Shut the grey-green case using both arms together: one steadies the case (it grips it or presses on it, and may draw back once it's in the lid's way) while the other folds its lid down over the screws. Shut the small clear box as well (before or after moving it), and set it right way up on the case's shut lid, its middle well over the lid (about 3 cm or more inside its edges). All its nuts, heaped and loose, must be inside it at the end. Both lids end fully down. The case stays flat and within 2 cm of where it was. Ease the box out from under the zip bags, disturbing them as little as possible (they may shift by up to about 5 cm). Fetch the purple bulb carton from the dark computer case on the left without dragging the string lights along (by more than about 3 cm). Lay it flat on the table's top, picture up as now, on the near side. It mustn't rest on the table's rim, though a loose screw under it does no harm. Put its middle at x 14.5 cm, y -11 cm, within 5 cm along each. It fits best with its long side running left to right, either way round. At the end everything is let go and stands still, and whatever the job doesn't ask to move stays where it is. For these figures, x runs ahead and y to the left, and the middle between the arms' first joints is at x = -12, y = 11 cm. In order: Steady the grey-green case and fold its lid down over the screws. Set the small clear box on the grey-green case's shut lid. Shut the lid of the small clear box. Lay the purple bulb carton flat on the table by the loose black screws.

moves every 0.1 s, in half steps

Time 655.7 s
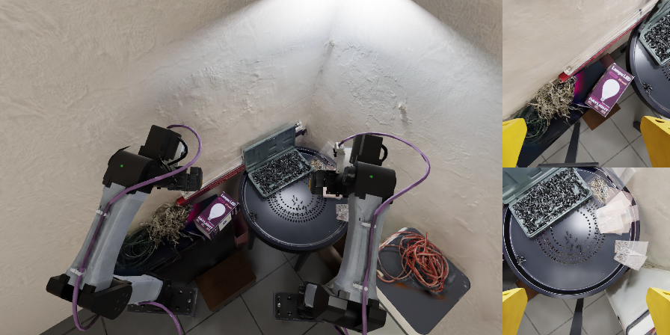C557 R563662343501589546600500497093 L452661346503589546600499496093

R492508519501508506500 L523516509506508497486
R483518539503516510500 L547532518511516494486
R477526557504524516500 L566542528519522493493
R482522551504520512500 L556514525523518491500
R487518554506526511500 L559502533529518488485
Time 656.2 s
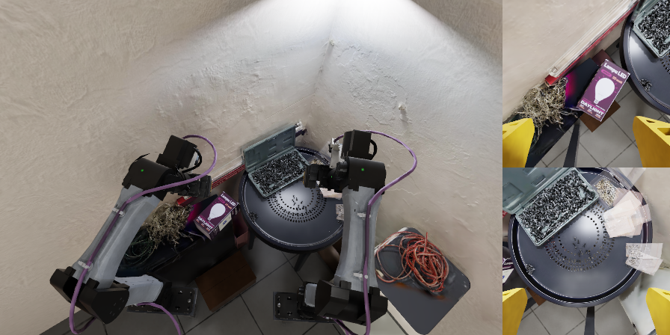C557 R559665349498589546599507490093 L459671348507589546599499488076

R487518556508528513500 L563500536532520486485
R480524565508532515500 L575516536532524486492
R489520552506526511500 L558504531527518488500
R487520554506528511500 L561500536528520486485
R487518558508530513500 L570500539532522486486
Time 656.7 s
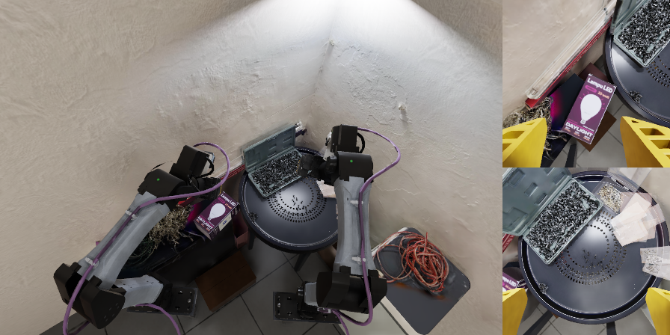C557 R555669358497588548596516477093 L469679352516583554597497477055

R481524567508532515500 L582516538532526486493
R487522552506526511500 L564502530526522486500
R487520554506526511500 L567494536530522484485
R487520556508528511500 L572500541530524484485
R481524567508532513500 L586518539530528484493
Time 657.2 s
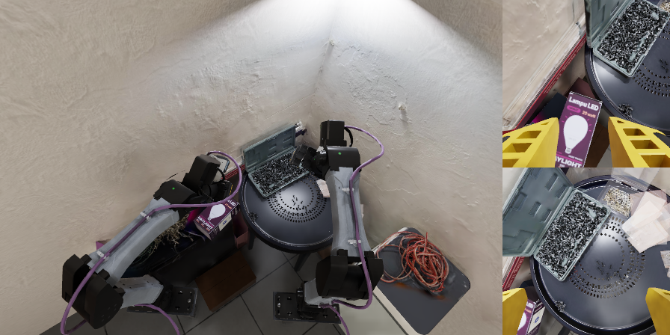C557 R552673366497587550591523465093 L479685356526576560594495465037

R487518554507526509500 L571510533524522487500
R487518556508526511500 L573510537526522486485
R487514558510530513500 L578508540528524486485
R481518569510532515500 L588520541528528486493
R485512556508526511500 L571512533522524487500
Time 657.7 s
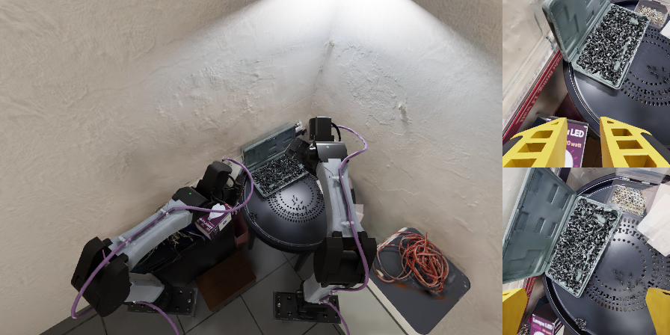C557 R547679375497586551582531453093 L490694361537569562588496453023

R485508558509526511500 L573508533526524486486
R484500565513528510500 L579506534530526484486
R480500575516532512500 L592516536530530484493
R484496563513526510500 L572510529524524487500
R485500567514528512500 L568510529524522487491
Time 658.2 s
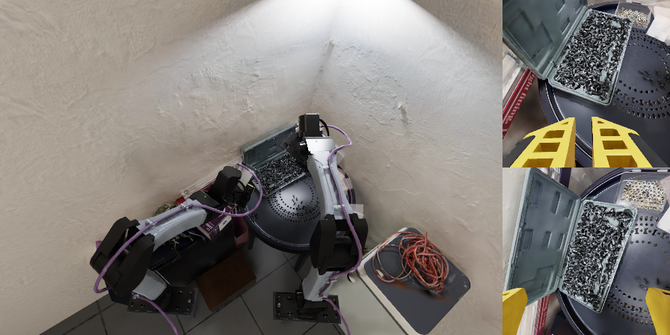C557 R543685385497585552571538441093 L502703366548562563581497441005

R482502575514532514500 L571512531526524484491
R480502577514532514500 L568520529524522485500
R474512582512536517500 L560536526519518489500
R473516584513538519500 L552536525517512490500
R479506573514534514500 L546518524517510490500
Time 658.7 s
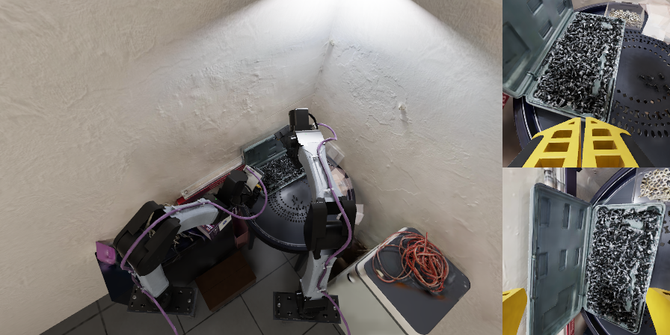C557 R538691397498584555556546431093 L510714370554556562576499435000

R478508565513526510500 L539522523513508490500
R481504557511520505500 L535520522513506490500
R481502557510514503500 L533524520511506491500
R484502548508512501500 L530516516511506492500
R489506540508508499500 L526496513511506492500
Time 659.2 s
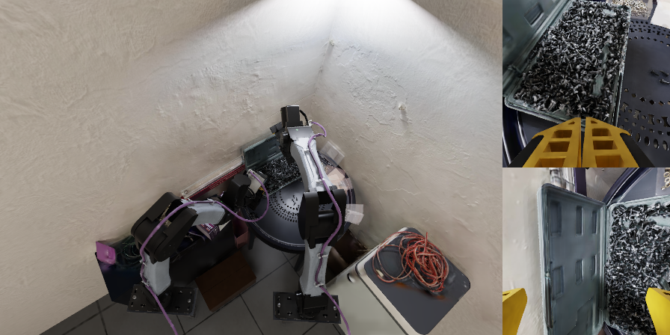C557 R534694405499583556548550428093 L513723373555555563576499434000

R491504536506508499500 L523482509511506491500
R490502534506506497500 L521478507509506493500
R488502532508504497500 L521482505509506493500
R487504526506504497500 L519484506507506493500
R489504526506504497500 L519484506507506493500
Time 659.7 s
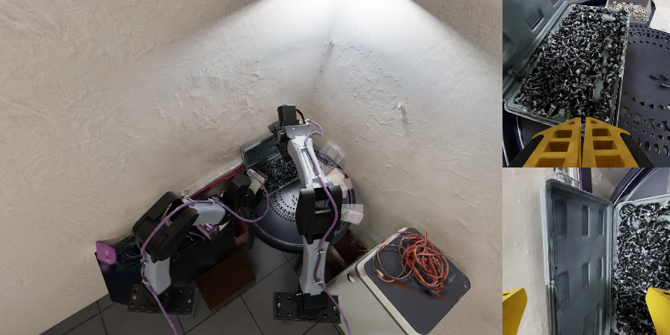C557 R532696408499582557547551428093 L513722374556554563575499434000

R490506530506504497500 L519486504507506495500
R491502527506504497500 L519486504507506495500
R495498523506504497500 L519486504507504495500
R496494519506504497500 L519486504507504495500
R498494516506504497500 L517486504507504495500
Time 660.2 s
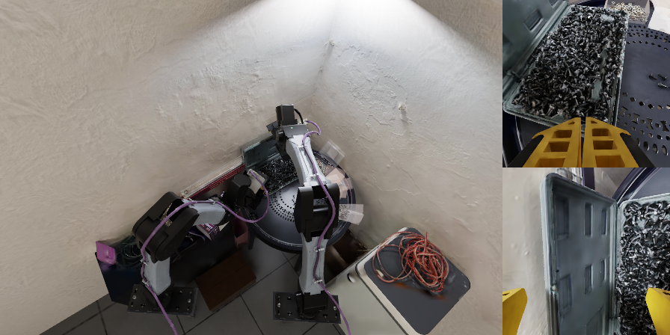C557 R531697410499582557547551428093 L514722373556553563575499434000

R498494516506504497500 L517486506507504495500
R498496516506504497500 L515488506505504495500
R498496516506504497500 L515488506505504495500
R498496514506504497500 L515488506505504495500
R498496514506504497500 L515488506505504495500
R498496514506504497500 L515488506505504495500
R498496514504504497500 L515488506505504495500
R498496514504504497500 L513488506505504495500
R498496512504504497500 L513488504506502497500
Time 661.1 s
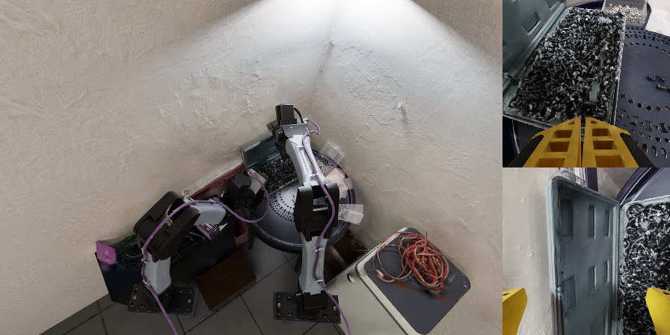C557 R531697411499582558546551428093 L514722374557552563574499433000

R497498508 L511488505
R499500508 L509488505
R499498508 L505490505
R499500508 L503492506
R499500508 L503492506
R499500508 L503492506
R499498508 L503492506
R499500508 L503492506
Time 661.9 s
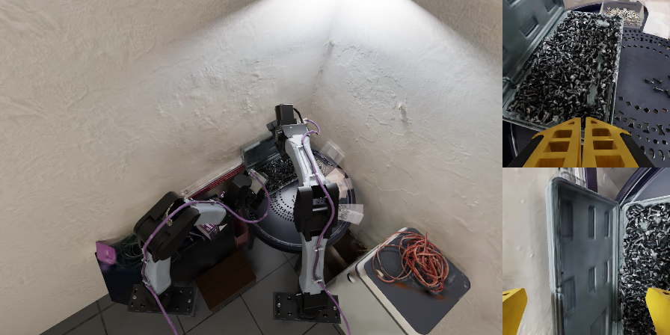C557 R531697411500582558546551428093 L515721374558551563574499433000

R499498508 L503492506
R499498508 L503494504
R499498508 L503496504
R497498508
R497498508
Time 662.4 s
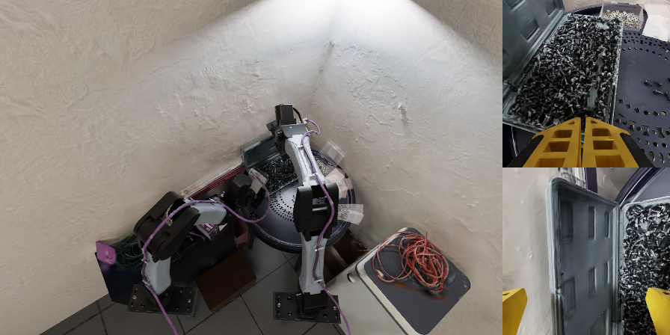C557 R531697411501582558546551427093 L516720374558551563574499432000

R499498506
R499496506
R499496506
R499496504
R501498504
R501498504
R501508504 L500520502
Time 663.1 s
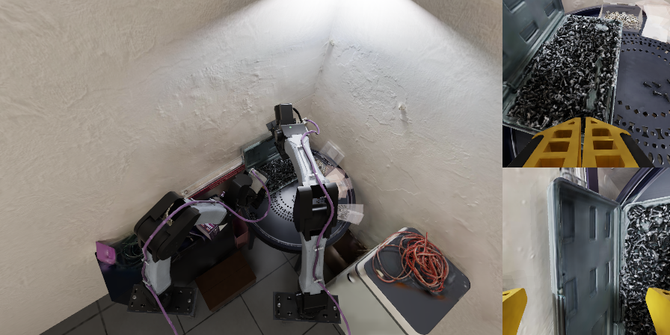C557 R531697412501581558546551428093 L516720374559550563574499432000

R500520502 L504538503
R500530502 L504552503
R502542498 L502552502
R501544496 L500542502
R501542496 L496550499
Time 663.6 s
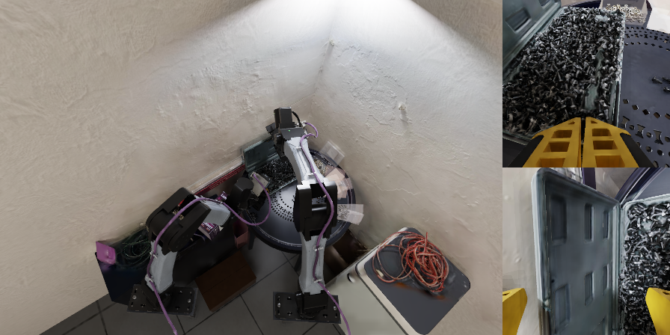C557 R531701412501581559546552428093 L518727376560548564573500432000

R501540496 L491550493
R502538498 L486550486491500507500
R515524478497500496500 L482552482487500510500
R530520452493500495500 L481552480485500512500
R543510428480500488500 L481552480485500512500
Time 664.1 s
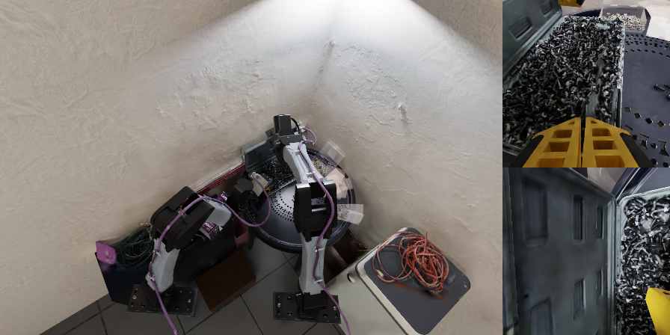C557 R531708411501581559546552428093 L519726377561543566573500432000

R553496410471500482500 L479552481485500512500
R560488407465500476500 L479552481485500512500
R569492396460500473500 L479552481485498512500
R572500392456500472500 L479552481485498512500
R572506390454498472500 L479552481485498512500
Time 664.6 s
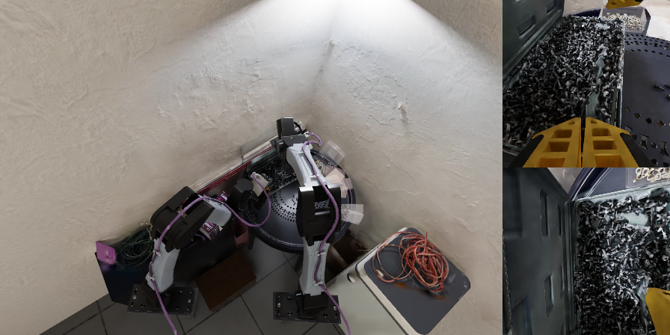C557 R538709400510588546550535421093 L519726377561543566573500432000

R570516392454498470500 L481552480485500512500
R570522392452498470500 L481552480485500512500
R560522403456498472500 L470524474485500512500
R555526410458500475500 L457498465485498510500
R551528413459500477500 L449484464483498510500
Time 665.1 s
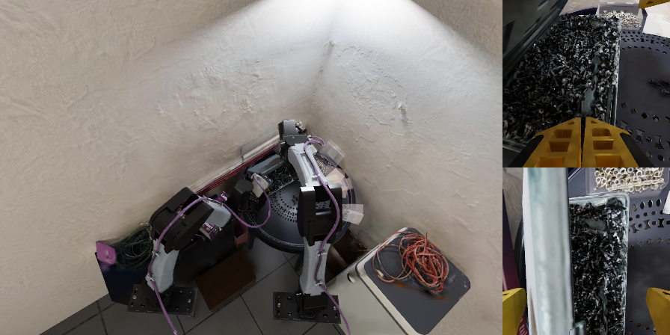C557 R543712392519592534554519418093 L518727375561545565572501431000

R548532417461500479500 L444460459481492513517
R543536428465500482500 L445436463481486511517
R538540435468500486500 L444420461483480510512
R536542439472500490500 L440420457479474511522
R535546441475498491500 L436430456476470515522
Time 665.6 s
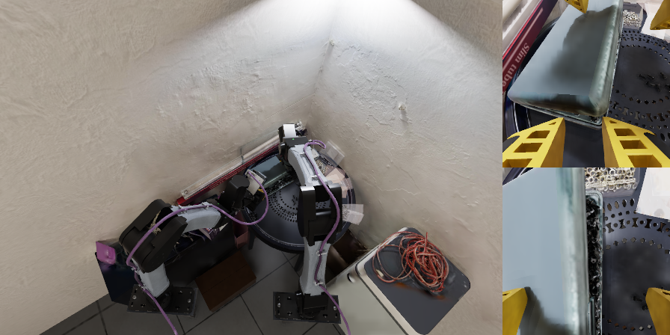C557 R547715387525593526554509416093 L510715369553555564577501436032

R535550443477498491500 L439426454476468515511
R528534454481498492500 L453438468483474510500
R524528467487498494500 L435460468479484513514
R523530475491498495500 L411488465472490518514
R523532473491498495500 L415494465472496518507
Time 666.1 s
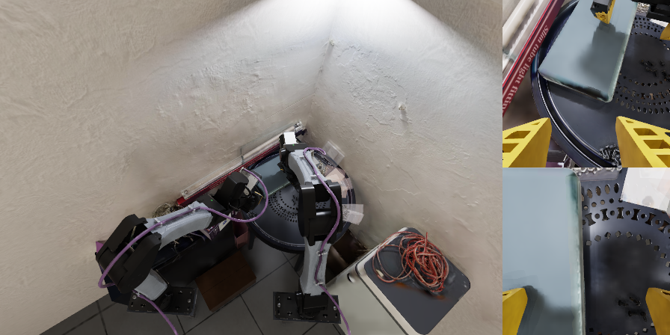C557 R548722383526594520554503416093 L502708363541567562582501443050

R523534475491500495500 L408484464472500518514
R523538477491500495500 L414480457472506518514
R523542473491500495500 L426478455476508515507
R522540471489500495500 L423480452474510516514
R522540469485500496500 L418482446470512518514
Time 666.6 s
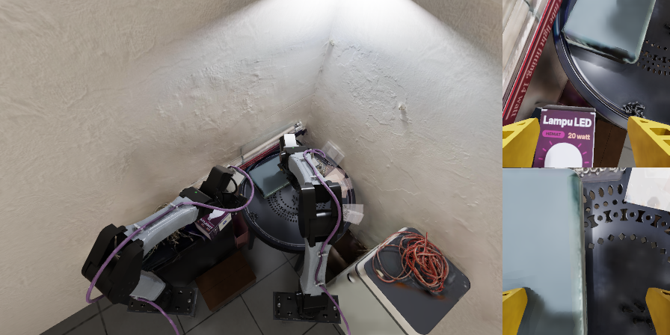C557 R548723383526594524554506416093 L488708359534579552582502443070

R522540467483500496500 L427482451472510514507
R522538465483498496500 L422484446470512516514
R522538465483500496500 L419490438464514519514
R522538465481500496500 L436490446472510514507
R526510468481498496490 L455498451479508509500
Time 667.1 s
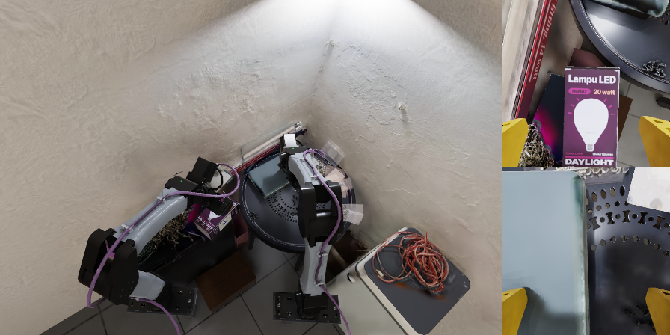C557 R548723384526593525554507416091 L473708355524590536580503440090

R529480474481498496490 L470512456486508504500
R532452482481500496495 L473518461488506500500
R538438499485500492483 L475534465490502499500
R540440513488498487483 L482546468492502497500
R541466503484498486492 L491540475
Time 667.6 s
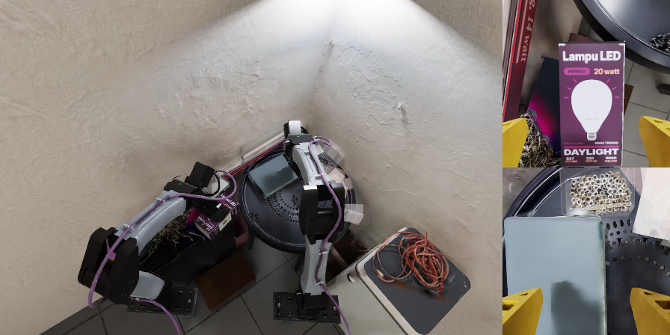C557 R551711392528591530554511416067 L470715350522593530578501437090

R550492510485500480478 L496520486
R557506519489500477478 L497504494501500494500
R561506536494500473489 L497498494
R565504548500502472477 L496500488
R566500556504502469477 L494502487
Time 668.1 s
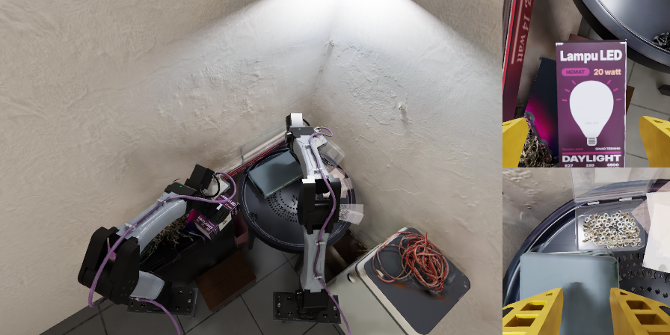C557 R557711401537588532554508416034 L470716351523592531578502437090

R564498558508502471489 L494502487
R559510553507500475500 L494502485
R554520541504500481500 L494502485
R547524532500500486500 L494502485
R537516517496500488500 L494502485
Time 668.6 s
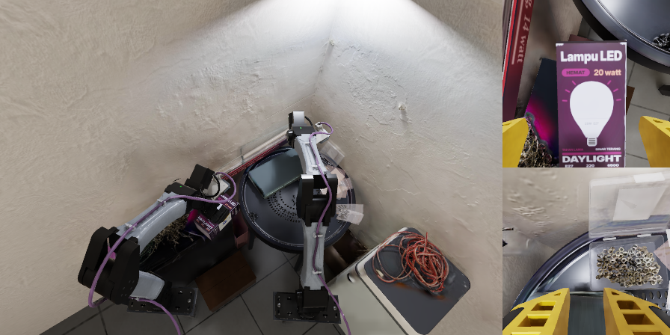C557 R564715412546581536554507416023 L470716351523592531578502437090

R532514510497500490500 L494502485
R529514506497500492500 L494500487
R529518504497500494500 L497496490
R529524502495500495500 L499492494
R528526500493500495500 L499492496
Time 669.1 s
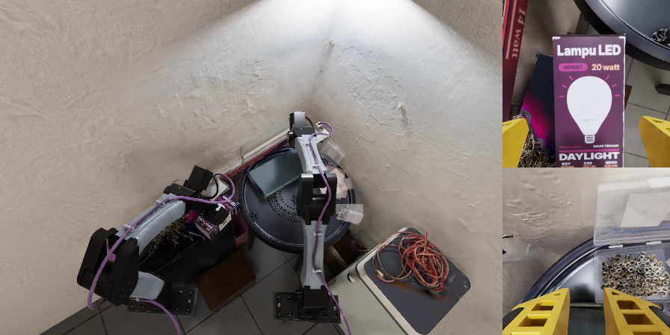C557 R565717415547580538554508416023 L470717350525592530578500437090

R526528499493500495500 L497496496
R526528499493500495500 L497496496
R526524499493500495500 L497496496
R524518497493500495500 L497498496
R523516493493500495500 L497498496
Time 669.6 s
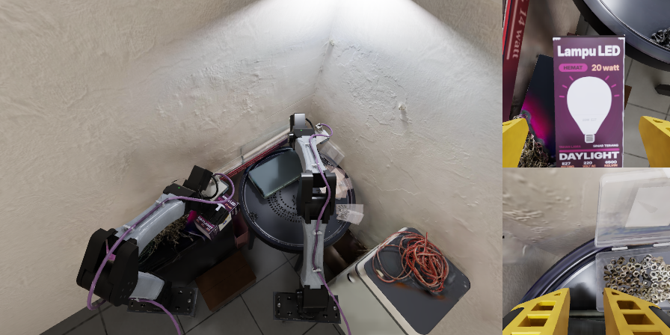C557 R566720415547580538554507416023 L470716350525592530578499437090

R521510493493500495500 L497498496
R521508493493500495500 L497498496
R523508491493500495500 L497498496
R521508491493500495500 L497498496
R521508491493500495500 L497500496
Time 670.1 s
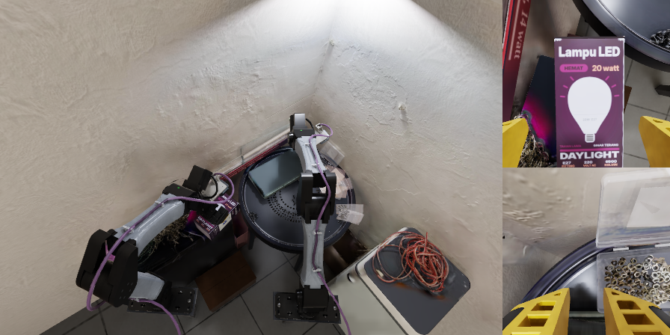C557 R566720416547580538554508416023 L470716350525592531578500437090

R523508491493502495500 L499502496
R523508491493500495500 L499502494
R523508491493500495500 L499502494
R521508491493500495500 L499502496
R521508491493502495500 L499502496
R523508491493502495500 L499502496
R523508491493502495500 L499502496
R523508491493502495500 L499502496
R521508491493502495500 L499502496
R521508491493502495500 L499502496
R519508491493500495500 L499502496
R517504492494500497500
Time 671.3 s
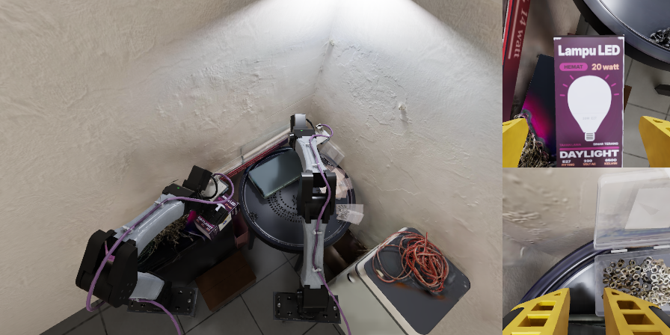C557 R567721416548580537554507416023 L470716349525592530578500437090

R515504492494500497500
R515504492494500497500
R515504492494500497500
R513504492494500497500
R515504492494500497500
R515506490494500497500
R515506490494500497500
R513506490494500497500
R515522492494500497500
R517536494494500497500
R520548495494500497500
R519558493492500497500
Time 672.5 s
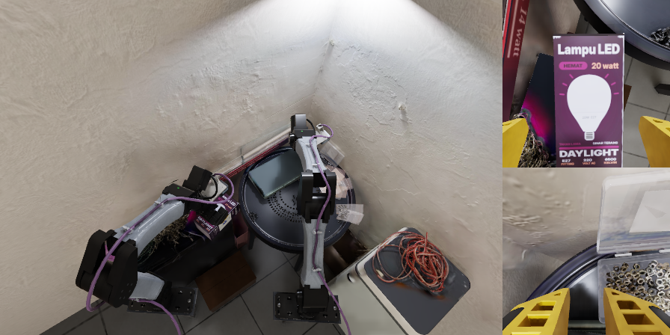C557 R568722417548579538554508416023 L470716349525592530578499437090

R517552490490500497500
R515546490492498497500
R513538490494498497500
R513536490494498497500
R515534492494500497500
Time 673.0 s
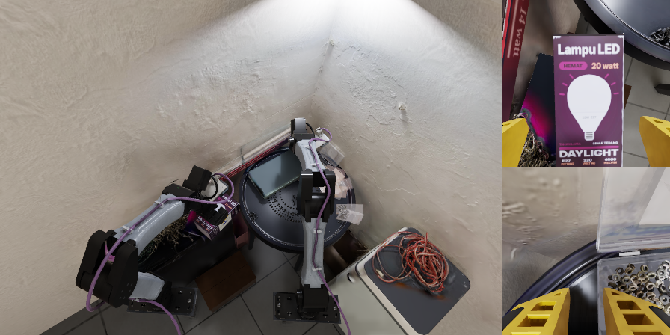C557 R568727417548579538554507416023 L470716349525592530578499437090

R515536492492500497500
R513542492492500497500
R511542491492500499500
R509540489490498499500
R506538487490498501500
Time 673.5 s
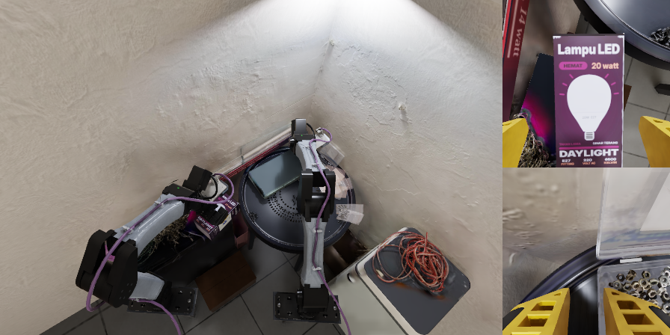C557 R570728418549578539554508416023 L470716349525592530578499437090

R504538487490498501477
R504538487490498501477
R496534497495496505493
R494534501497496504500
R492534501497496504500
R492534501497496504500
R492532501497496504499
R494532501497496504499
R494534501497496504499
R494534501499496506499
R492534501499496506499
R492534501499496506499
R492534501499496506499
R492534501497496506499
R494524499503496508499
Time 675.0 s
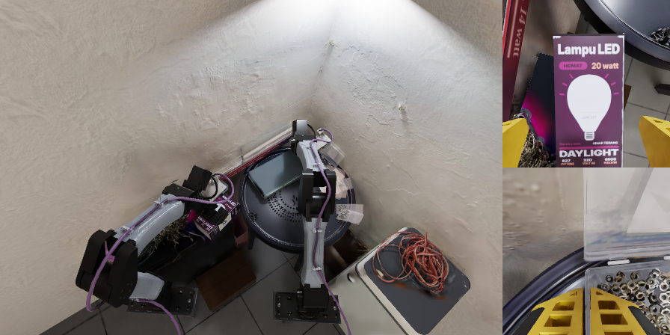C557 R571728416551578535553503415001 L470716349525592530578499437090

R496514497509498511499
R497506494514498512499
R497498492516498516499
R499490492516498518499
R501486490517498520499
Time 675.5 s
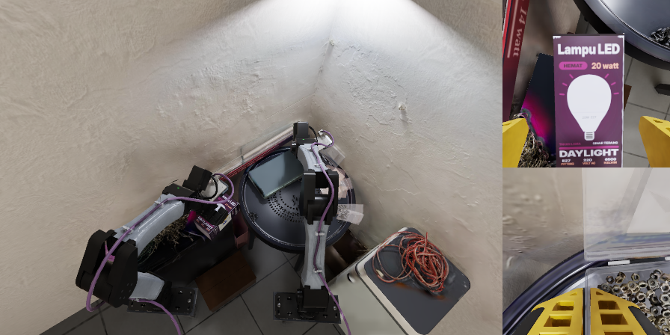C557 R572727416550575542554511417001 L470716349525592530578499437090

R500480488517498520499
R500476488519498520499
R498472488519500520499
R499470490519500520499
R494472497514500516499
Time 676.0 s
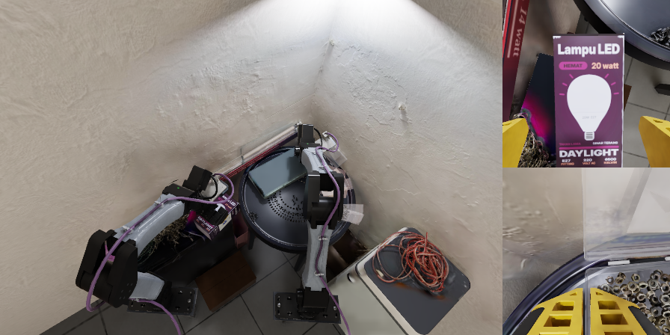C557 R572724415545574549553522418001 L470716349525592530578499437090

R490472503510500513499
R487472510508500511499
R482470516508500511499
R479470523508500511499
R481476523503500508499
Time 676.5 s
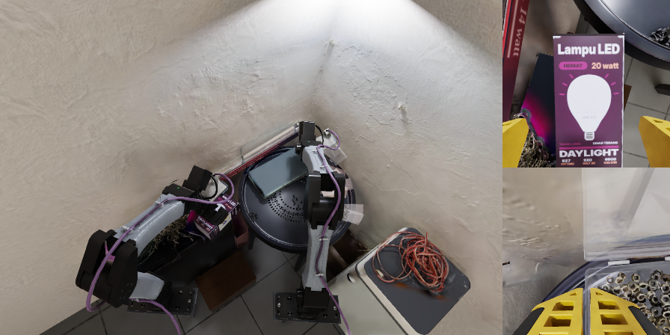C557 R572720418543573553552528419001 L470716349525592530578499437090

R484490516
R479500511495498505499
R477500509495498505499
R475492509494498503499
R477480507494498501499
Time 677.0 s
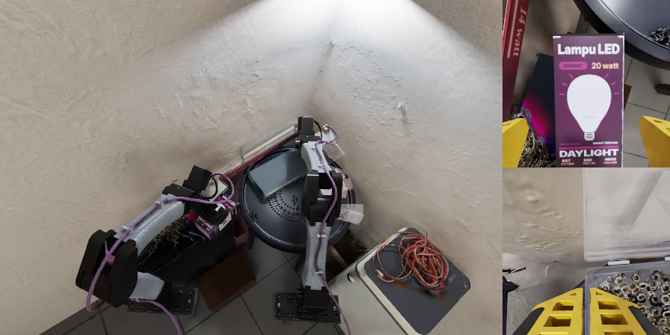C557 R570720422543573553551528419001 L470716349525592530578499437090

R478472505492498499499
R480464488485500494499
R481462476478500489499
R478460454471502480499
R476460441464502472499
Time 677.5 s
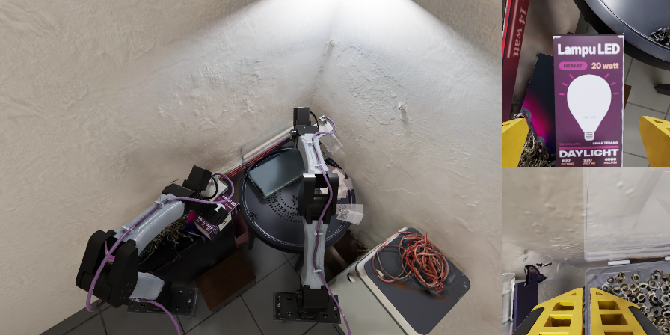C557 R566710423546574550553522418001 L470716349525592530578499437090

R484476444469502478499
R496492456476502483499
R507506465480504488499
R510502472485504492499
R509500479489504493499
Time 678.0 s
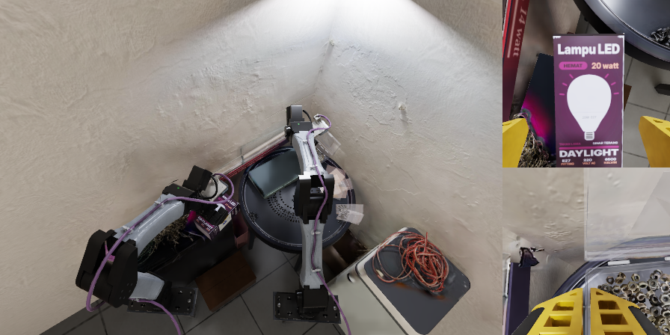C557 R564709419550575543554512417001 L470716349525592530578499437090

R508496483491502495499
R508494485493502495499
R508494485493502495499
R508494487495502495499
R508494487495502495499
R508494487495502495499
R508494487495502495499
R508494487495502495499
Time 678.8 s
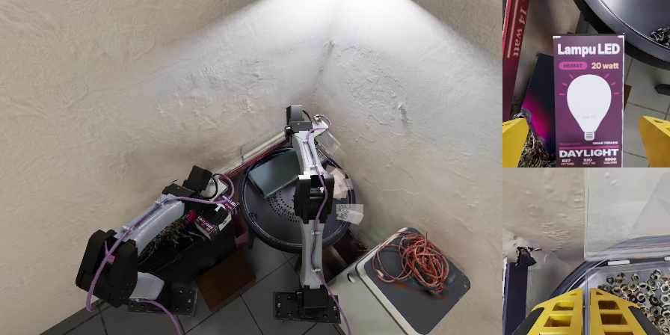C557 R564709418551575542554510416001 L470716349525592530578499437090

R506494487496502497499
R504496487496502497499
R503496490
R503496492
R501496492
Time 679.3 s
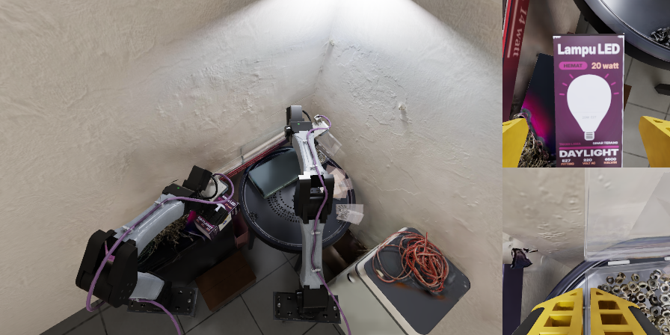C557 R565709418552575541554508416001 L470716349525592530578499437090

R501496494
R501496494
R501496494
R501496494
R501496494
R499494494
R499494496
R472494486496490501499
R443492477494482499499
R430488473494476499499
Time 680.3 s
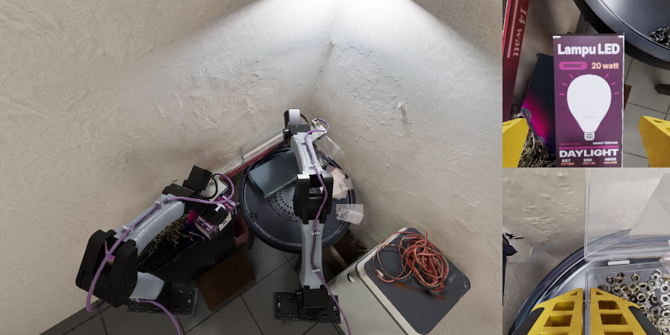C557 R564713415552577537554503416001 L470716349525592530578499437090

R411462480502470500499
R405438486508468501499
R419432495513470504499
R417438495511470505499
R414452487507468505499
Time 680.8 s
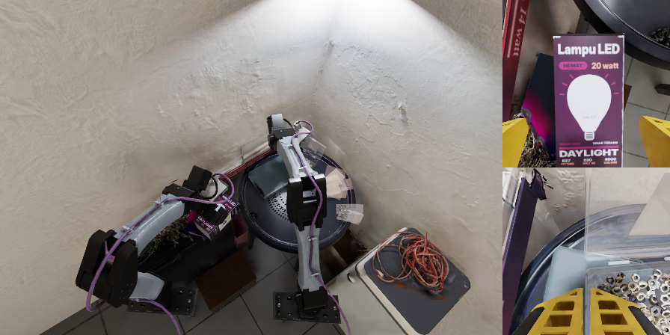C557 R548712409548578541567497426001 L470716349525592530578499437090

R418462487505470505499
R409468484503468508499
R405470484505466507499
R428468491505474507499
R441482494509482509499
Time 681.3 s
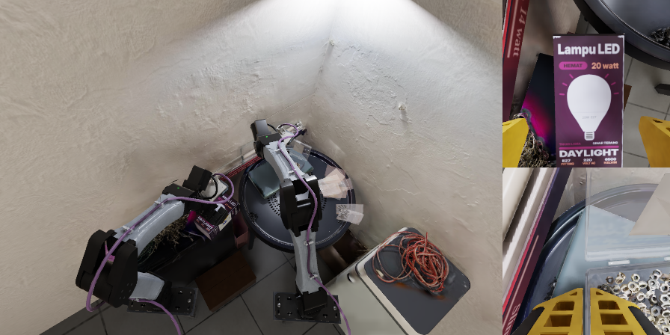C557 R533713404541579544579493439001 L470716349525592530578499437090

R451496498511488509499
R464506499511492509499
R466504504511494509499
R473498512513496510499
R480502515513496510499
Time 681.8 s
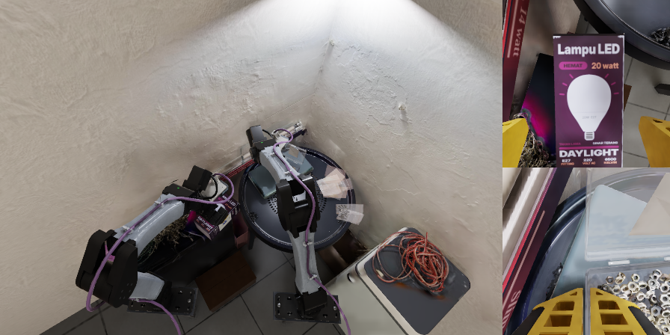C557 R530718402540580545581492441001 L470716349525592530578499437090

R481500511511496509499
R481500509509496509499
R483500508507498509517
R482502504505498507517
R484500504505496507512
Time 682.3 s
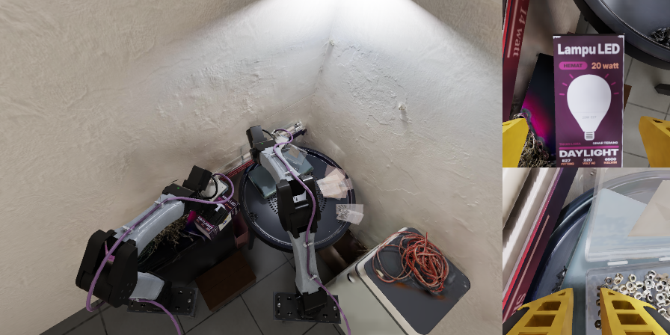C557 R529718404539579548581495441017 L470716349525592530578499437090

R484502502505496507500
R484502502505496507500
R484498502505496507500
R480464501505490507500
R479432497503484508500
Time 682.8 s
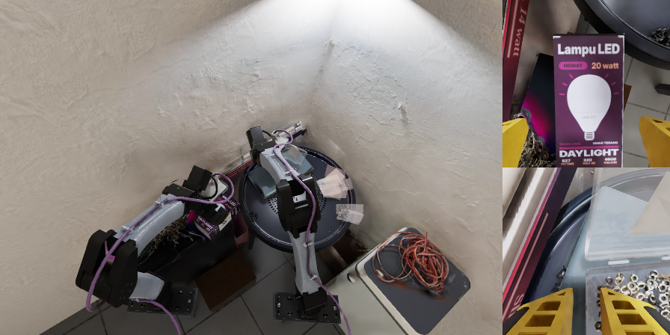C557 R529719403539579548581495442017 L470716349525592530578499437090

R483406494503474508505
R487384494503466508505
R499380494505454509514
R507390495503446510512
R523410493501440508518
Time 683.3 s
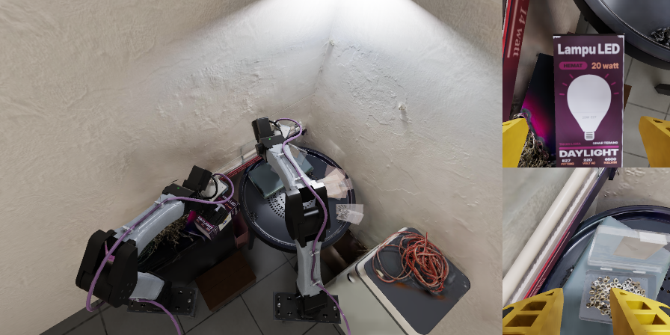C557 R529703403530578555590496457033 L470716349525592530578499437090

R530430496499438506513
R518454500499434506515
R504462503501430508509
R497470504503428510512
R493468507505428509508
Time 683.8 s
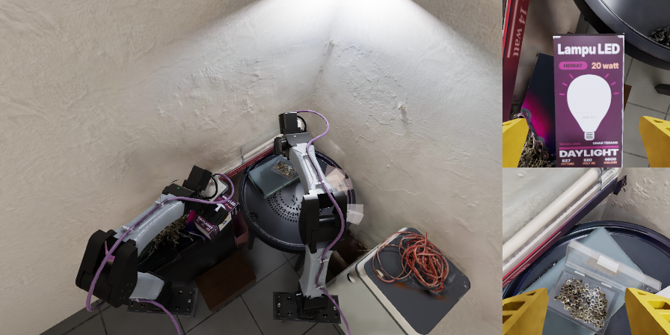C557 R540697401510582556599495490060 L470716349525592530578499437090

R493466509509428511511
R493464509509428511507
R493462509512428513511
R493462509512426513508
R493462507509426511511
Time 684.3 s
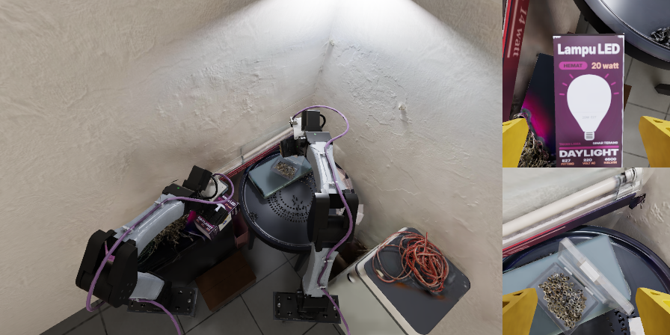C557 R546694403490582556597496524078 L470716349525592530578499437090

R493474505506426511508
R490498499501426510511
R487516494495426511508
R479532493493428511505
R471538496496428513500
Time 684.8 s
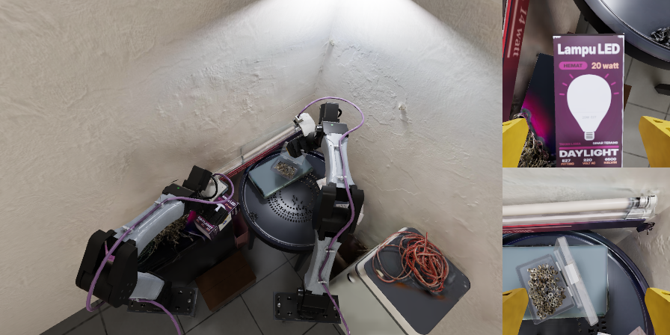C557 R550693406473582551584494553091 L470716349525592530578499437090

R463546493496434515500
R459546491496444515500
R460538491496454517500
R465522495498464516500
R467512496500474516470
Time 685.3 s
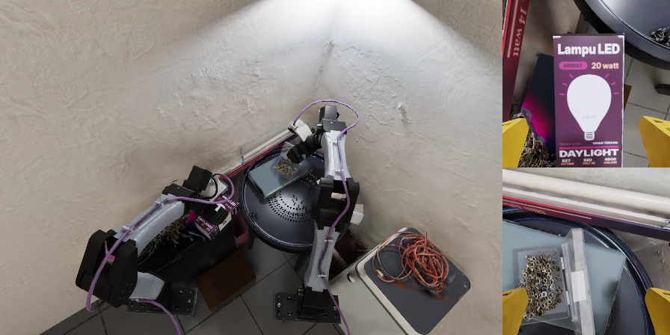C557 R548703407461584538565496576084 L470716349525592530578499437090

R469510496500482518470
R469512496500488518485
R469518498498490518500
R467524498498490518500
R468526502500490518500
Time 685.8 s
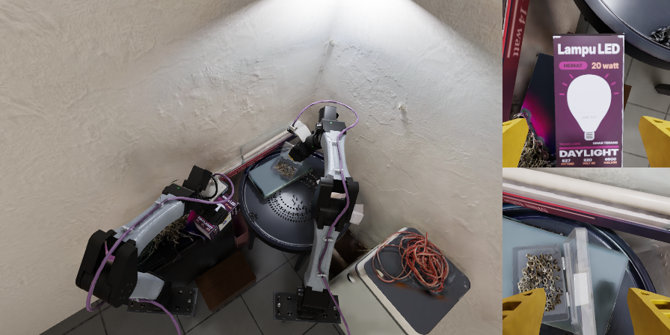C557 R547704407460584536564497577062 L470716349525592530578499437090

R470524502500490518500
R473516506502492518500
R474510505502492518500
R474512505502492518500
R474512503502492518500
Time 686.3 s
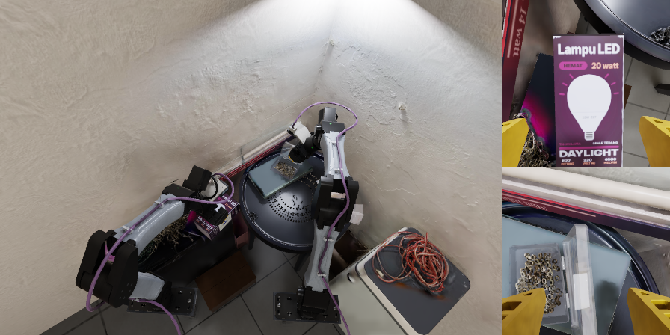C557 R547706407460584536564497577062 L470716349525592530578499437090

R472512504502492518500
R472510502500492518500
R474508503502492518500
R474506503502492518500
R474506503502492518500
R474506503502492518500
R472506504502492518500
R472506504502492518500
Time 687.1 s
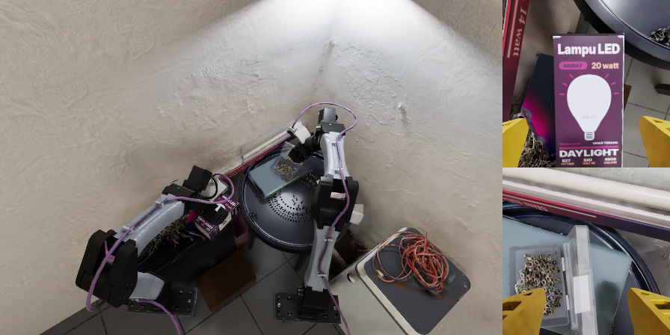C557 R547706407459584536563497577062 L470716349525592530578499437090

R476508501500492516500
R478508501500492514500
R478508501500492514500
R478506501500492514500
R478502501502494514500
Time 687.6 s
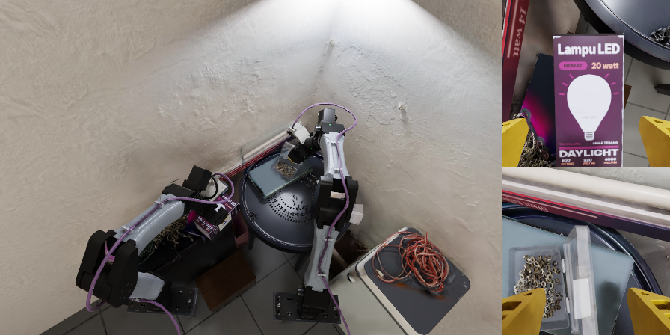C557 R547707407459584536563498578062 L470716349525592530578499437090

R480502501502494514500
R480500501502494514500
R478500501502494514500
R478500501502494514500
R480500501502494514500
R480500501502494514500
R480500501502494514500
R478500501502494514500
R478500501502494514495
R482500500502494512495
R484502500501494510490
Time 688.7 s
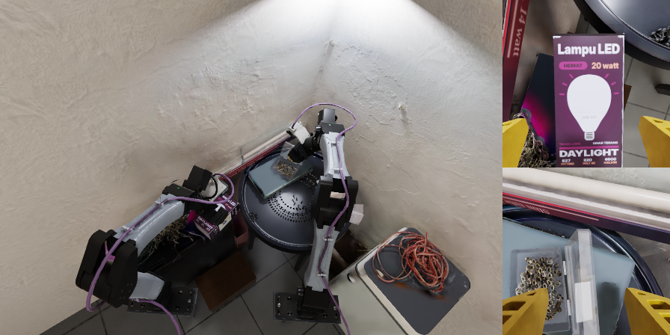C557 R546707407457583536563498578056 L470716349525592530578499437090

R484502500501494510490
R484502500501494510490
R484502500501494510490
R484502500501494510490
R484502500501494510490
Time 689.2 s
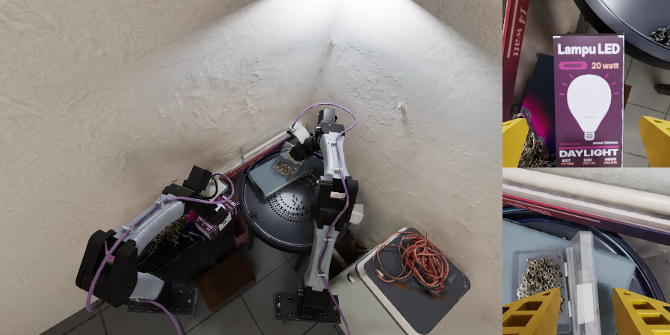C557 R545707407456582536562499578036 L470716349525592530578499437090

R488504500499496508490
R492506499499498506490
R496504499498498502490
R498502498500500502490
R498500500500500500490
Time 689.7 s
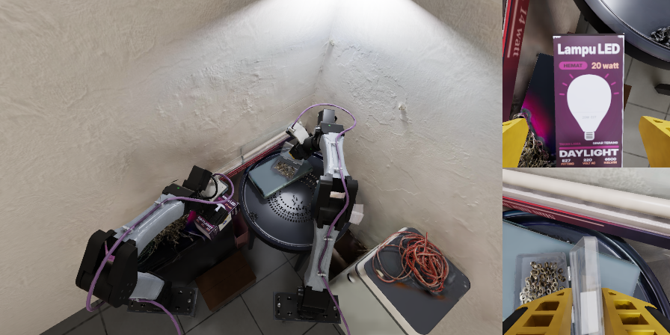C557 R544707407453581535561501579017 L470716349525592530578499437090

R498500500500500500490
R498496500500500500492
R498496500500500500495
R500498500500500500495
R500498500500500500495
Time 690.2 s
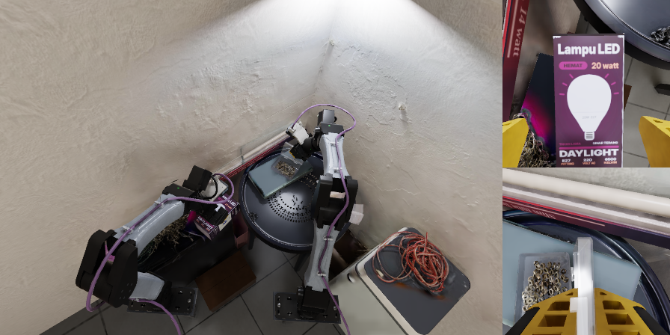C557 R544707407453581535561501579006 L470716349525592530578499437090

R500498500500500500495
R500498500500500500505
hold
R495498495513500490500 L504516501
R493498491526500480500 L510532503
R492496487537500471500 L513548504
R492496489539502463500 L517556508
R493498491541504460500 L518554512
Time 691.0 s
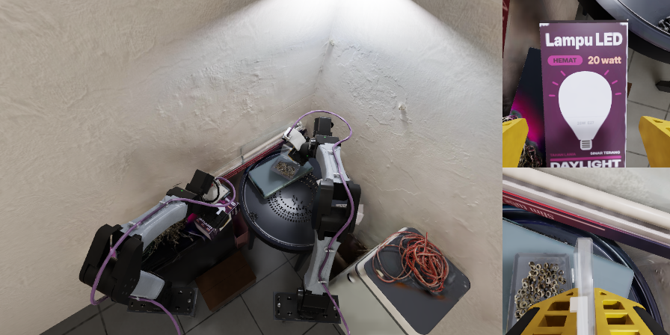C557 R543707405459577548559483579006 L470722348524593528577499437090

R493498491541504460500 L516548516506498497500
R495498491541506462500 L512546517508498497500
R495500491541506462500 L512548515506498497500
R494502489541506462500 L512548515506498497500
R496502488541508460500 L512548515506498497500
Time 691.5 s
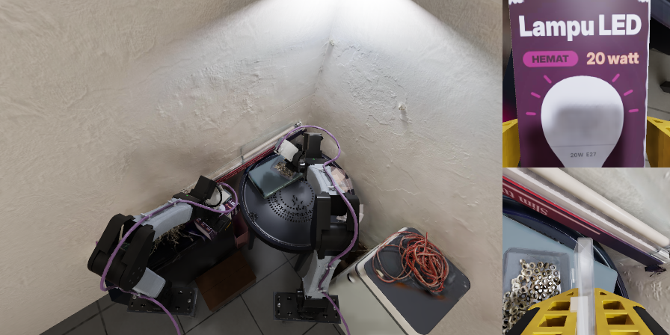C557 R540707402475567570551447568006 L471732348524593527577499436090

R496504486541508460500 L510534513506498497500
R496504486541508460500 L510518513505498495500
R501504490528508470524 L510506513505498495495
R505500495515508480524 L507506509504498497495
R511486505510508487514 L505508505502498498490
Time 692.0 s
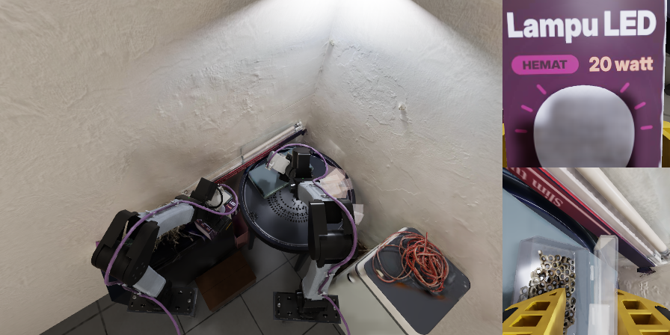C557 R537712398484559579541431560029 L471734350524592529577500436086

R514468516515508492500 L504508503502498498490
R514468514513508494500 L504508503502498498490
R512468515513508494500 L504508503502498498490
R512470513514508496500 L504508503502498498495
R512470513514510496500 L504508503502498498495
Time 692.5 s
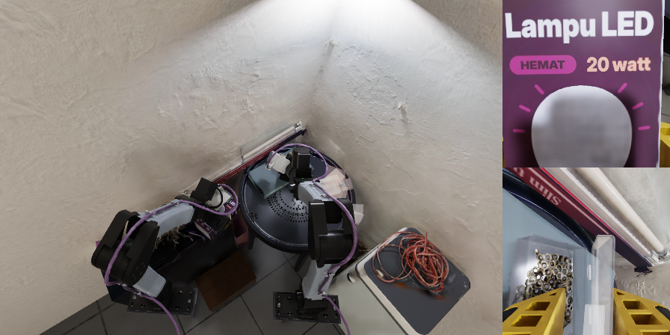C557 R537711398485559580539430559029 L471734350524592529577500436078

R504462503501510504514 L504508503502498498495
R497456492490510513514 L504508503502498498505
R490448483479508521521 L502486502
R482442474469508528514 L500466498
R477454465466508533518 L499444496
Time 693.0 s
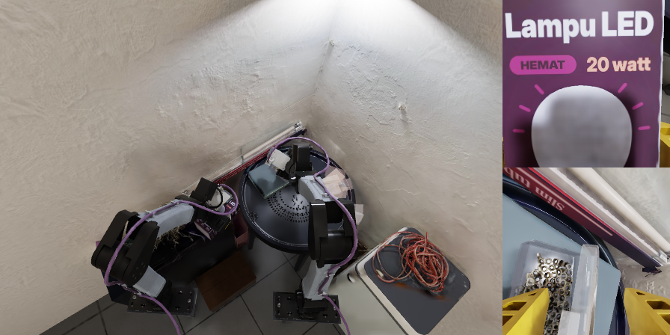C557 R536710397481566573545440566059 L471734349524593529577500436078

R476470459464508533511 L497424494
R478492456462508533515 L502406500
R478504458462508533510 L506396501
R479512466464508533513 L512394496
R482522470466508531508 L515400490
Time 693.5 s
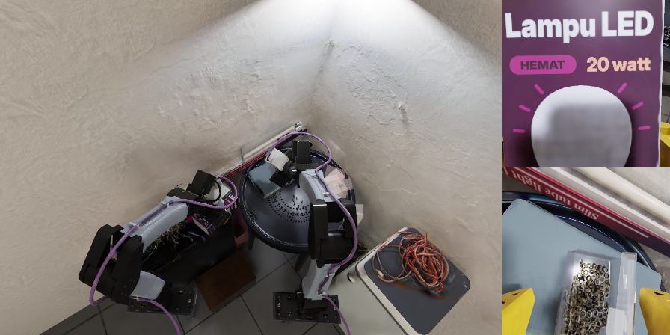C557 R530712390468576557553464577083 L472719349525592530577500436078

R491520479473508524500 L513422488
R498516484478510517500 L508430487
R501508490484510514500 L504438487
R503504496487508512500 L507434491
R504502497487508510500 L507434495
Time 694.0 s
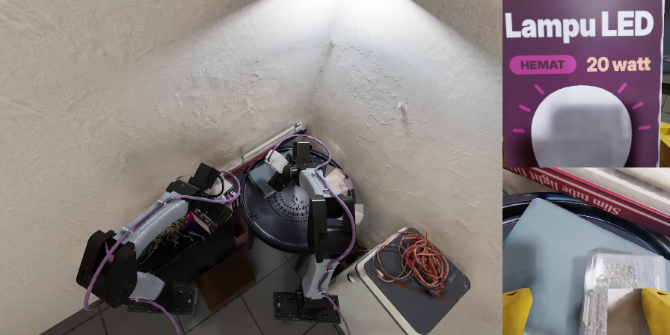C557 R528716388462578550556476580085 L474711348524593528577499436078

R506506497487508508500 L505440495
R505506493487508506500 L504452497
R507514489485508506505 L504460497
R504520487483508508505 L504466499
R506524487481508509500 L504466501506498497500
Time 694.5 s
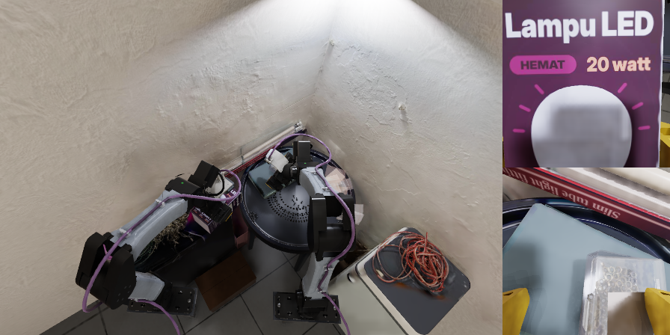C557 R528716389460577549556478580089 L474708347524593527577499437078

R506530485479510509500 L504464503506498497500
R506534483479510507500 L504464503506498497500
R508534481478510505500 L505464505507500495500
R508534481478510505500 L505466505507500495500
R508534481478510503500 L504468503507500495500
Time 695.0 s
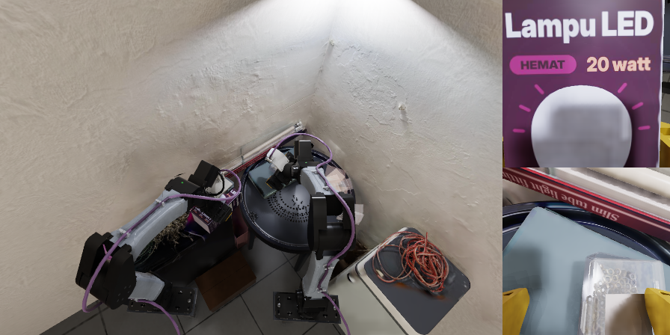C557 R528716389458576549556480580089 L474708347523593527578499437078

R508534481478510503500 L504468503508500497500
R507536479478510503500 L505468505508500497500
R507534479480510503500 L505468505507500495500
R507534479480510503500 L504468503507500495500
R507536479478510503500 L504468503507500495500
R507536479478510503500 L504468503508500497500
R507536479478510503500 L504468503508500497500
R507536479478510503500 L504468503507500495500
R507536479480510503500 L504466503507500495500
R507536479480510501500 L504468503507500495500
R509536479478510501500 L504468503507500495500
R509536479480510501500 L504468503507500495500
R507534479480510503500 L504468503508500497500
R507536479480510501500 L504468503508500497500
R509536479480510501500 L504470503506500497500
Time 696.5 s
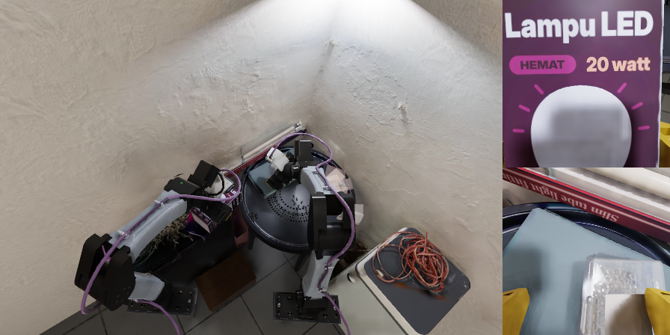C557 R527716390457576548556480580089 L474707347524593528578499437078

R509536479478510501500 L504474503
R507536479478510501500 L504474503
R507536479480510501500 L504476503
R509534479480510503500 L504476503
R509536479478510501500 L504478503
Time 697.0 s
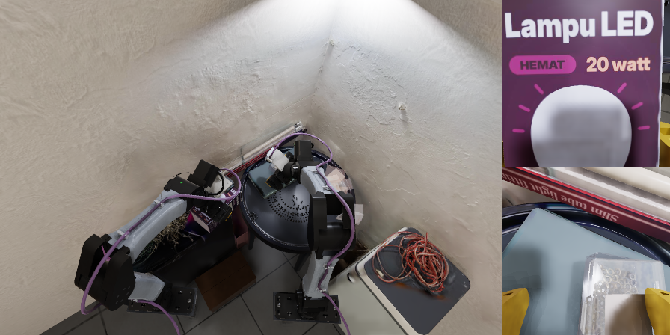C557 R527716390457576548556480580089 L474706347524593528577499437078

R507536479480510501500 L504478503
R509536479480510501500 L504480503
R509536479478510501500 L502484502
R509536479478510501500 L502484502
R513506474480510501500 L526484501504510497500
R516476472480510501500 L548484498504520497500
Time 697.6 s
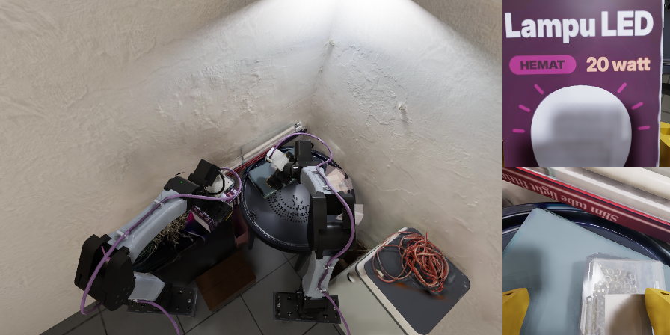C557 R527716390457576548556480580089 L475705347524593528577499436078

R520446469480510503500 L568484497504530497500
R520450471482510502500 L550492499500524498500
R531430472488514502500 L552504497498526500500
R539406473494516503500 L562508494496532501500
R543388474500520502500 L573506490496536501500
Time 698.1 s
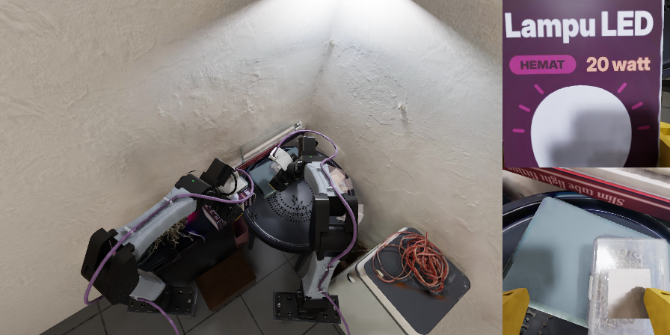C557 R531712385459581541559490580090 L486703347529592527566502425078

R557382472503526504500 L582506491496540499500
R566394465501532506500 L581508489496540499500
R575406460497536506500 L585508489494540499500
R554428467497530504500 L561510488494530499500
R550428467497528504500 L563512488494530499500
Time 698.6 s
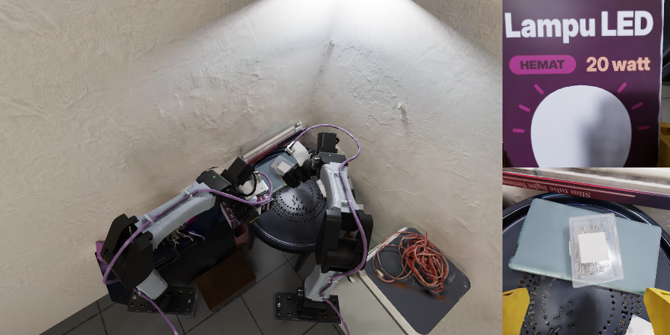C557 R543700381463581546571492570090 L500703346533592521549502413078

R556424464499530504500 L571514485494532499500
R571414460499536504500 L591514486494538499500
R558420468502532502500 L571514485494532497500
R554418467502530502500 L567516485494532499500
R558422462498532502500 L571516485494532499500
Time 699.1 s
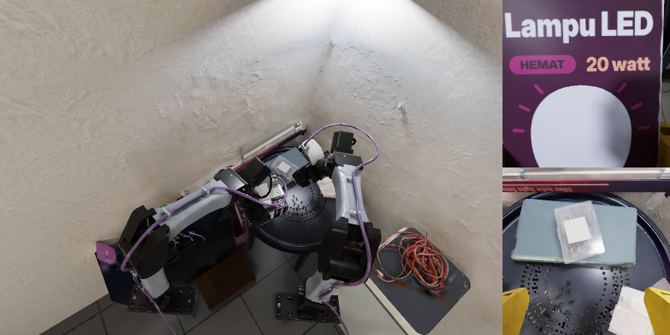C557 R553692376468581550580495559090 L513703345536592515534502406078

R571418458498538502500 L591518486494538499500
R560428464500532500500 L570520481492532499500
R555426460500530500500 L564522479492532501500
R559424456498532500500 L566522479492534501500
R572418452496538501500 L586520481492538501500
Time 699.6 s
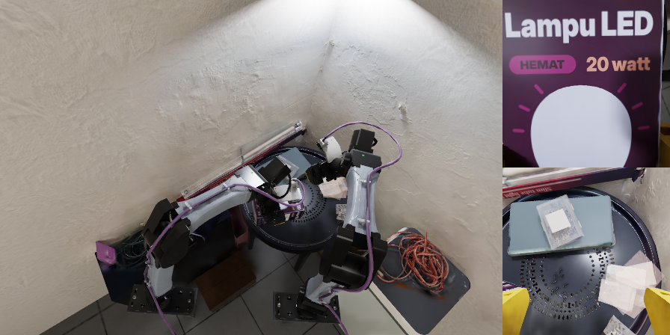C557 R564684373474581553589499546090 L528704345539592510517503402078

R555430456498532500500 L566522477490532501500
R550432453498530500500 L555530475490530501500
R554432449496532501500 L549536475490528503500
R570422446496538501500 L562540480490530503500
R553432455498532498500 L552536479490526501500
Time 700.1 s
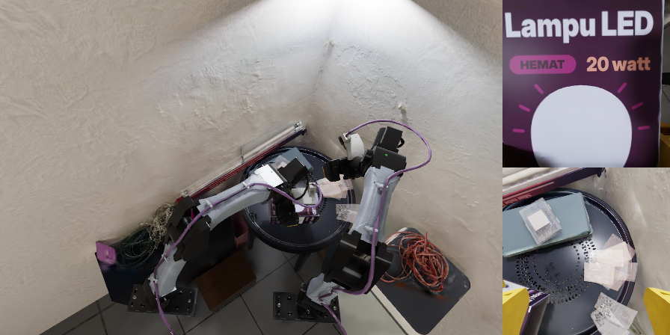C557 R577674368482581556595500530090 L541706344540592504502504400078

R526458464496522499500 L541552476488518502500
R506478469494514499500 L533562477488512504500
R503480473496510499500 L536572483490508501500
R505478477497510496500 L540578485492508499500
R505476479499510496500 L533572490494506497500
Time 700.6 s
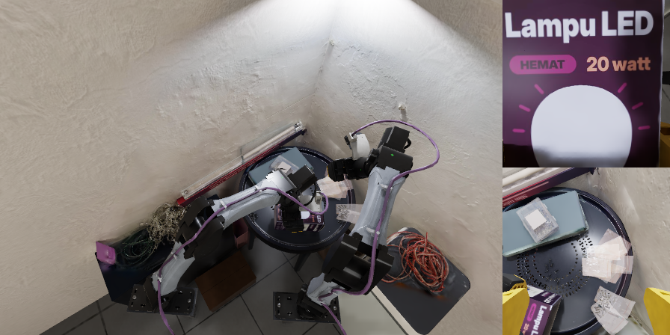C557 R578673366483581555596502527090 L545715342537593500497501400078

R506476481499510496500 L526570495495504495500
R506476481499510496500 L515574494494504497500
R506476481499510496500 L513578492494504499500
R506476481499510496500 L513564494494504499500
R506476481499510496500 L513552492494504497500
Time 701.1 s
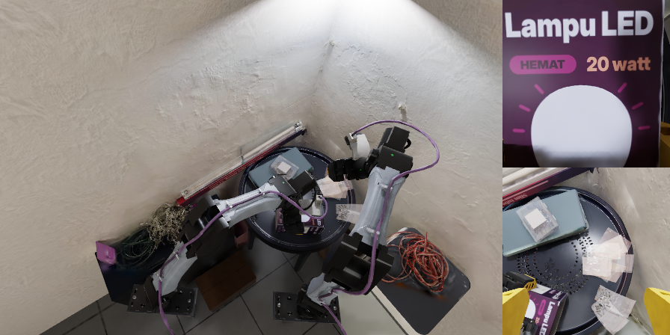C557 R578673366483582555597502526090 L546721342538593500497502400078

R506474483501508496500 L511540492494504497515
R504474487503506496500 L509536491494504499515
R503482492504504497500 L507534491492504499509
R503490494 L507536489492504499500
R505494495 L507536489492504499500
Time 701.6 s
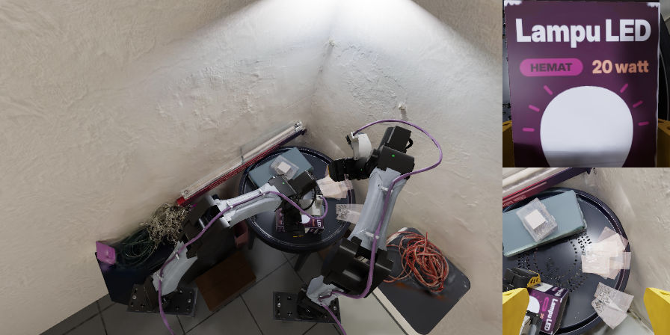C557 R578670364485582556597501524090 L547722342539592501497503400092

R503494496 L504536487492504501500
R503494496 L498506488492504501500
R503494496 L494478487492504501500
R503494496 L494474487492504501500
R503494496 L488448487492504501500
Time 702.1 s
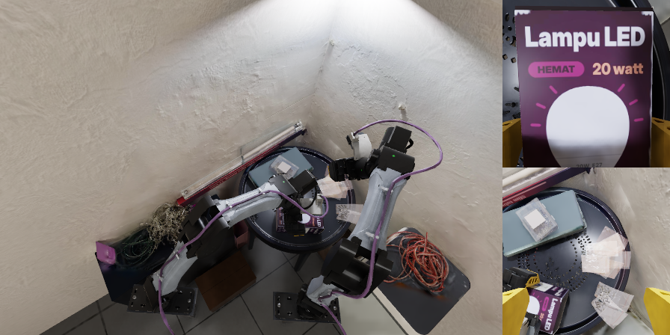C557 R578671364485582556597501524090 L547719342539592501497503400092

R504494497 L480430488492504501500
R504494497 L480438488492504499500
R502494498 L464434485492504499500
R502494498 L444432485492504499500
R502494498 L442436487492504499500
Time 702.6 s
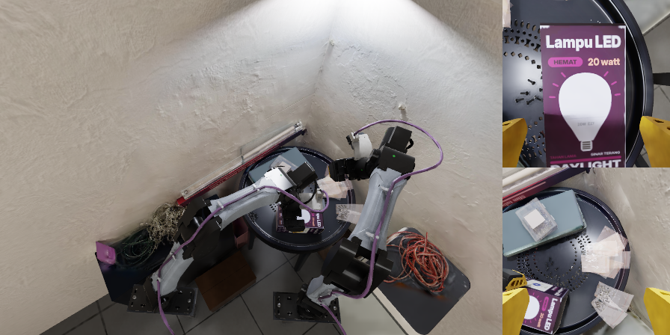C557 R578671364486582556597501523090 L544708342539592501497502400092

R502494498 L426444490492504499500
R502494498 L415462485492506501500
R502494498 L405474482490506503500
R502496498 L431484483490506503500
L435478484490508501500
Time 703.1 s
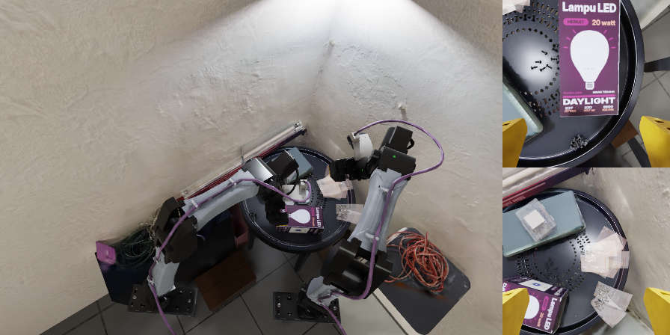C557 R579670364486582556597501523090 L530699343539592503498503400092

L431476483490508501500
L417476481490508501500
L429478481490506501500
L441480480490508499500
L453488478490508499500
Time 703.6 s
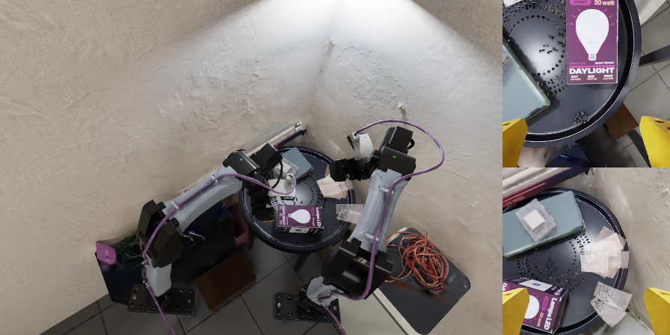C557 R579670364486582556597501523090 L520693344540592503498504400092

L450496476488508502500
L455494478488508502500
L461494477490508501500
L467496478490506499500
L469498476488506500500
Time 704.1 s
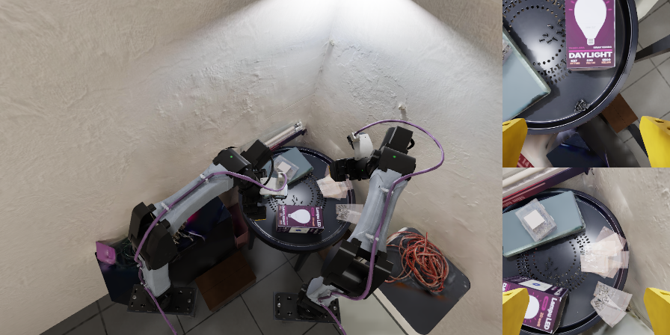C557 R579670364486582556597501523090 L514690344539592503497504400092

L471498478488506500500
L471498478488506500500
L473498477490506499500
L477500477490506499500
L483502478490504499500
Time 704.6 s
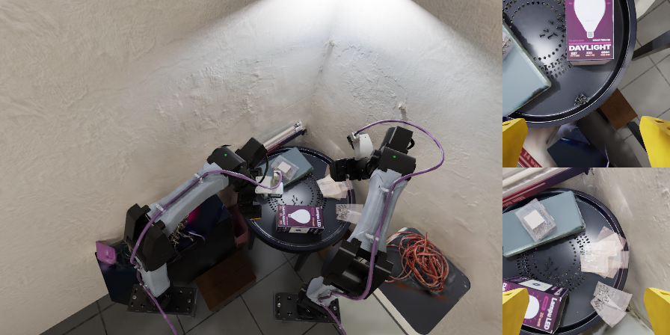C557 R579670364486582556597501523090 L510689344539592503497504400092

L487506478488504500500
L489508479488504500500
L489506479488504500500
L489506479488504500500
L489506479490504499500
L489506481490504499500
L489506481490504499500
L489506481490504499500
L489506481490504499500
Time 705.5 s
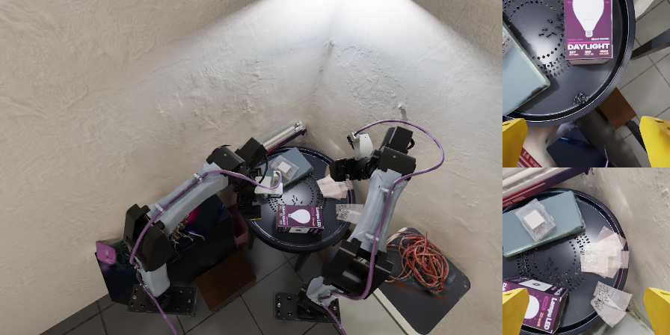C557 R579670364486582556597501523090 L510689344539592502497503400092

L489506481490504499500
L492506483490504499500
L494502487494502499500
L497500492
L499500494
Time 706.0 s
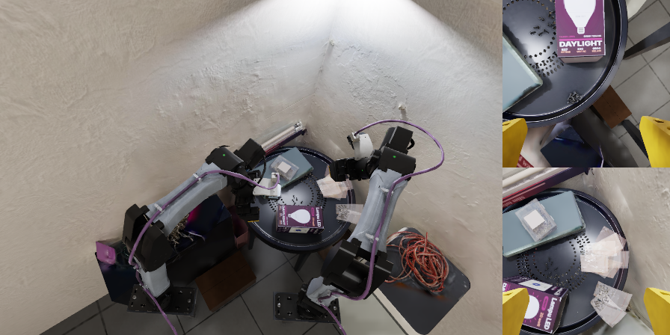C557 R579670364486582556597501523090 L509689342539592498495500400092

hold
hold
hold
hold
hold
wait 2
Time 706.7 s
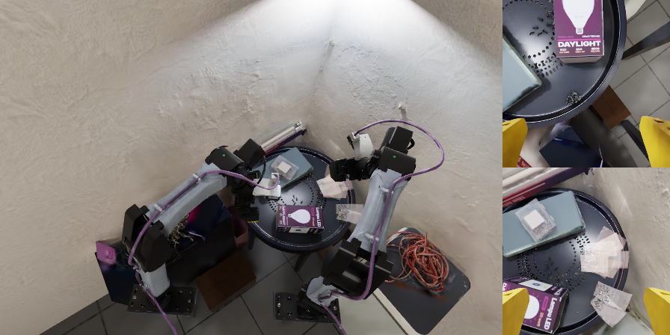C557 R579670364486582556597501523090 L509690341539592497495499400092

hold
hold
hold
hold
hold
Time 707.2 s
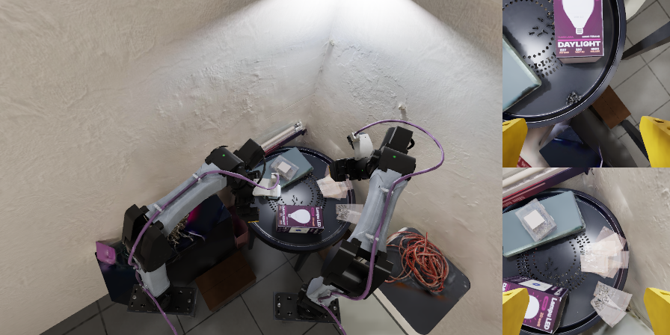C557 R579670364486582556597501523090 L509689341539592497495499400092

hold
hold
hold
hold
hold
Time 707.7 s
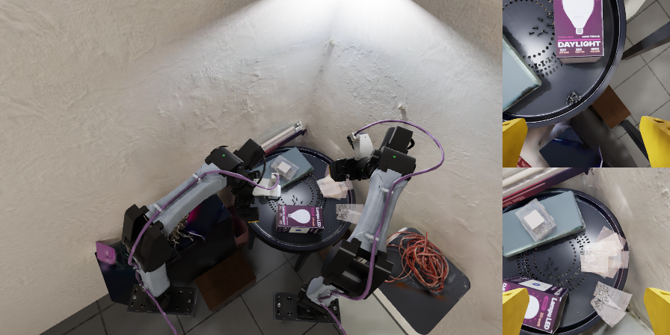C557 R579670364486582556597501523090 L509689341539592497495499400092

done
